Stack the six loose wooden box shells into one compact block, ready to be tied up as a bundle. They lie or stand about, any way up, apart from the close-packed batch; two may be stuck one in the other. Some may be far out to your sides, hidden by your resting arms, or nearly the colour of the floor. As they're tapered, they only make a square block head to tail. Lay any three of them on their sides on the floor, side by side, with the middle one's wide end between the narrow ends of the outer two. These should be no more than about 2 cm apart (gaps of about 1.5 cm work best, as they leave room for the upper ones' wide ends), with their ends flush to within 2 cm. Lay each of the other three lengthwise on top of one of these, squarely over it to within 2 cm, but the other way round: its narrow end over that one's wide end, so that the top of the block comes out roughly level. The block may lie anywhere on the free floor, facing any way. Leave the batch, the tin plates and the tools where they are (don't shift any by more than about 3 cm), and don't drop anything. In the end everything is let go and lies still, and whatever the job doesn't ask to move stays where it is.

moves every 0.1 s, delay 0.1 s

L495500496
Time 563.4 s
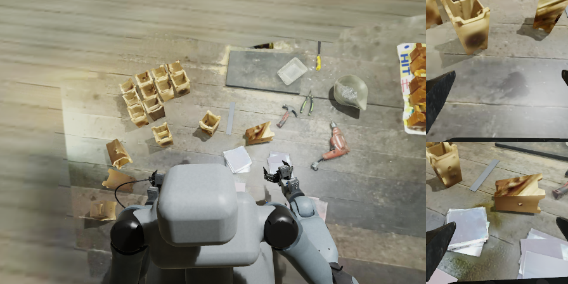C571 R567824333477557579595497530102e597739197 L440831325506561579600499493101e417752183

L490500492
L482501484e480481493
L477501479500500499500e476474492
L474503475499501498500
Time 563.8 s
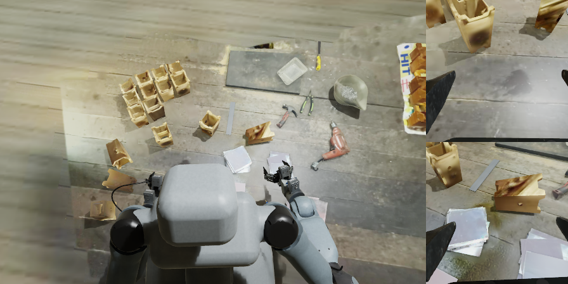C571 R567824333477557579595497530102e597739197 L436830321507560580600497493101e413748182

L473505473499501498500
L471505474500500498500
L471506473499500498500
L471506473499500498500
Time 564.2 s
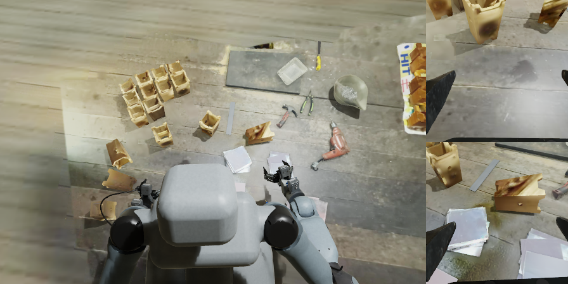C571 R567824333477557579595497530102e597739197 L426831312510560580599493492101e408738178

L472506474
L472507474499499499500
L472507474499499498500
L471508474
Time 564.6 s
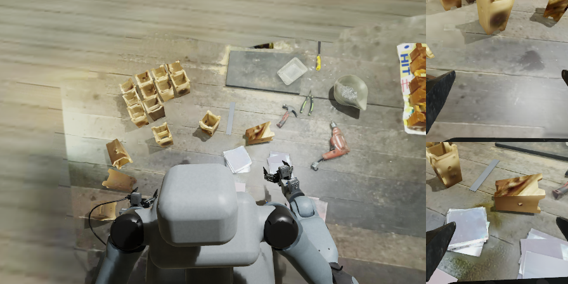C571 R567824333477557579595497530102e597739197 L417832303512559580599490492101e406731176

L471509473499500499500
L471509474500499499500
L470510474
L471510474499499499500
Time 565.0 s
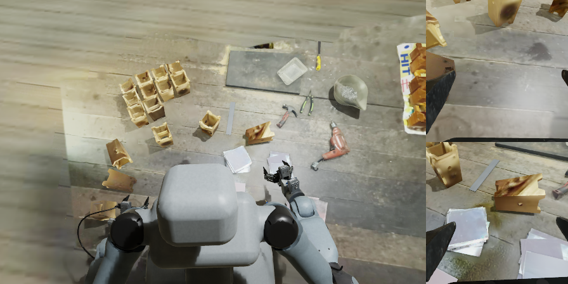C571 R567824333477557579595497530102e597739197 L405834293513558580599488493101e404726175

L471510474
L471510475499499500500
L472511475500498501500
L471511475
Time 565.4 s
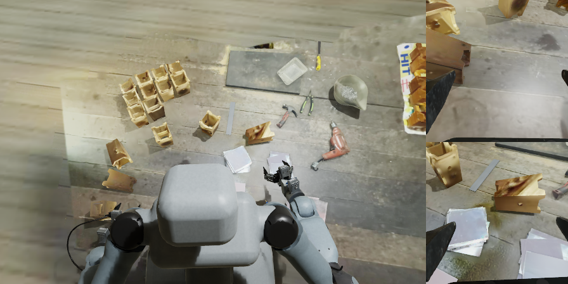C571 R567824333477557579595497530102e597739197 L394837284513558580599486494101e402724175

L471512475499498500500
L470512477499498501500
L471512478500498501500
L471513478500498501500
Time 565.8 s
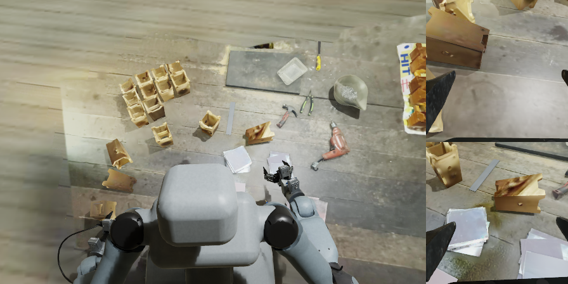C571 R567824333477557579595497530102e597739197 L384841275511558581599486496101e401725176

L471513478500497502500
L470513479500497502500
L471514479500497502500
L470515480500497502500e504520505
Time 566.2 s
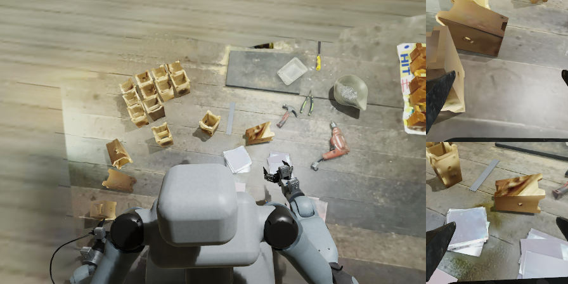C571 R567824333477557579595497530102e597739197 L373846267507558581599488499101e401729178

L470516481500497502500e506523506
L469517483501497503500
L470518484501497503500
L473518487500496503500
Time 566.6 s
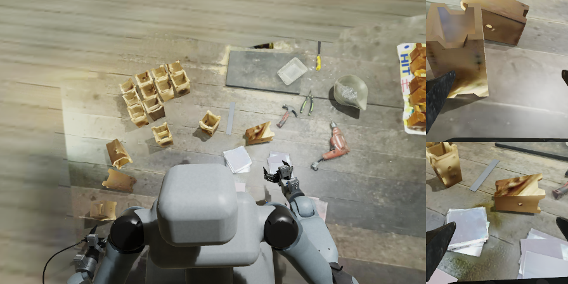C571 R567824333477557579595497530102e597739197 L362852260503557582600491502101e402737180

L476517490500496503500e505524510
L487510495e509519506
L487508498501497502500
L487509499501497503500
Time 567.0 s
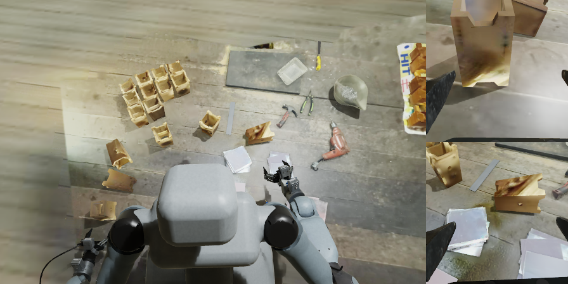C571 R567824333477557579595497530102e597739197 L355858257498556583600494506101e403745184

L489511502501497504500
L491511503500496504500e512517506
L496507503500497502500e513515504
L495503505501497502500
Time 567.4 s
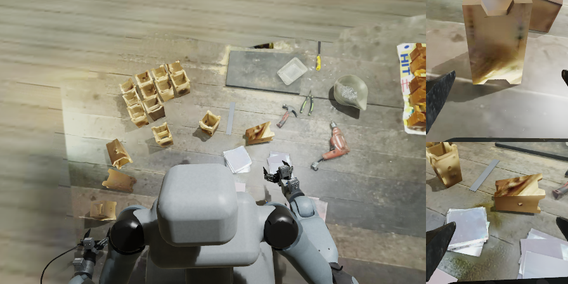C571 R567824333477557579595497530102e597739197 L352862258493556583600499509101e405750186

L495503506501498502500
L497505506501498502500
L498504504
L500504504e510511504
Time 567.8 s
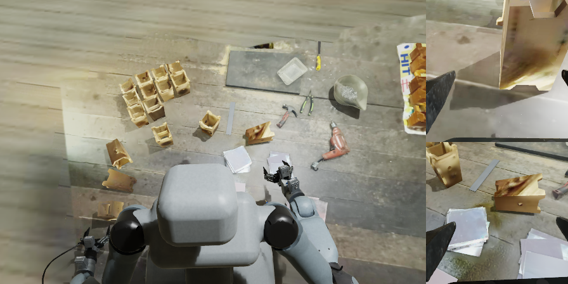C571 R567824333477557579595497530102e597739197 L350863260489555583599502512101e407753187

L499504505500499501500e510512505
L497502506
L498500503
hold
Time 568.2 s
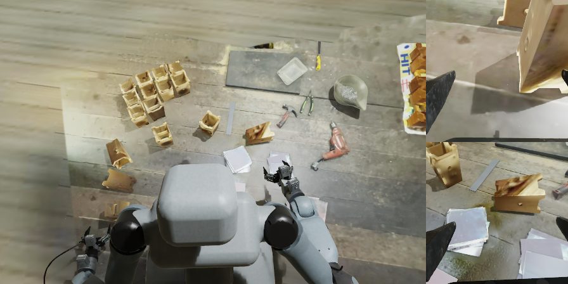C571 R567824333477557579595497530102e597739197 L350865262488555583599502513101e410755188

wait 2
L506499500499501497500
L512499500497503494500
L521498500495505493500
L525498501495506492500
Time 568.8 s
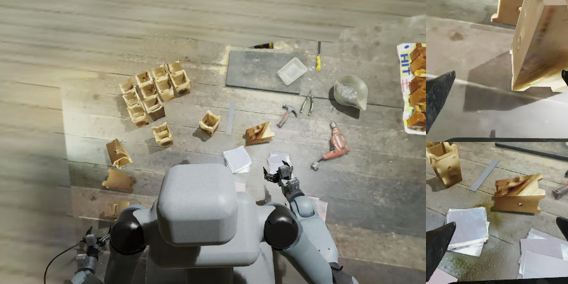C571 R567824333477557579595497530102e597739197 L353864262492558581599497511101e410754187

L518498502498504495500
L514498501499503498500
L517499500499502498500
L514500499
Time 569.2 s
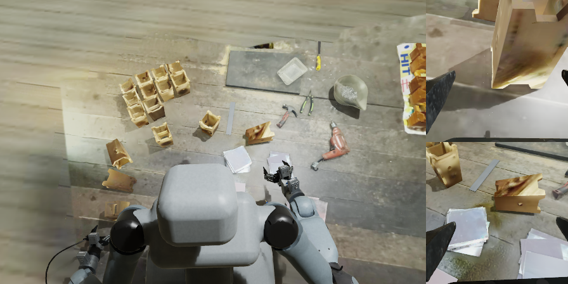C571 R567824333477557579595497530102e597739197 L359863262500560580599492507101e409751185

L511499499501500501500
L510499499501499503500
L510499498501499502500
L508498500502499504500
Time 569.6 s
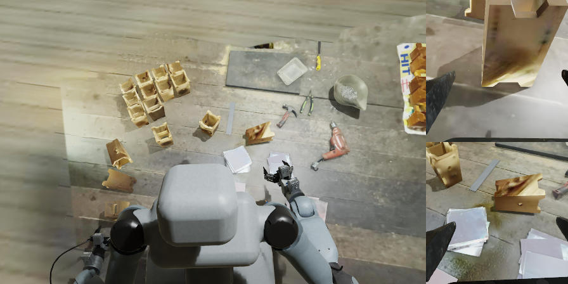C571 R567824333477557579595497530102e597739197 L364863261499560580600493507101e412750183

L507499501503498506500
L509500500504497506500
L506500501503498503500
L503501504502499502500
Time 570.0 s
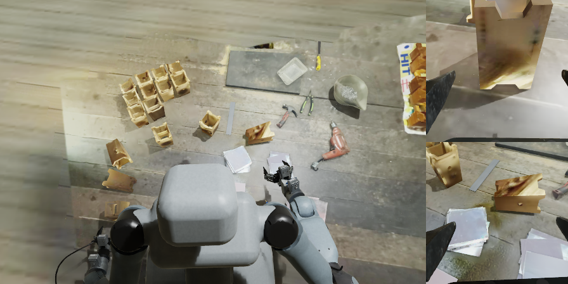C571 R567824333477557579595497530102e597739197 L367863261493557582600500509101e418750182

L500502506501499502500
L501502504e498500500
L502501502e496498500
hold
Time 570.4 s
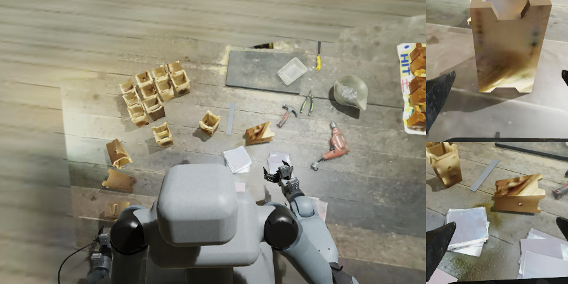C571 R567824333477557579595497530102e597739197 L368864263490555583599501511101e419751182

hold
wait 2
R494502505501499499500 L499505507
R488504511503499499500 L498510513501501500500
R480507517504498498500 L498514521
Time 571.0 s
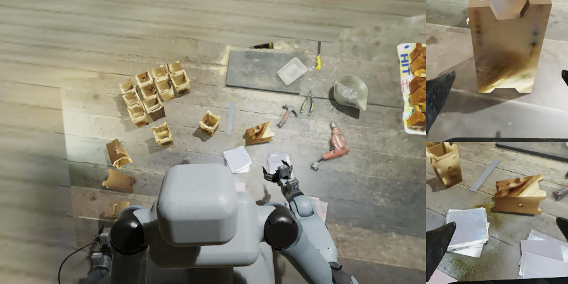C571 R566824334477556579595495531102e597741198 L368865264490555583599502511101e418752183

R476510521505497497500 L498516522
R474511523505496497500 L499514521
R475511523505496498500 L499512518
R475512523504496498500 L499509513
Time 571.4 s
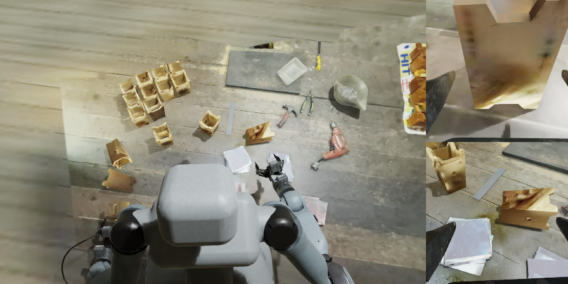C571 R557828342475552582593489535102e595750204 L367870272491554583600501510101e416758188

R475513523503496497500 L499507510
R475513523503496497500 L500504504500500500460
R476513523502496498500 L500502501500500500460
R476514523501496498500 L500501500500500500460
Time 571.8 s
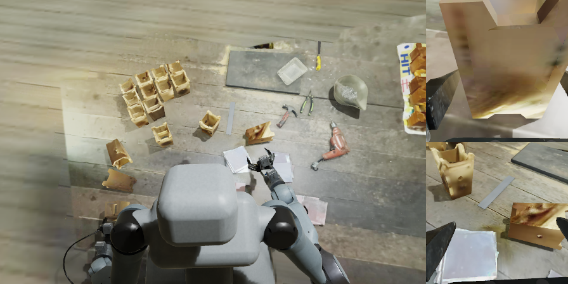C571 R547833351472549583590484540102e593760212 L367872275491554583599501510087e416760190

R476514523501496498500 L500501500500500500460
R476515522501495498500 L500495500500500501460
R477516522500495498500 L500488500499501501460e497488491
R478516523499495498500 L502476501499505506490e495478483
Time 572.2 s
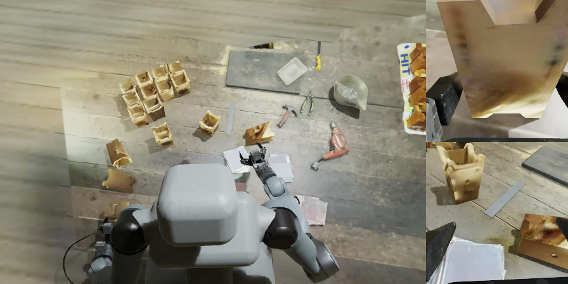C571 R538837359469549582587481544102e590767221 L367872275491554583599502510081e416760190

R477516523499495498500 L503468503498509510490
R477517523499494498500 L508465507498511513490
R477518523498494498500 L509464509498512515490
R479519523497494499500 L513466513498512515490
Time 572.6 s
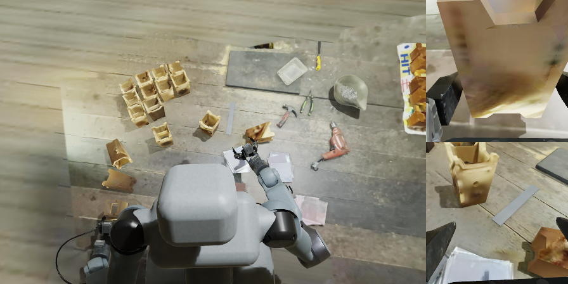C571 R528844369464551578583479552102e587775234 L368861275492557582598517497081e414749182

R479518523497494499500 L516469515498512515490
R480519523496493499500 L521472519499512514490e497476488
R480519523496493499500 L523476520499512514490e494477490
R481519524496493499500 L527482520498513514490
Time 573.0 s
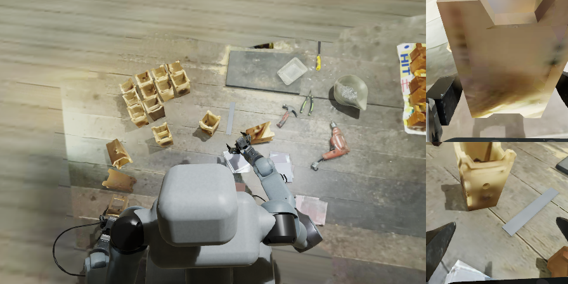C571 R520851378457554572577481561102e583779247 L374852279493559581591537480081e415741177

R480520522495493499500 L528485522498512514490
R481518521495492500500 L527487524499512514490
R482517520494492500500 L528489524499512514490e490491499
R486514517494492500500 L527493524499512514490e485493501
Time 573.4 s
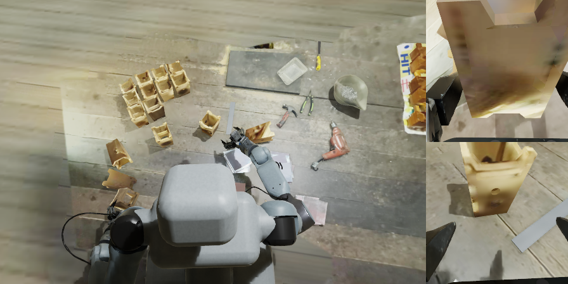C571 R512858387449559563570485570102e579782263 L383848286495561579576554463081e415737175

R487510514494491501500 L530495524498513514490
R490508511493491501500 L529497524498512514490
R491506510493492502500 L528496527499512514490
R491505509495494502500 L528498527499513513490e487507508
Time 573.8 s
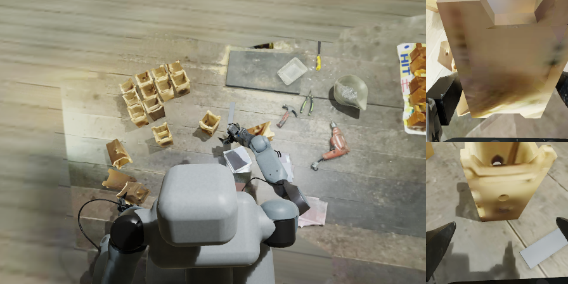C571 R507861392441563550560493580102e575780276 L392848294495563577555566449081e411736176

R491506508496496501500 L527498526499513513490e484508509
R492507506497498500500 L526500526499513514490
R493506505 L527501525499513514490
R497504502 L527502526499513513490
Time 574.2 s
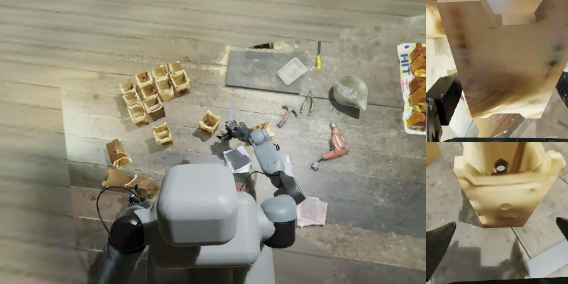C571 R503862395437564544556498583102e572779285 L401849302496565576529574439081e406740180

R499502500 L526503525498512513490
L526503525498512513490
L526503526499513513490
L525504526499513513490
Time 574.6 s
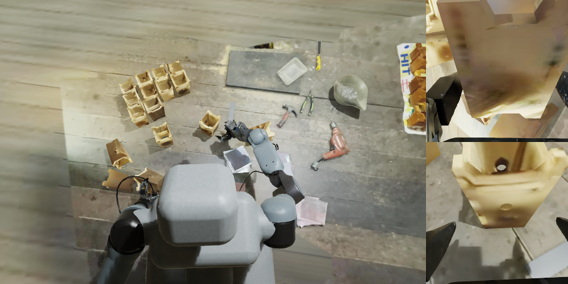C571 R503863395437565544556498583102e571779286 L410851311496567574502574433081e402747186

L524506525498513514490
L524507524497512514490
L524507524498512513490
L523507525498513513490
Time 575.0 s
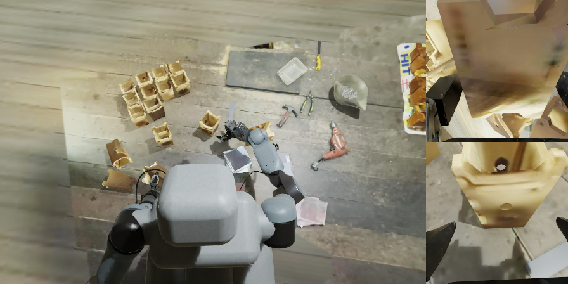C571 R503863395437565544556498583102e571779286 L417854318496569572478570432081e398755194

L522508524497513513490e490523532
L522508524497513513490
L522508524497513513490
L521510524497513514490
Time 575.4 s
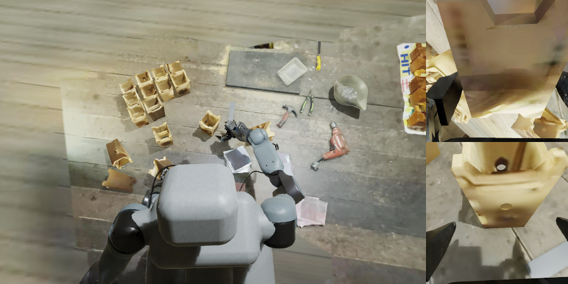C571 R503863395437565544556498583102e571779286 L425857327495571570453560435081e395764206

L521510524497513514490
L521510522497513513490
Re504497502 L519509521497513513490
Re504497503 L515509519496512513490
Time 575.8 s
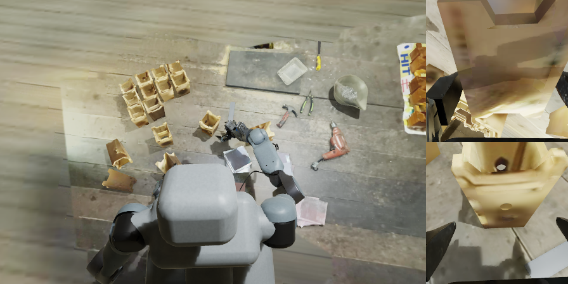C571 R503863395437565544556498583102e571779286 L434861337493574567428543445081e397773220

L513508516496512513490
L510506514496513513490
L509506511495513513490
L508505511495512513490
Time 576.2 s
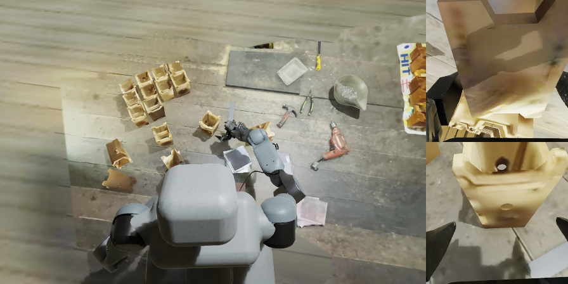C571 R503863395437565544556498583102e572778286 L438864342491577563413524458081e398778230

L507504510496512512490
L505502507498508507490
L502503505499504505490
L500505504499504505490
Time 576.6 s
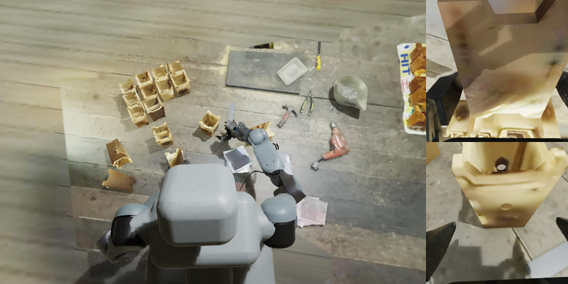C571 R503863395437565544556498583102e572778286 L441866345488579561405509470081e399780238

L502506504498504505490
L501506503499502503490
L501506503
L500505502
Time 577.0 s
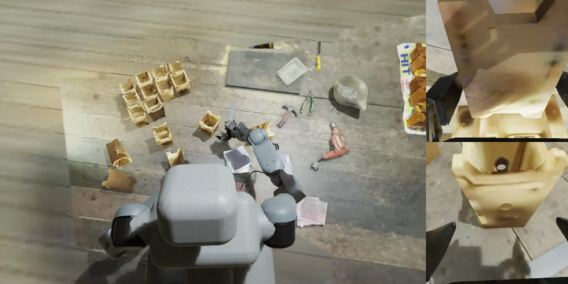C571 R503863395437565544556498583102e572778286 L441868346487579560404504473081e400781240

L501501502
L501498503
L501498503
L501498503
L501498502
L501498502
L501498502
L501498502
L501498502
L501498502
L501499502
hold
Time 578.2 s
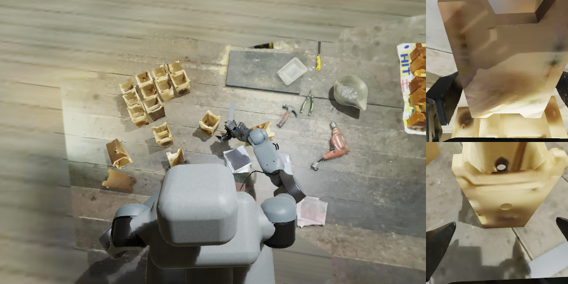C571 R503863395437565544556498583102e572778286 L441869346486579560404504473081e400781240

hold
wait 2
L500501500500501500490
hold
L499504499
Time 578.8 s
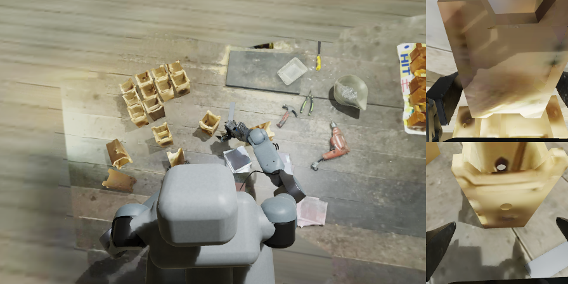C571 R503863395437565544556498583102e572778286 L441869346487579560404504474081e400781241

L499506499
L499506499
L500505500
L499503500
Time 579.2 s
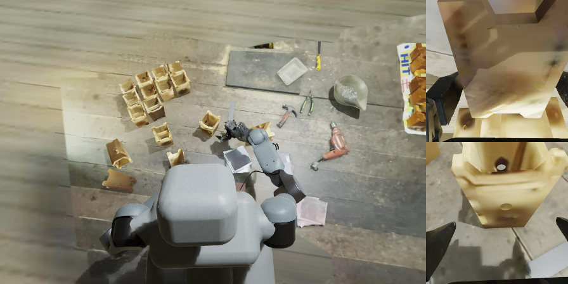C571 R503863395437565544556498583102e572778286 L441871346487579560403504474081e400781241

L500502499
L500501499499500500514
L500501499499500500506
L499500500500500500505
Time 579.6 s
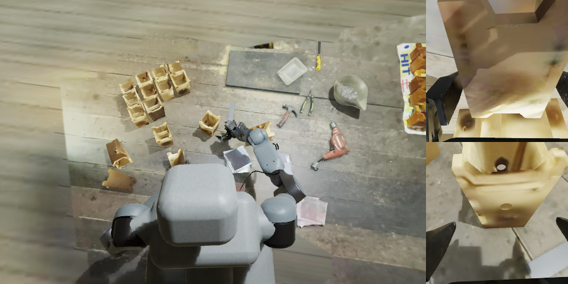C571 R503863395437565544556498583102e572778286 L441872346487579560403504474084e401781241

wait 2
L499501498
L499501498
L500501498
L500494497
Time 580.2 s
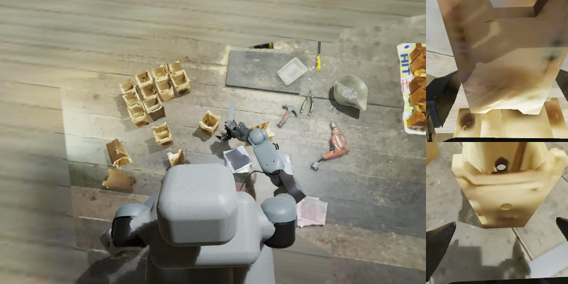C571 R503863395437565544556498583102e572778286 L441871347487579560403504474087e400781241

L501487495
L502478493499499498500
L503472491498498496500
L498469497497494491514
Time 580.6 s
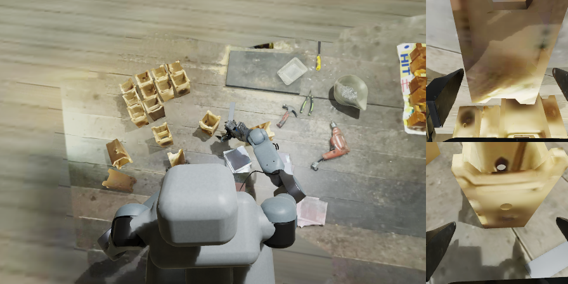C571 R503863395437565544556498583102e572778286 L441866344488580559404505473087e399780239

L495470501495490487514
L485474510495488487511
L481479514495488486500
L474485517495488487500
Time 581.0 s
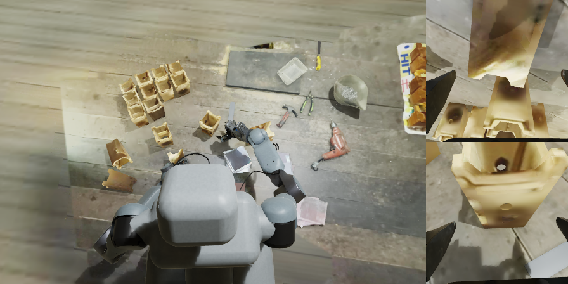C571 R503863395437565544556498583102e572778286 L439856344496586550411519460101e397779237

L472487520495488487500
L472490520495487487500
L470492519494486488500
L470494518494486488500
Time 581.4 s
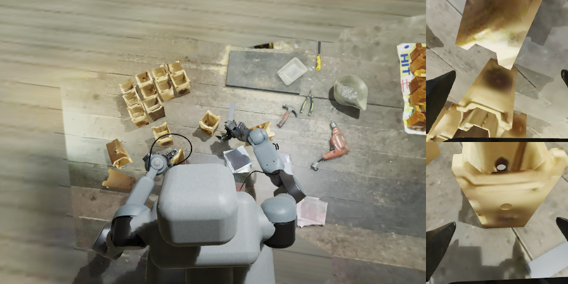C571 R503863395437565544556498583102e572778286 L430852350505590543424532443101e396779240

L471494519494486488500
L470495518494486488500e493498520
L470495519494486488500e490496522
L467497518493486489500
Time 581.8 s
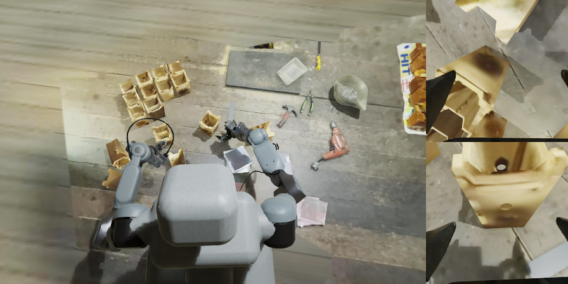C571 R503863395437565544556498583102e572778286 L420850357515592536443538427101e395779246

L469497518493486489500
L469498518494486489500
L470499518494486488500e485490525
L470502518493486488500e483487527
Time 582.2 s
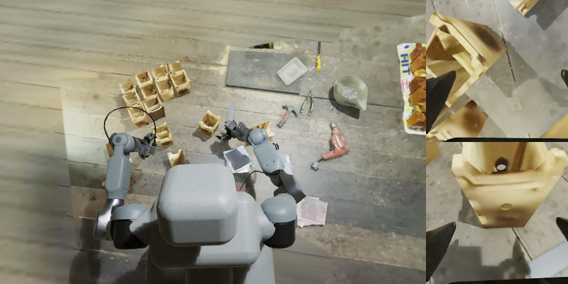C571 R503863395437565544556498583102e572778286 L410849363524592531465539414101e393778256

L468504519492486489500
L477509520492485488500
L480512522493485488500
L491517518493486487500e498491530
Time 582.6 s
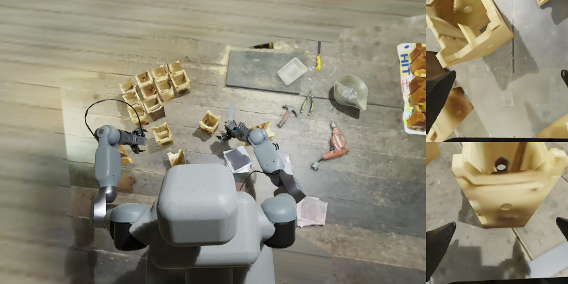C571 R503863395437565544556498583102e572778286 L400851371534590528489533406101e390775268

L497519514493486487500e497491527
L500520508492486489500
L505517506492486488500
L508513505492486487500
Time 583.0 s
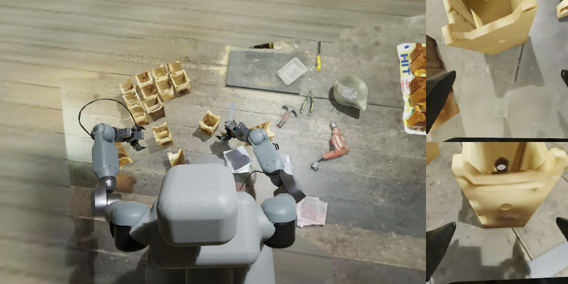C571 R503863395437565544556498583102e572778286 L400857376543586527513524404101e391773278

L505511503493487487500
L504507502496492492500e498495509
L503506501496493494500e496495506
L503506501496494494500
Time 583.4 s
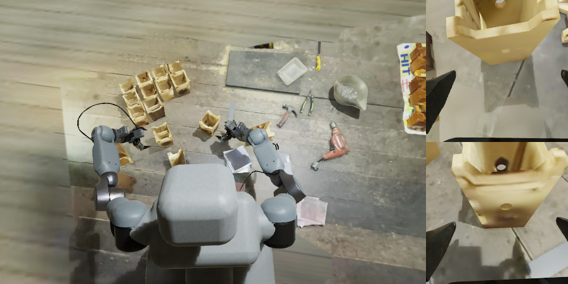C571 R503863395437565544556498583102e572778286 L403860378551581528530514406101e393772283

L504507501496493493500
L505505500497495494500
L504505501498497496500
L505505503499498497500
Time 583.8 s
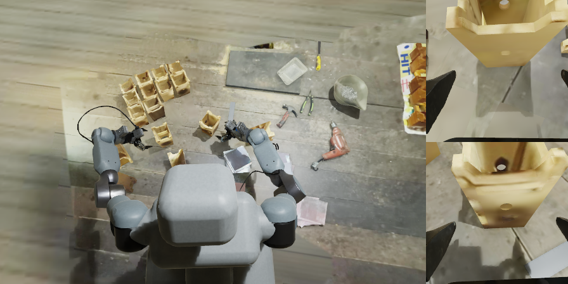C571 R503863395437565544556498583102e572778286 L404862378555578529539506408101e394771286

L505504502
L503502500e497498500
Le496497499
hold
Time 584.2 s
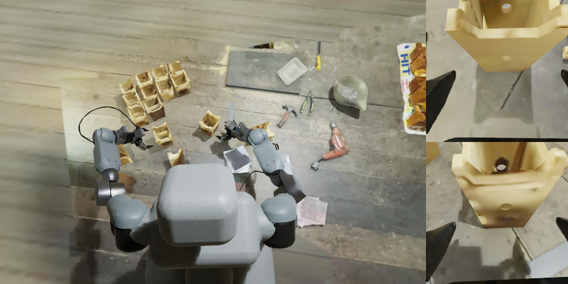C571 R503863395437565544556498583102e572778286 L406863379557577529540505409101e394770287

hold
hold
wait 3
L505507503499499500500
L510513505
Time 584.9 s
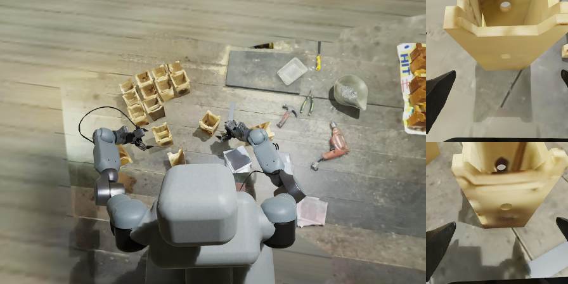C571 R503863395437565544556498583102e572778286 L405864379556577529540505409101e394770288

L518519506498500499500
L519522506
L517520506
L514518503
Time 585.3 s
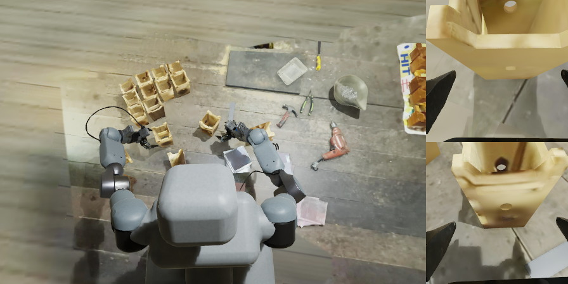C571 R503863395437565544556498583102e572778286 L411871382556577529541504409101e398768295

L510513501
L508509501
L504505500500500500460
L503502500500500500460
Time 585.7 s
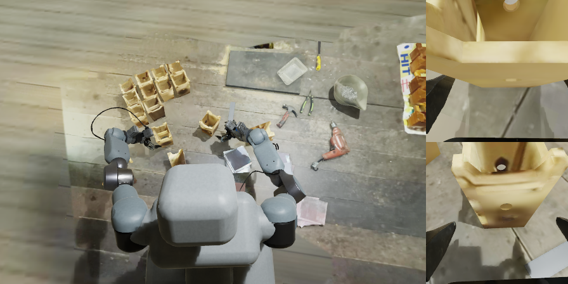C571 R503863395437565544556498583102e572778286 L415875383556578528541503409096e402766301

L502501499500500500460e501498503
L501501499500500499460e500497504
L501501499500501500460e501497505
L500501499499500500460
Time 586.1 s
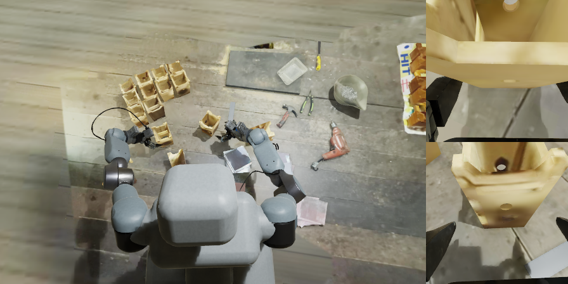C571 R503863395437565544556498583102e572778286 L415875383557577529541503409085e402766302

hold
hold
L502494499501501500490
L502488499
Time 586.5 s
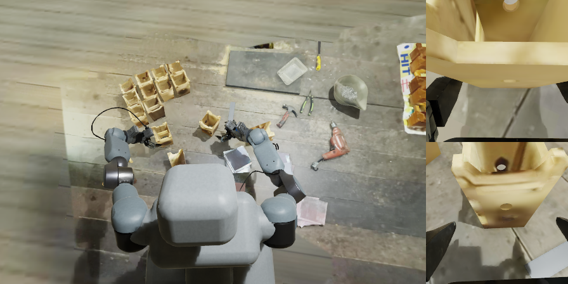C571 R503863395437565544556498583102e572778286 L415875383557577528541503409085e402766301

L501477499507504503490
L501469501513506505490
L504466495516508507490
L505466493517509508490
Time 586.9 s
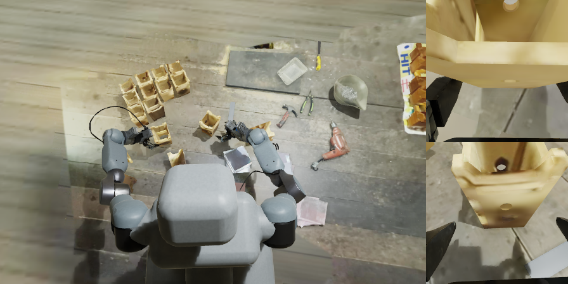C571 R503863395437565544556498583102e572778286 L414868381554577533536514408085e397773285

L506466489517510509490
L506467486516509510490
L507469483516509510490
L508470482515510510490
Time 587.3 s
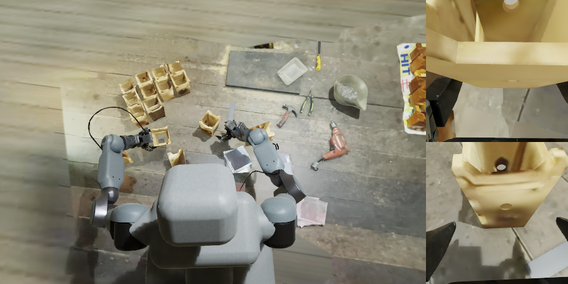C571 R503863395437565544556498583102e572778286 L414857376548576544522538410085e390775264

L507471480514510511490
L507471479514509512490
L508473477513509512490
L509474476513509512490e482480461
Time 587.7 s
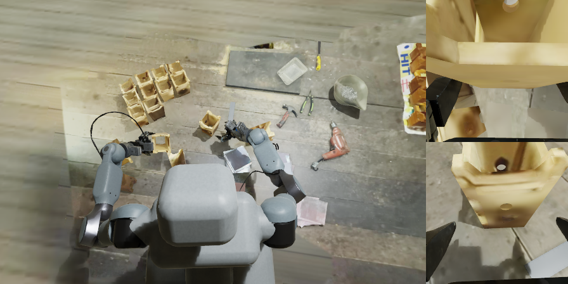C571 R503863395437565544556498583102e572778286 L415848368542574553504557418085e384771247

L508474476512509513490e482477463
L508476473511509514490
L510477473510509514490
L509478472510509514490
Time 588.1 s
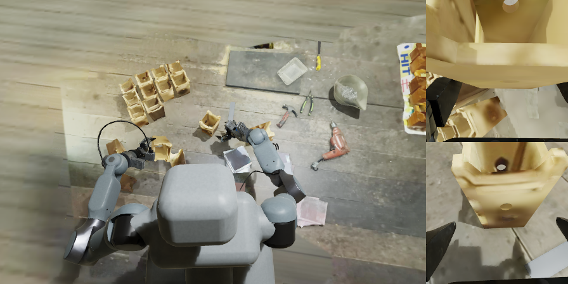C571 R503863395437565544556498583102e572778286 L415840360535572560485567427085e378764234

L509479473509509514490
L509481471508509515490
L510482471508509515490
L510483470507509515490
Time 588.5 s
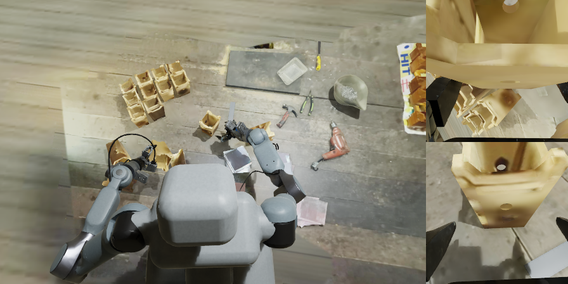C571 R503863395437565544556498583102e572778286 L415833350526571565461569439085e374754222

L510487469505509515490
L510489469505508516490
L510496469505508516490
L511503468503508515490
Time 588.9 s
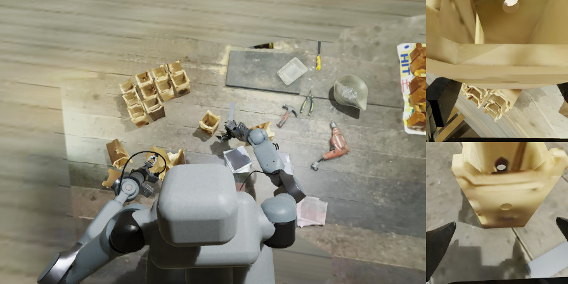C571 R503863395437565544556498583102e572778286 L416828339516570569439562451085e371744214

L508514476502508516490
L506521484502508516490
L504527494502507516490
L502530501501506517490
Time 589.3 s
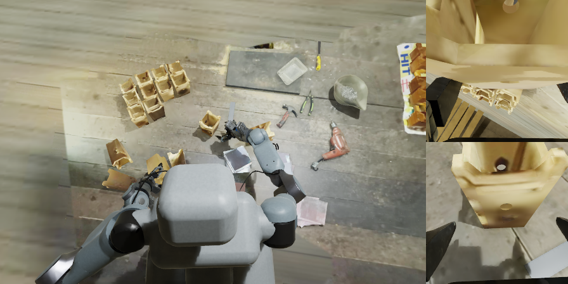C571 R503863395437565544556498583102e572778286 L418833330506570571418545464085e371743212

L501529508500506517490
L501528511500506517490
L499527513499506518490
L500528513498506517490
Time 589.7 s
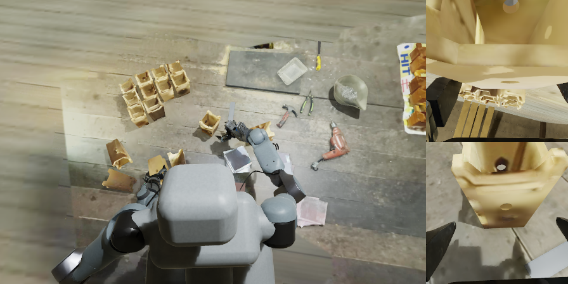C571 R503863395437565544556498583102e572778286 L418844333494569572407522472085e376754217

L499528516499505513490
L498529516499503510490
L497527514499501506490
L498524514
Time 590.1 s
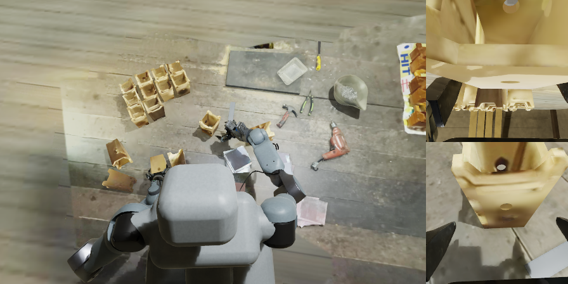C571 R503863395437565544556498583102e572778286 L418854338487569571403505477085e382764223

L497519512
L497516510
L499513508
L500511507
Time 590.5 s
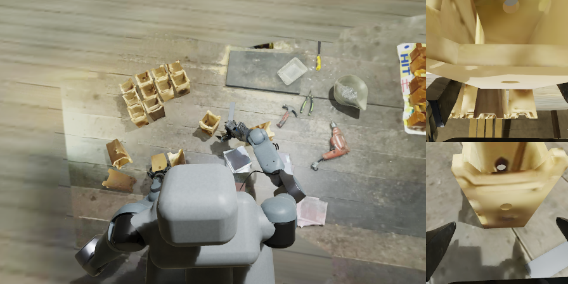C571 R503863395437565544556498583102e572778286 L417861342486569571403504477085e386768227

L500507505
L500506503
L501506502
L501506502
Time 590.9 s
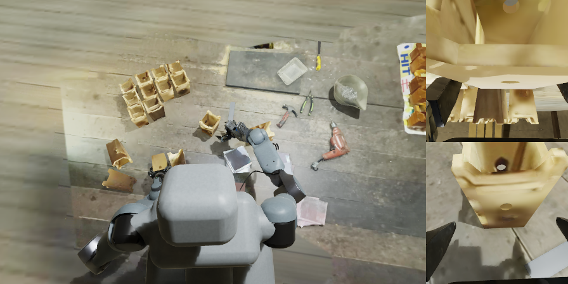C571 R503863395437565544556498583102e572778286 L417866344486569571403503477085e387770229

L501504503
L501504503
L501505502
L501504501
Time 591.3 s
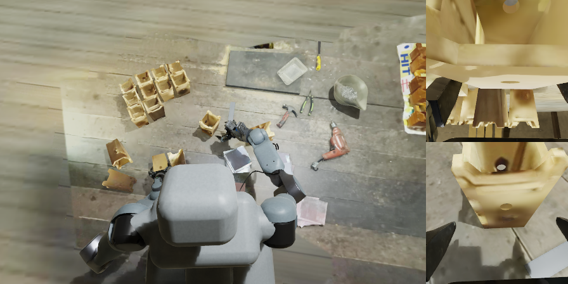C571 R503863395437565544556498583102e572778286 L417868344486569571403504477085e388771229

hold
L501499502
L501498502
L501498502
L501498502
L501498502
L501498502
L501498502
L501499502
hold
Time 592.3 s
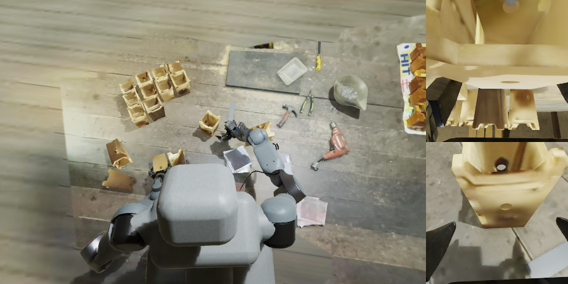C571 R503863395437565544556498583102e572778286 L417869344486569571403503477085e389772230

hold
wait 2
R495506504499500501500 L501501499
R490511508 L501502498
R484516511498500501500 L501504498
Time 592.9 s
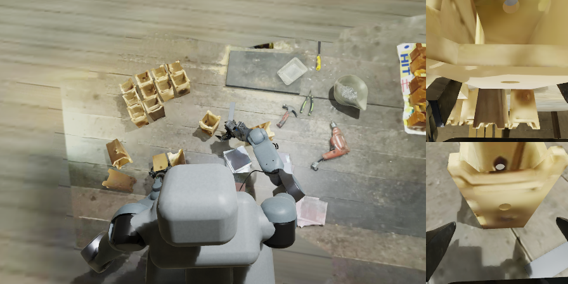C571 R502864396437564544556499583102e570778288 L417869344486569571403504477085e389772230

R483519511 L500506498
R486518510 L500506498
R489517507 L500505499
R493513505 L500504499
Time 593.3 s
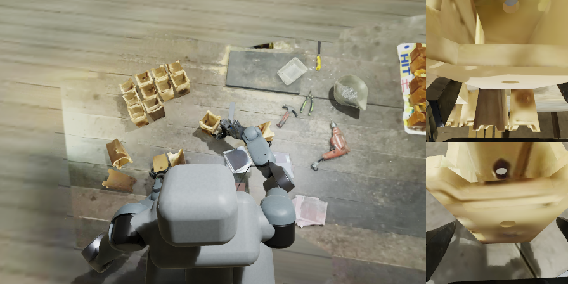C571 R496869400436564543556501583102e562777296 L417871344486569571403504477085e389772230

R494510504 L500503500
R497505502499500500460 L500501500500501499514
R499502501499500500460 L500500500500501499506
R500501500500500500460 L498500499500500500505
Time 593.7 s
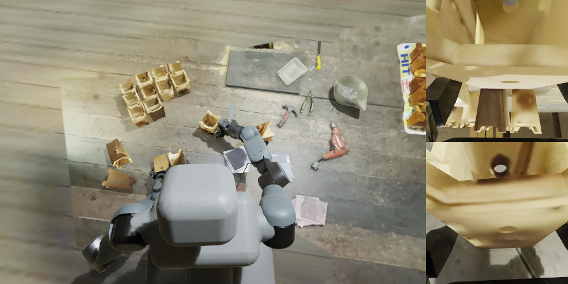C571 R493873402436564542556501583093e557776300 L418872344487569571403505478085e390773230

R500501500500500500460 L499501498
R499501500500500500460 L499502498
R499501499500500500460 L499502497
L499502497
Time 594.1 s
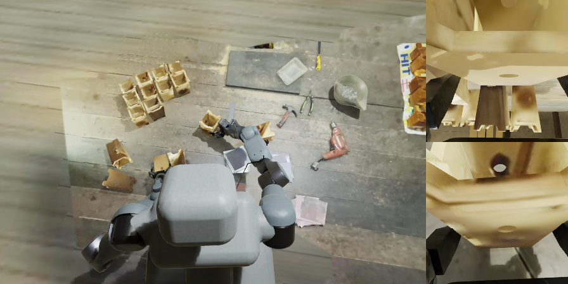C571 R493873402436564542556501583086e557776301 L417871345487568572403505478092e389772230

L500502497
R500495499 L500495494
R500489499500498499490 L501488492
R500479500501493495490e522495500 L500479489
R498471502502489492490e525490506 L499472488
R498466502504485491490 L489475494498500499510
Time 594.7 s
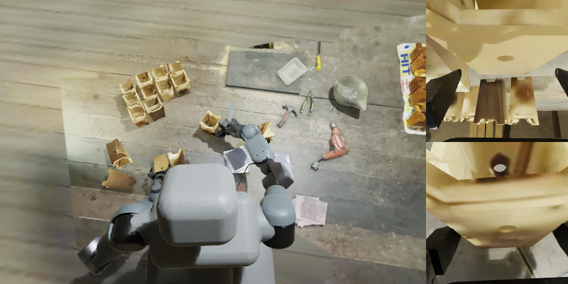C571 R495870401438568538552499585086e562775300 L417865342487568572403504478092e386769228

R498466501504483490490 L480481501497500497510
R502469499504483490490 L470488510497499496508
R503468499504483491490 L467494511496498495500
R504469497505483491490 L465498513495498496500
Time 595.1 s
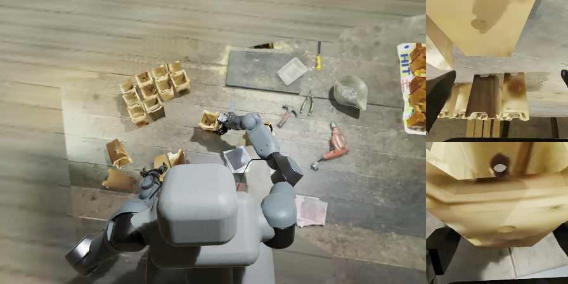C571 R497859399441576527530490595086e570769304 L409859343490572569403509477101e379763228

R505470497505483491490 L463499514495498496500
R505471495505483492490 L463500514495498496500
R505471494506483492490 L462500514495497497500
R505471491507482493490 L462499513495497497500
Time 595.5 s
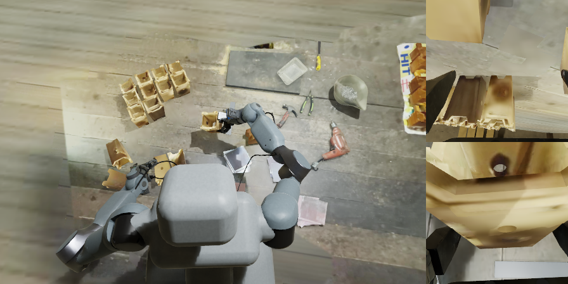C571 R501849396446582518506482598086e577763308 L396858349493577563405514473101e373758232

R503472489507482494490 L462499513495497497500
R501474486507482494490 L460498512494497498500
R500476484507482493490 L462498511494497498500
R495481480508482494490 L461496511495496499500
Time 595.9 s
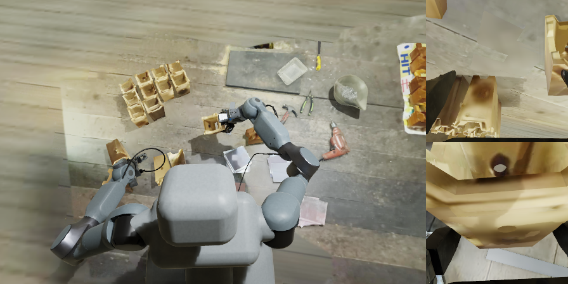C571 R504840391451586513479475595086e584757309 L382858354495582556406516469101e370756237

R492485478509482495490 L461497510494496499500
R488493475509482495490 L461495509494496499500
R486497476509483494490 L460493510495496499500
R483501477509483495490 L464494507495496499500
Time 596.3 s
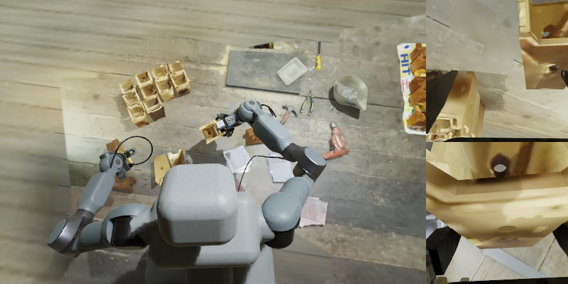C571 R502837382456589512455467583086e588755308 L368856359495587550408515463101e367754243

R482504479509483495490 L465495505494496500500e488486520
R482507481509483495490 L470497504494496500500e489485521
R481508482510483495490 L473498502493496501500
R479509483510484495490 L482504500493496501500
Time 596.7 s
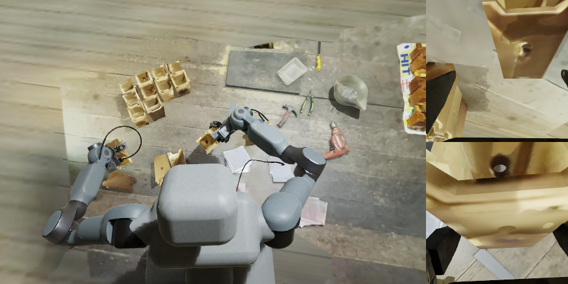C571 R497840375461591514434462565086e588754308 L356854361493590542411513457101e364750251

R480510484510484495490 L485506502494496501500
R480511484510484494490 L491511501494496501500e499498521
R481511485511485494490 L492512501494495502500e498496523
R480511486511485495490e490507500 L493511500496498502500
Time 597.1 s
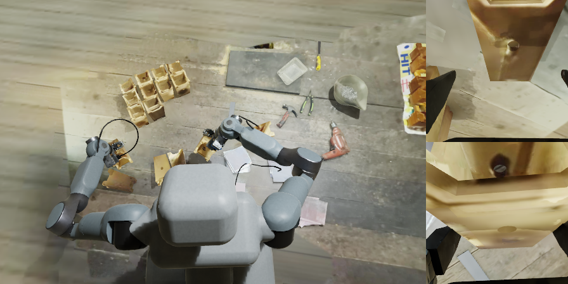C571 R492845370466592518420461546086e586755309 L352856363490593536413509452101e365751257

R481512487511485494490 L496510501498499501500
R481513486511485494490 L497507498
R480513486511485494490 L499504498e495491507
R482513488511486493490 L499502498e493488507
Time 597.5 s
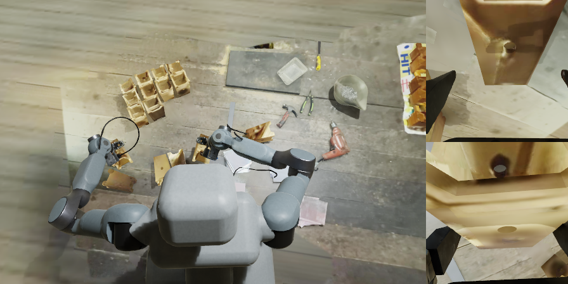C571 R486850366470592527409464522086e583758309 L351859364487594532414506450101e366752261

R483514488512487493490 L497501497
R483513489512487493490 L499501497
R484514488512487492490 L498501497
R485513490512488491490 L499501498e495491504
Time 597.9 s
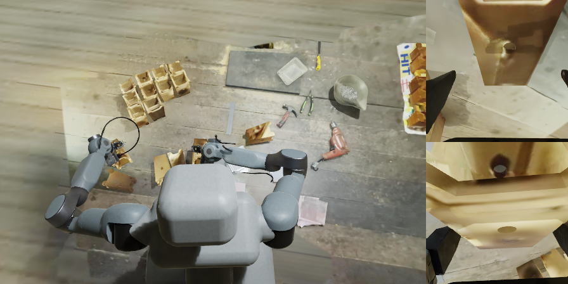C571 R479857362474589538404474496086e576760311 L351859364487594532414506450101e364748263

R487513491512489491490 L499501498e495490505
R488512493513489491490 L497500497
R490512494513489491490 L499501497
R490512494510491492490 L499501498
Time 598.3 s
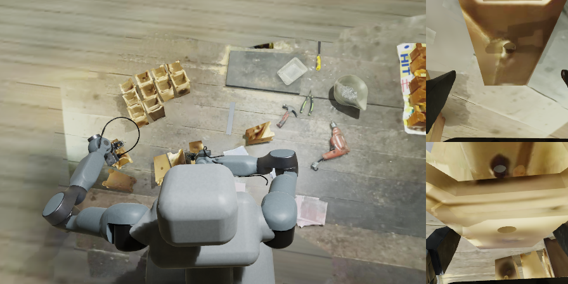C571 R474861359478584550403489476086e568763312 L351859364487594532414505450101e362746264

R491512494508493493490 L500501498
R491511496505497496490e486512493 L499501498e496492505
R493511497502499498490e490511491 L499501497e496491505
R496507499 L498501497
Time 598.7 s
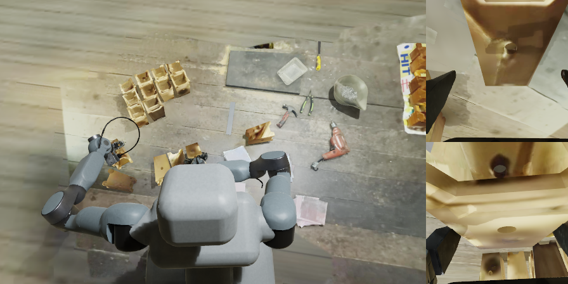C571 R471866357481580556405500468086e562766312 L351859364487594532414506449101e362745265

R497504501 L499501498
R497504501 L500501498
R496506500 L500501498
R497504501 L500502497e497494504
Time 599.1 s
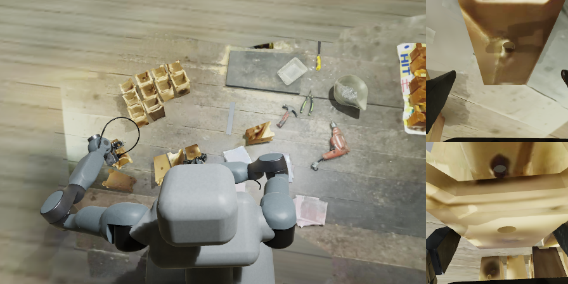C571 R470869356481581556405500468086e560768310 L351859364487594532414505450101e361744266

R498505501 L500502497e497493505
R499505502e499506493 L498500498
R499504501e500506492 L499500498
R499502501 L499501498
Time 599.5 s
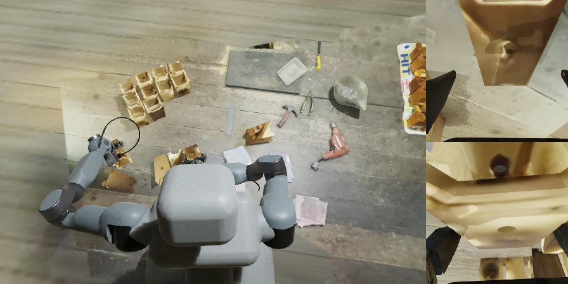C571 R469871356481580556405500468086e559769309 L351859364487594532414505450101e361742267

R499500502 L499501497
R499499502 L499501497
R498498501 L499501498
R498498502 L499501498
R498498502 L499501498
R498498502 L499501497
R498498502 L499501497
R498498502 L499501498
R498498501 L499501498
L499501498
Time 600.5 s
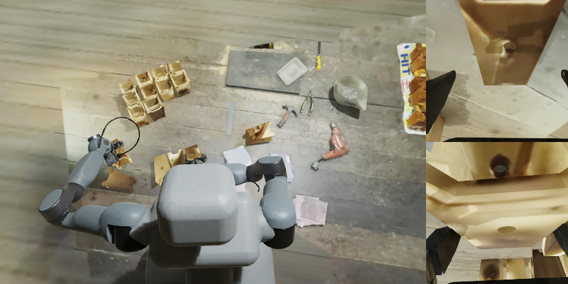C571 R469871356481580556405500468086e559770308 L351859364487594532414505449101e361743267

L500501498
L500501498
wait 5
R500501500 L498509500
R501502501 L498518502499501500500
R501504501 L497526504
R501506500 L495527507
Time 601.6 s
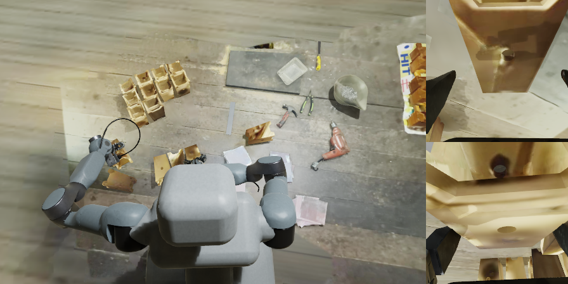C571 R469871357481580556405500468086e559770308 L350864364488594531413505450101e363745268

R501507499 L493524506
R501507498 L494521506
R502505499 L495515505
R501504499e502505493 L496511504e504501511
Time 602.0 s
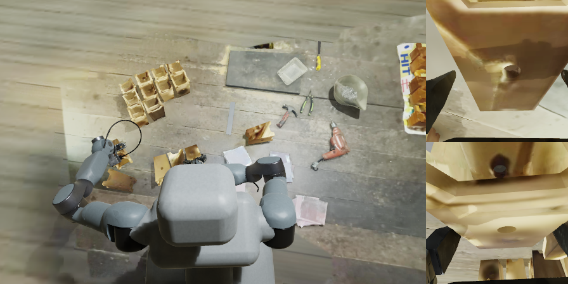C571 R469873357481580557405500468086e558770308 L349872366488594531413505451101e367750273

R501503499500500501514e502505493 L497505503500500501486e501498508
R502503498499501501506 L498501502500500501486
R503502499500501500505 L501500502500500500489
R502502498 L501499502
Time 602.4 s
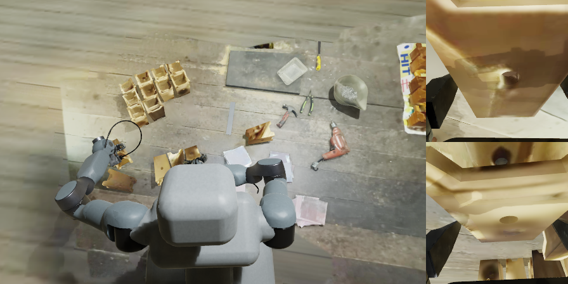C571 R469873357480580557405500468093e559772306 L348875366487594531413504450089e368751276

R501503498 L500499501
R501503497
R502503497
R502503498 L501500501501500500485
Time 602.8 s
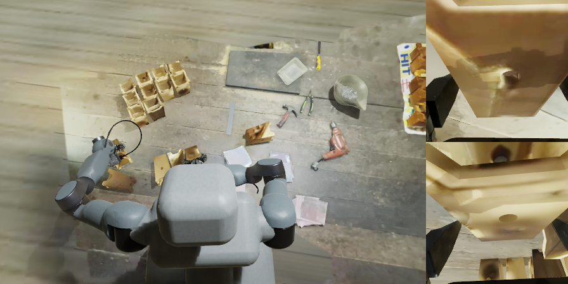C571 R469873357480580557405500468092e559772306 L348875366487594531413504450088e368751276

R502503498 L501500501501500500485
R502503498 L500500501500500500487
R502503498 L500500500500500500487
R502503498 L500500500500500500487
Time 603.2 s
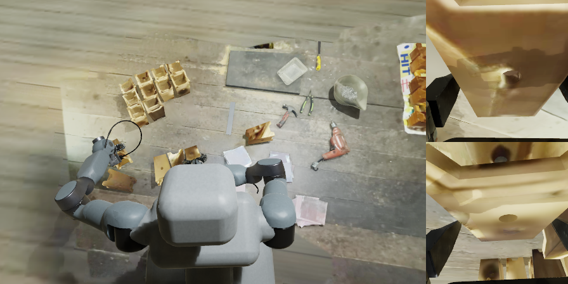C571 R469873357480580557405500468092e559772306 L348875367487594531413505450086e368750275

R503496496 L501494501
R503489494 L501487501
R505480494 L502476502503501498490
R507475494 L505469503506502496490
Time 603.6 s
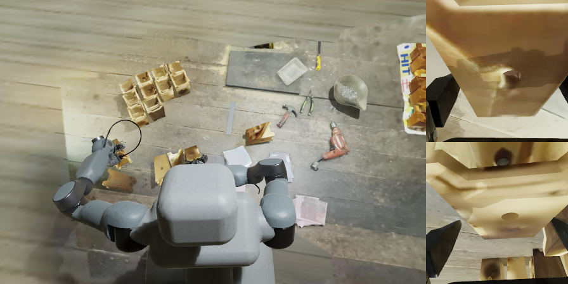C571 R470871356481580557405500468092e561771306 L348872366488594531413505450086e366748274

R517480501500500500509 L510467502508503495490
R524489507500499500509 L517467502509504494490
R532496512499501501507 L524470501509504494490
R532497513498503502500e528493494 L526472500509504495490
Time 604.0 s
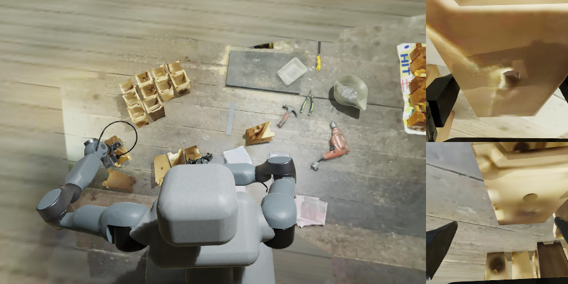C571 R478865356481580557405500468100e569768306 L351860366495591541413516454086e359739266

R532498514497508505500e527495490 L532476500509505495490
R531498514495512507500 L533478499508504495490
R533499513494514507500 L534481498507504496490
R532498515495514507500 L535482498507504496490
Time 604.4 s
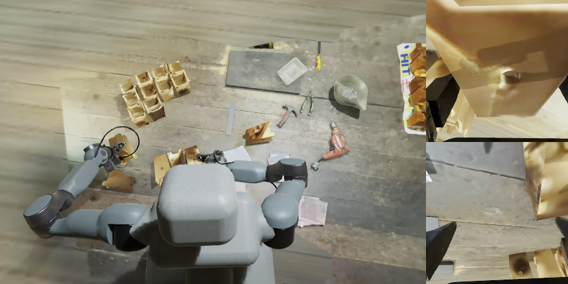C571 R491865361482582555402492480101e580765303 L362851365503586551412526461086e355731259

R532499514494514507500 L536485498506503496490
R532499514494514507500 L536486498506503497490
R532497515495515506500 L537487498506503498490
R533498514494515505500 L537489497505503498490
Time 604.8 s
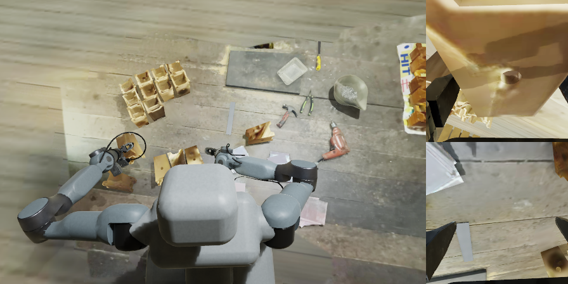C571 R503864366484585551402481501101e587762300 L375846364509581558412533467086e354727256

R533498514494515505500 L538491496504503499490
R534498517494515504500 L537491496503503499490
R534498516494516503500 L538492496503503499490
R534497516494516503500e506501493 L538493496503502500490
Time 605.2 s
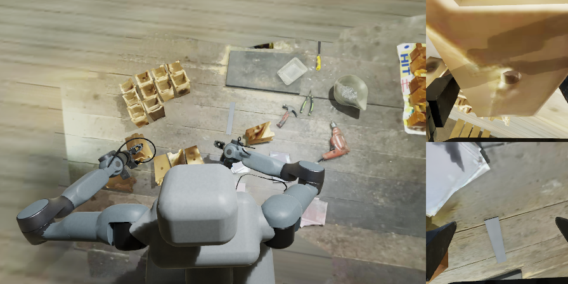C571 R515864371489588546406476524101e592761297 L388843362511578562411536472086e353727255

R535497516494516502500e505501493 L539494495502502500490
R536498515494517502500 L540494495502502500490
R534497515494517501500 L539495497501502501490
R535497516494517500500 L540496495500502501490
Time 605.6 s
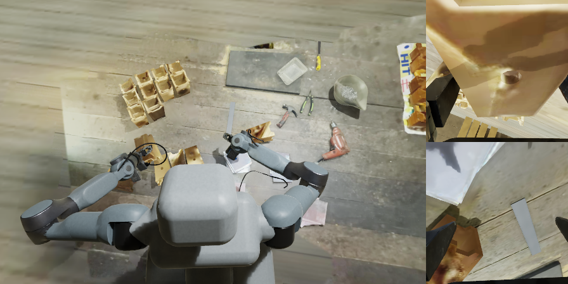C571 R526863375494591541413475543101e593761296 L400841360511577563410535474086e354730255

R534495517495517500500 L540495496500502502490
R533494518495517499500 L538495497500502502490
R533495516495517498500 L540495497500501502490
R532494517495518498500 L538496496499501503490e514528505
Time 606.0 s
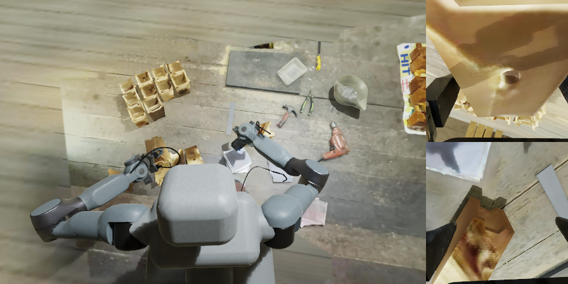C571 R540861381505595532428481567101e592760298 L415841356509578562408530475086e358738257

R530494515495518498500 L540497495498502503490
R527494514496518497500 L537498494498501503490
R522495511496518496500 L534498495497501504490
R518497509496517495500 L531499495496501505490
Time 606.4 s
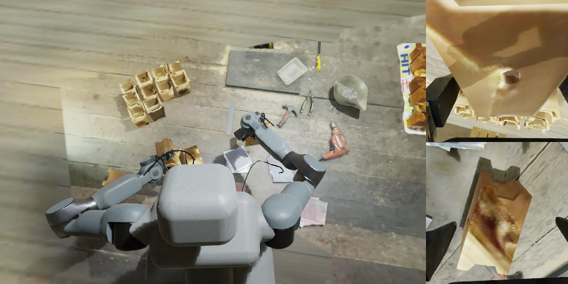C571 R551859386516596523447488584101e588759302 L429841353505581558406523475086e364749260

R510498506498510497500 L519497499
R509498505498511497500 L515498499498500503490
R513498504497515495500 L513500497496500505490
R507497506498510496500 L514500500498501502490
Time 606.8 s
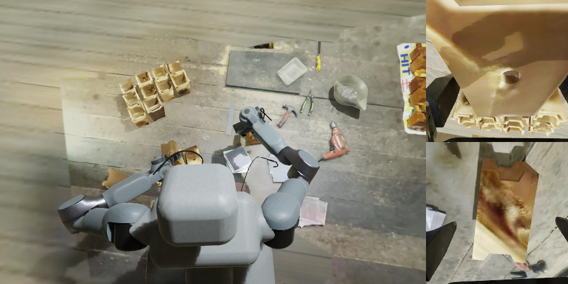C571 R555858387524596515463495593101e583760307 L436841351499584554405516474086e369756264

R509500505499507497500 L508501500497500504490
R512502504499508497500e492492512 L506503498495500506490
R508501503499506497500e495491512 L510501500497500503490
R506500504 L503503501499500502490
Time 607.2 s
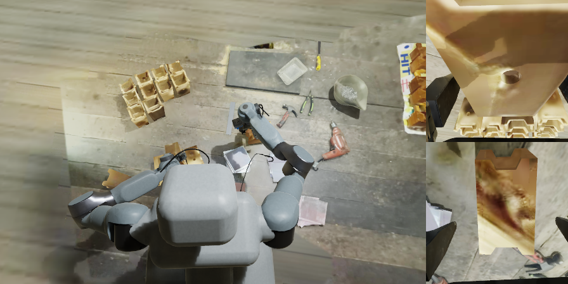C571 R557858389530595510474498596101e579758311 L440842349495587549404509474086e375761268

R503503501 L501506501499500502490
R503504501 L502506501498500503490
R501503500 L501503502
L501503502
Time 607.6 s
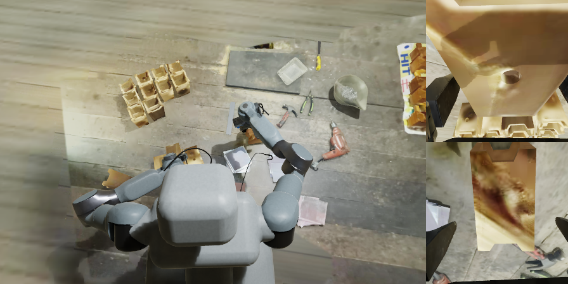C571 R559859390531594510475498597101e578757313 L441844348492588546404505474086e377764270

L500505502
Re502494504 L501505502
Re502494504 L501502501
R504498502
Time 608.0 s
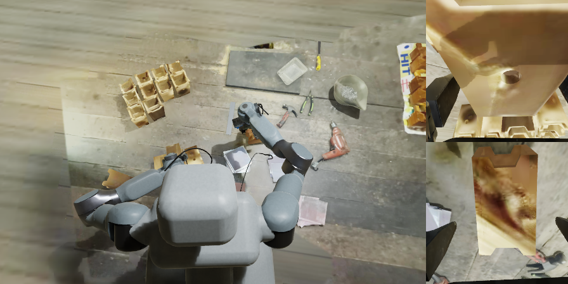C571 R558860389531595509475499597101e578757313 L441846349491588546403504474086e378764270

R503499502 L501499502
R502499501 L501499502
hold
L501499501
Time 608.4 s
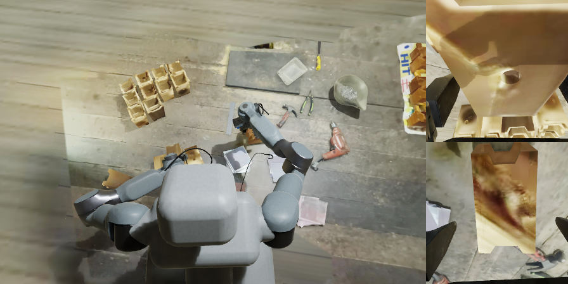C571 R559860390531595510475499597101e578756314 L441846349491588546403504474086e378764270

L501499501
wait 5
L501500501
L501501501
L500504501
L499507501
L499506500
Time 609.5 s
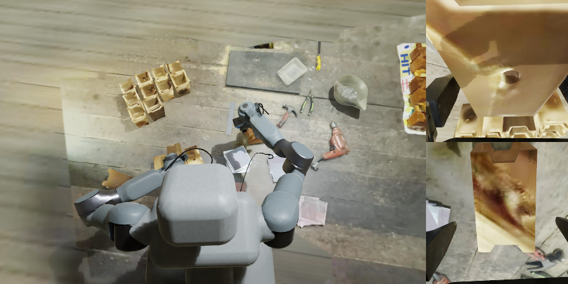C571 R559859390531595510475498597101e578756314 L441846349492588547403505474086e378765270

L499507499
L499508499
L499507499
L499503499
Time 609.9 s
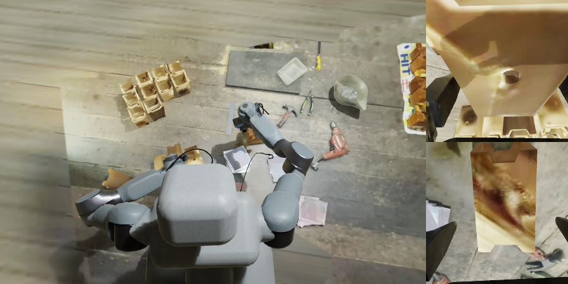C571 R559859390531595510475498597101e578756314 L441849349492588547404505474086e379765270

hold
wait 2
R502508501 L499502500
R505516503 L499504500
R508525502 L499505500
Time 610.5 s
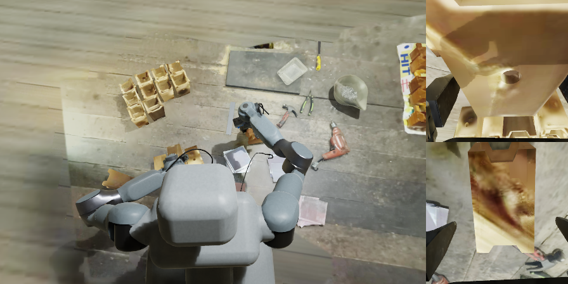C571 R559861391531595510474498597101e577756314 L441849349492588547404504474086e379765270

R510529500498500500500 L500505499
R510526499 L500505498
R509522500 L500506497
R507517499 L500505497
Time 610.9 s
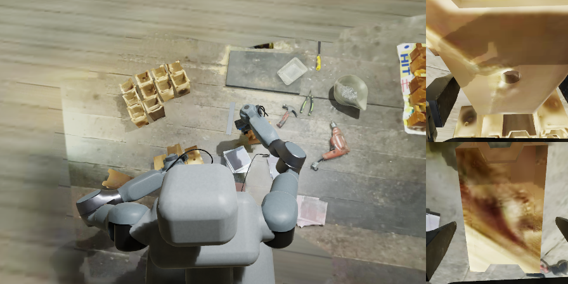C571 R562870392531595509474499597101e572759315 L441850350491588547404505474086e379765270

R504513498 L500505496
R502507499500501500483 L501505496498500500514
R500503499500501501483 L501505496498500500506
R499502499500500501488 L500503497
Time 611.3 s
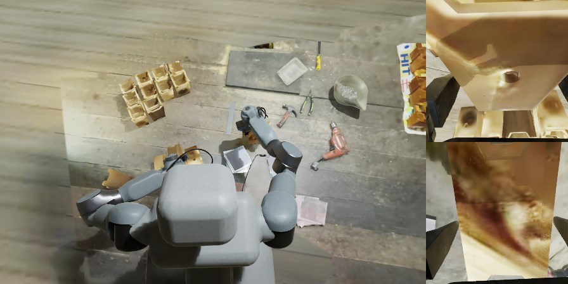C571 R564874392531595509475499597092e569760315 L441851350492588547404505474090e379766270

L498502498
L499502498
L499502498
L499501498
R500500500500500500485 L499501498
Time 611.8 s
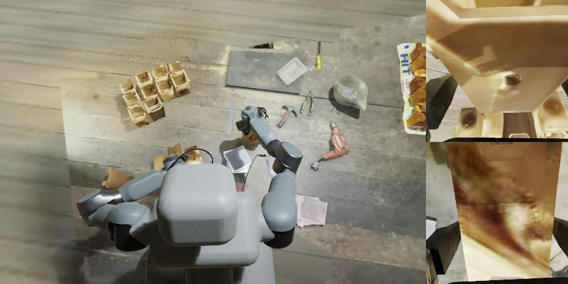C571 R564874392530595509475499597085e569760315 L442851350492588547404505474092e379766270

R500500500500500500485 L499502498
R500500500500500500487 L499502498
R500500500500500500487 L499502498
R500500500500500500487 L499502498
R500493500 L500495497
R500487500500499500490 L500487496
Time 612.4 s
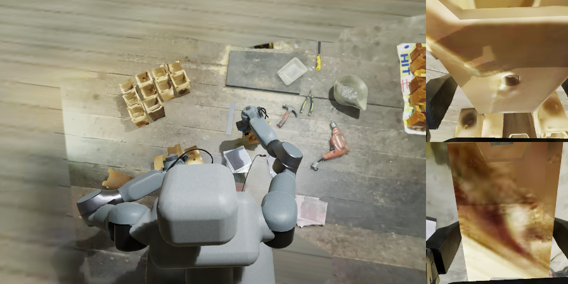C571 R564874391530595509475499597084e570759315 L441851349491588546404504474092e379766270

R498476499503493499490 L499479495500499499500
R494469498504488499490 L496474494500498497500
R483472490504485500490 L486483491498495493510
R474476487504484500490 L477493489496492490510
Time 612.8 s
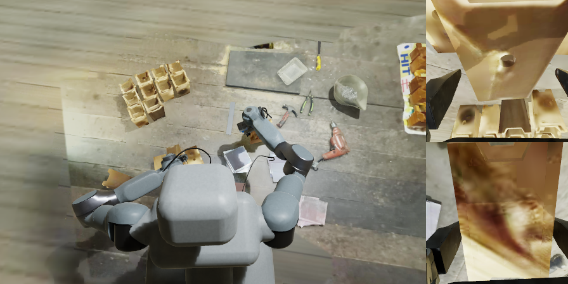C571 R564865390531594515465497594084e580757311 L440844346493589545404507471093e375762268

R468482482504483499490 L468501490495489490508
R467486482503483499490 L467503491495489491500
R465489481502484499490e511493498 L465505491495489492500
R466490482502484498490e507493501 L464506490495488493500
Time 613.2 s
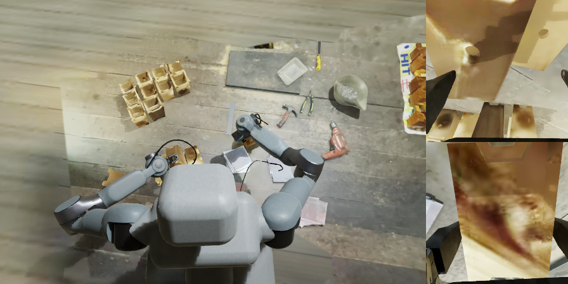C571 R555859384528593524447494585084e588756307 L430845342500593538410517459101e367754262

R467489485502484498490 L464507490495487494500
R466489485501484498490 L464507490495488494500
R467490486500485498490 L464506490495488495500
R466490486500485498490 L463506490495488497500
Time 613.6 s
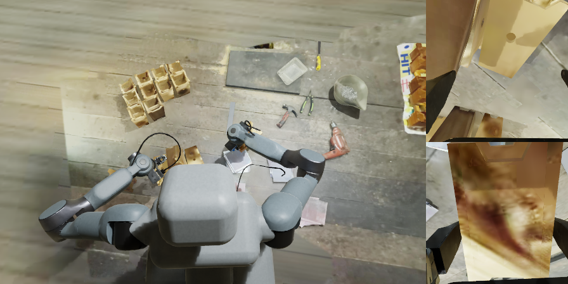C571 R542856377524592532428495569084e590754307 L416848337505595530422523442101e360744256

R465490487500484498490 L465506491495487498500
R465490487500484498490 L464506490494487498500
R465490488499485498490 L464506491495487499500
R465490488498485498490e489492515 L463506491495487501500
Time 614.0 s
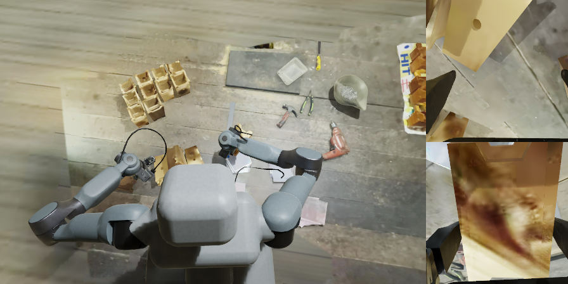C571 R529852371520591536415498553084e588753310 L403850332504597523435520427101e357737254

R465490489498485498490e488491517 L464506489495487501500
R466490489498485498490 L464505490496487502500
R466490488497485499490 L463505490496487503500
R466490488497485499490 L465505489496487504500
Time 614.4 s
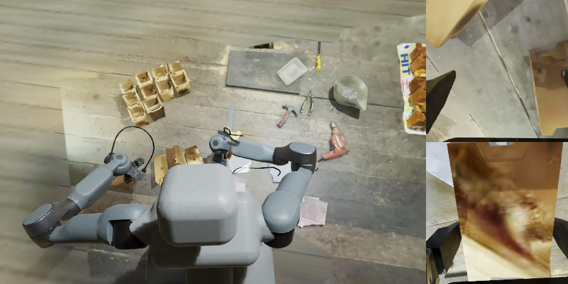C571 R516849366515592536406502534084e583751315 L389852328499598517449514415101e355733252

R466490489496485499490 L464505489497487505500
R465491488495485499490e482489518 L465505489497487505500
R466490490496486499490e482486519 L468505490497488506500e501504496
R466490492496485500490 L471504492498488507500e502506496
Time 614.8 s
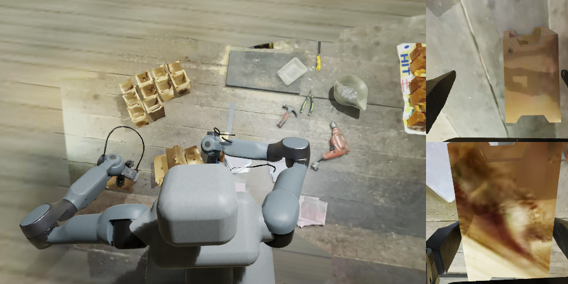C571 R503846362509594532401505513084e577749320 L376854323490599512465507407101e355731251

R466491490495485501490 L480504493499492504500
R467492490495485501490 L483504494499496502500
R467492491494485501490e480487515 L484503495
R467493492494485501490e479485516 L485503496
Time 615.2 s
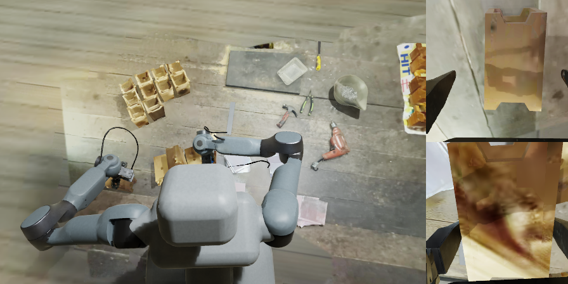C571 R489842357501597525400503491084e570746325 L369855320483598509473504404101e355732250

R471494496495487501490 L486504496
R475496495496490501490 L487505497
R486498498498495501490 L492504498
R488499499499498500490 L495504499
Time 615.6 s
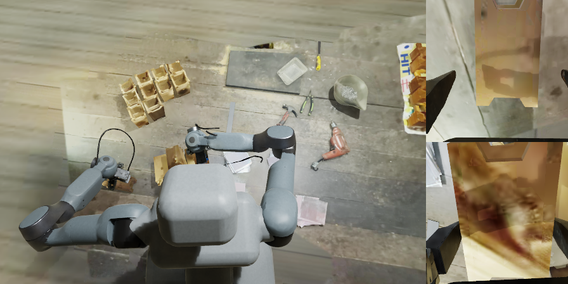C571 R478841355495598518403500474084e563742330 L364857319483598509474504404101e355731250

R487500498499499500490 L497506500
R488499498 L498505500
R491501499e491496504 L500502500
R492504499e489496504
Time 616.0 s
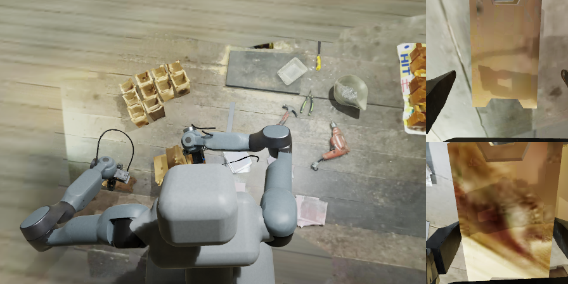C571 R474841354494598517404499472084e560743331 L363859319483598509474504404101e355732250

R493502499
R497504501
R498506501
R497507500
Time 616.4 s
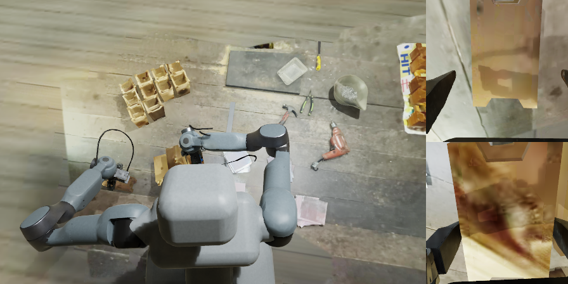C571 R472842353494598517404499472084e557742331 L363859319483598509474504404101e355732250

R498505500
R499505502
R500507502
R500506501
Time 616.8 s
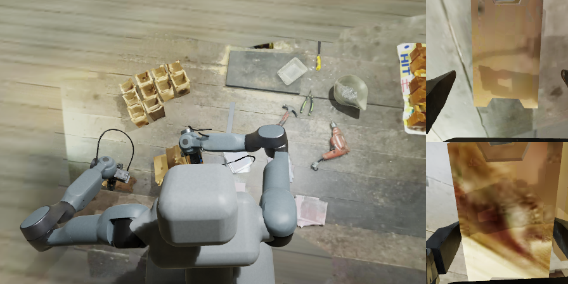C571 R471844353494598517404499472084e556743331 L363859319483598509474504404101e355732250

R500503500
hold
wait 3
R501501503501499500490 L499509500
R502501504 L498517500
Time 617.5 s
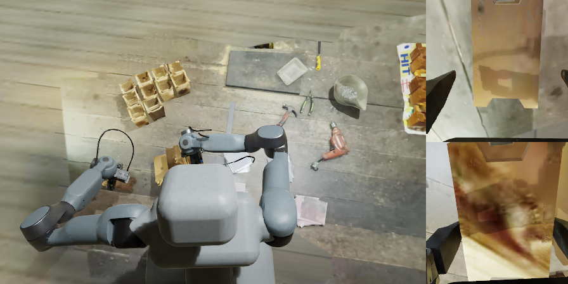C571 R471846353494598517404499472084e556744331 L363859319483598509474504404101e355733250

R502508503 L497525499
R502514502 L494527501
R502516500 L494525500
R501514499 L494521500
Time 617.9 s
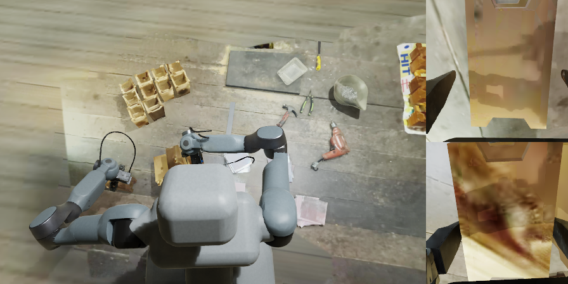C571 R472849354494598518404499472084e555745330 L362868320483598509473504404101e358739251

R501509500 L495515500
R501506500e499509495 L496511500
R500503500500499499514e500508495 L497505500500499500487
R500501500499500500506 L498502500500500500487
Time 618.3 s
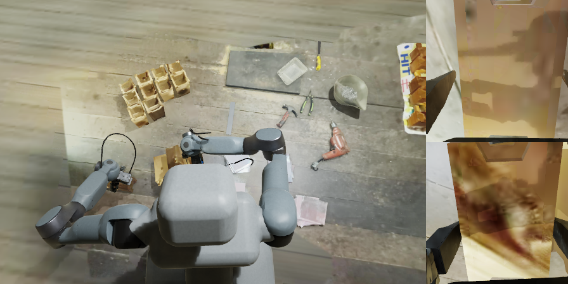C571 R472853354494598518404500471084e555747329 L361874320483598509474504404100e360744251

L499500500500500500490
hold
R502501499
R502501499
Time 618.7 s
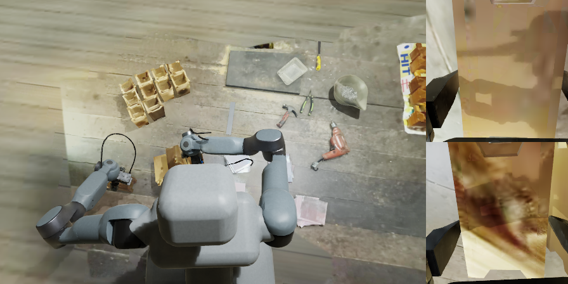C571 R471852354494598517404499471089e555748328 L361874320483598509474504404089e360744251

hold
L499500500500500500485
L499500500500500500485
L499500500500500500488
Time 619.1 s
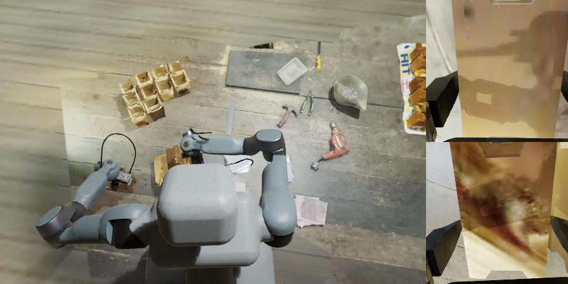C571 R472853354494598517404500471089e555748328 L361874320483598509474504404086e360744251

L499500500500500500488
L499500500500500500488
R500493499 L500494500500500499490
R500486499 L500488501
R502477500 L505479504500506495490
R505472500501500499500 L512473506500510491490
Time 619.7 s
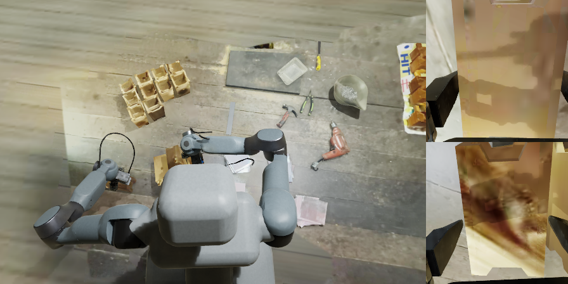C571 R472849353495598517404500471089e556747329 L361871319486599508473504404086e359741251

R515475501502500498512 L517472509501512491490
R522481501503500497512 L523475511501513491490
R531487501502501497510 L529478511501514491490
R531489499502500497500 L527478514502513492490
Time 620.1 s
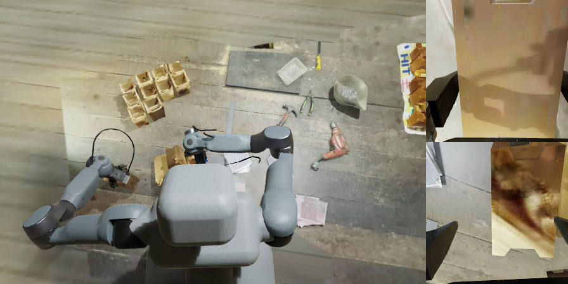C571 R480841353498598519404503472100e562742330 L368862322500600509457508410086e356734251

R534489501502500497500 L529480514503513493490
R532489500502500497500e523479502 L530481513502514494490
R533489501e524477502 L531482512502514495490
R532489501 L530482513502513496490
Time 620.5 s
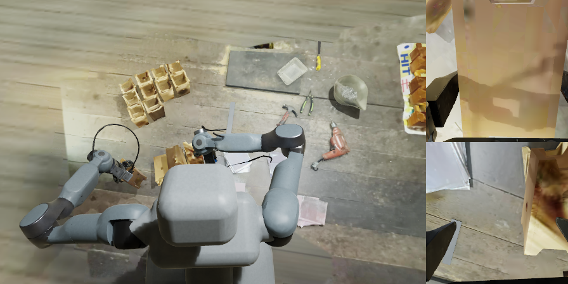C571 R491838353502598520404508473101e571738329 L378856326511599510444514418086e355731252

R534489501501500499500 L532484511502513498490
R532489500 L533485512502514499490
R531488500e526479494 L536486511502514499490
R531487500e527477493 L535486511502514501490
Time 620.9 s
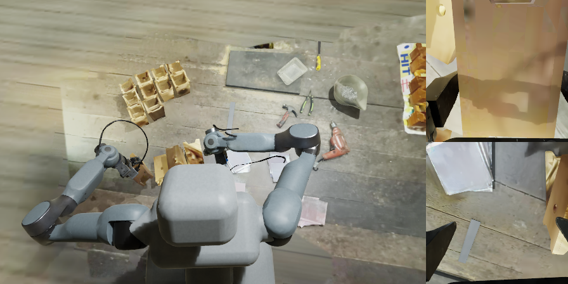C571 R506833353503598521404509473101e584731326 L390849331516598509429518432086e356734255

R529486500 L535487511501514502490
R526487498500500501500 L536487511501514502490
R520488498499500502500 L533489510501513504490
R517490499 L530491509501513505490
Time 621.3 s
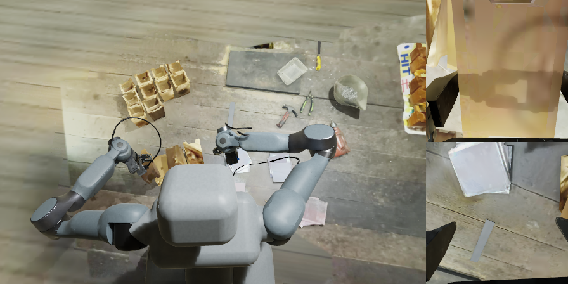C571 R518828352502598521404508473101e594724322 L403845335513599507417515447086e358740259

R509494500 L521494506501509503490
R508497500500499502500 L515495505500509504490
R509499500499499503500 L513497504499511507490
R509500501 L515497504500508503490e503501518
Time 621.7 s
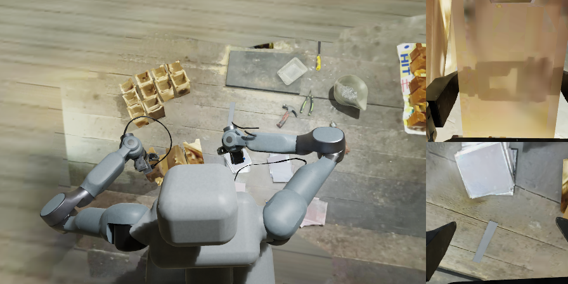C571 R522826351500598520404505473101e599721319 L410843337507600505409508460086e362745264

R508501501499500502500 L512498503500505502490e500495517
R509502500499500503500 L506498503500505504490
R510502502 L510499503500504503490
R505502500499500501500 L507502502
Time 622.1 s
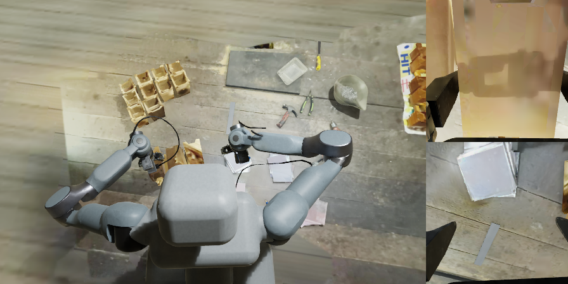C571 R525827352497598518404502473101e603720315 L414842338503600504406504466086e363746269

R504502500 L505504502e499493511
R507502501500500501500 L504506502e497490512
R505502501 L500505502
R503501500 L499506501
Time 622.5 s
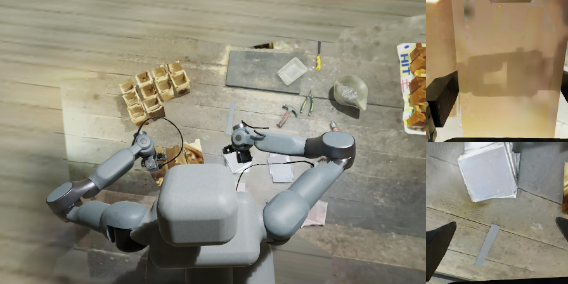C571 R527828352495598517404500473101e605719313 L416844339502600504405503468086e364745273

Re499495503 L500505501
Re499495503 L501503500
Le498496503
Le498495504
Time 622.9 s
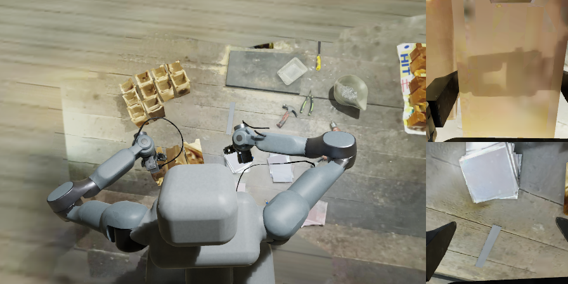C571 R528828351495598517404500473101e605718313 L416846339502600504405503468086e364745274

hold
L500499501
hold
hold
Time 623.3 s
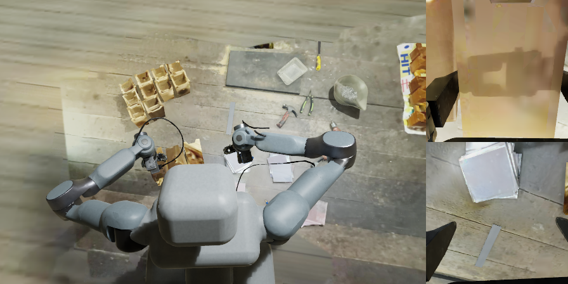C571 R528828352495598517404500473101e605718313 L416846339502600504405503468086e364744275

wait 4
L501500500
L501507500
L500514500
L500516499e501500504
L499515498e501499505
L499509500
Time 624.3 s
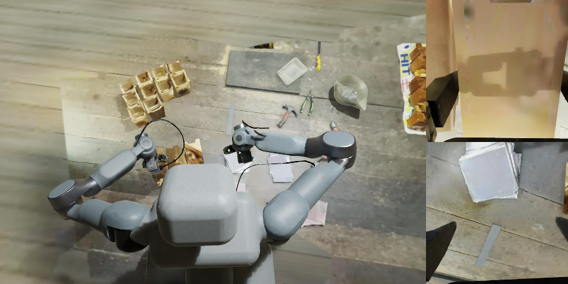C571 R528828352495598517404500473101e605718313 L417850339502600504405504468086e364745275

L499507500
L501504500500500500514
L501502499500500500506
L500501499
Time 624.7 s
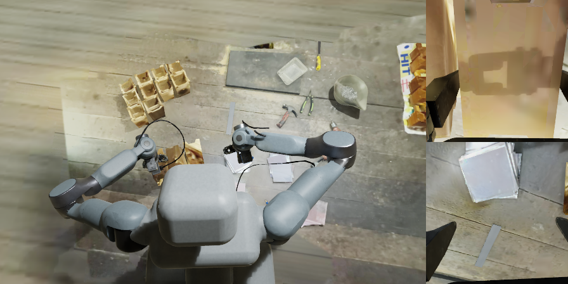C571 R528828352495598517404500473101e605718313 L416852339502600504405503468087e365745276

hold
L500502499
L500502499
L500502498
L500501498
L500495498
L500489498
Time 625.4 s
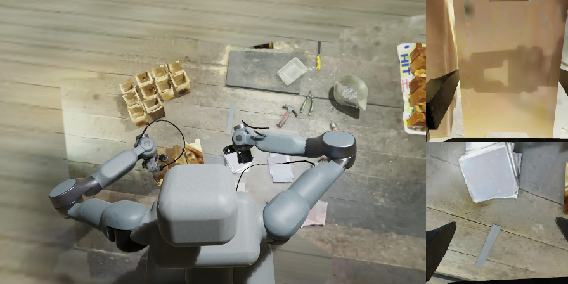C571 R528828352495598517404500473101e605718313 L416852339502600504405503468092e364745276

L499479500
L499473501
L494471502501501501509
L489471501502501502509
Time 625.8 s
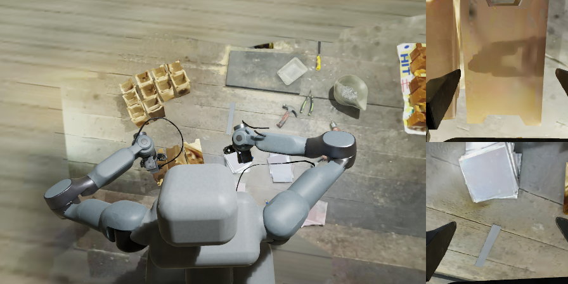C571 R528828352495598517404500473101e605718313 L416845339502600504406503467092e363742276

L484472500502500503508e489477497
L482474500502500504500e489476497
L480475500501501504500
L481475499501501503500
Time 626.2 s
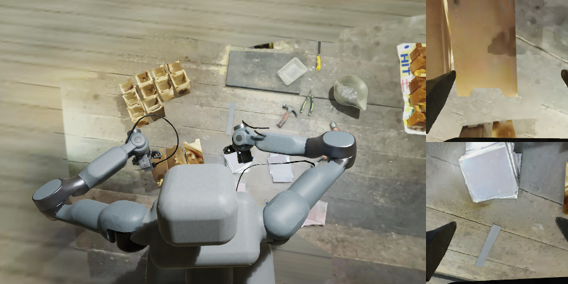C571 R528828352495598517404500473101e605718313 L409833339497600506405500468101e358733273

L480475500
L480475499
L479475500500500499500
L479476500499500497500
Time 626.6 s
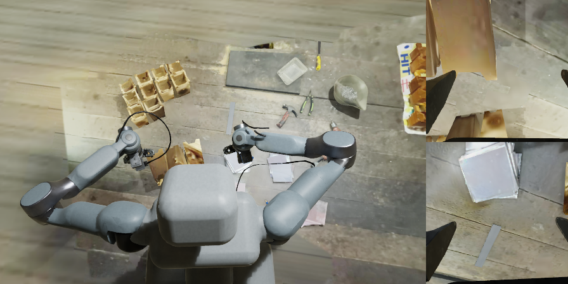C571 R528828352495598517404500473101e605718313 L402824339496600507405498468101e355726270

L482480501499500495500
L483484501498499495500
L490491501
L495497502e499493501
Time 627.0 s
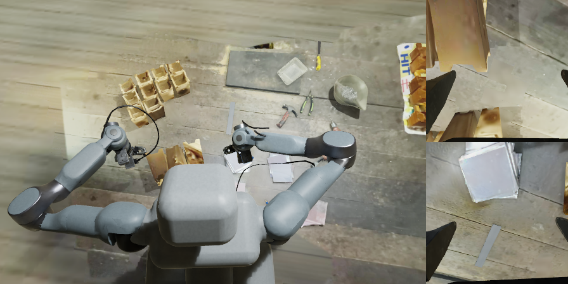C571 R528828352495598517404500473101e605718313 L395815338502600504405504468101e352718264

Le499495502
hold
hold
hold
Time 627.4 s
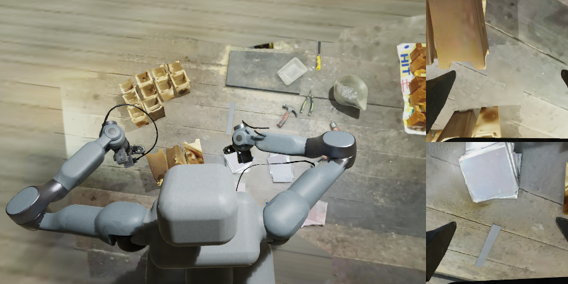C571 R528828352495598517404500473101e605718313 L394815339502600504405504468101e352717264

hold
hold
hold
hold
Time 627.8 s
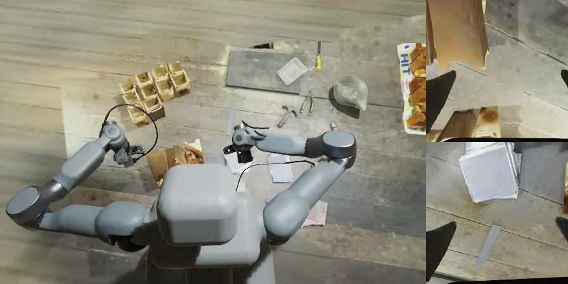C571 R528828352495598517404500473101e605718313 L394815339502600504405504468101e352717264

hold
hold
hold
hold
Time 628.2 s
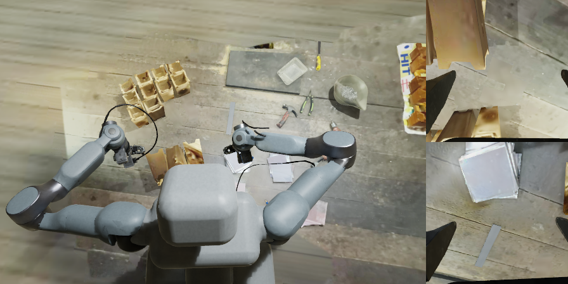C571 R528828352495598517404500473101e605718313 L394815339502600504405504468101e352717264

hold
hold
hold
hold
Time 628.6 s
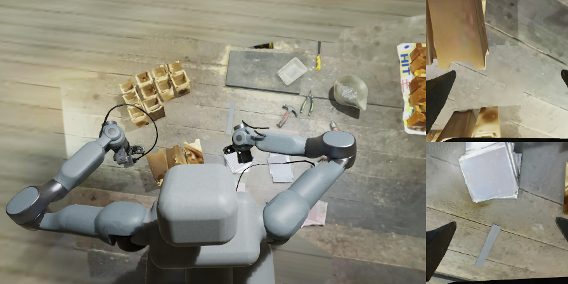C571 R528828352495598517404500473101e605718313 L394815339502600504405504468101e352717264

done
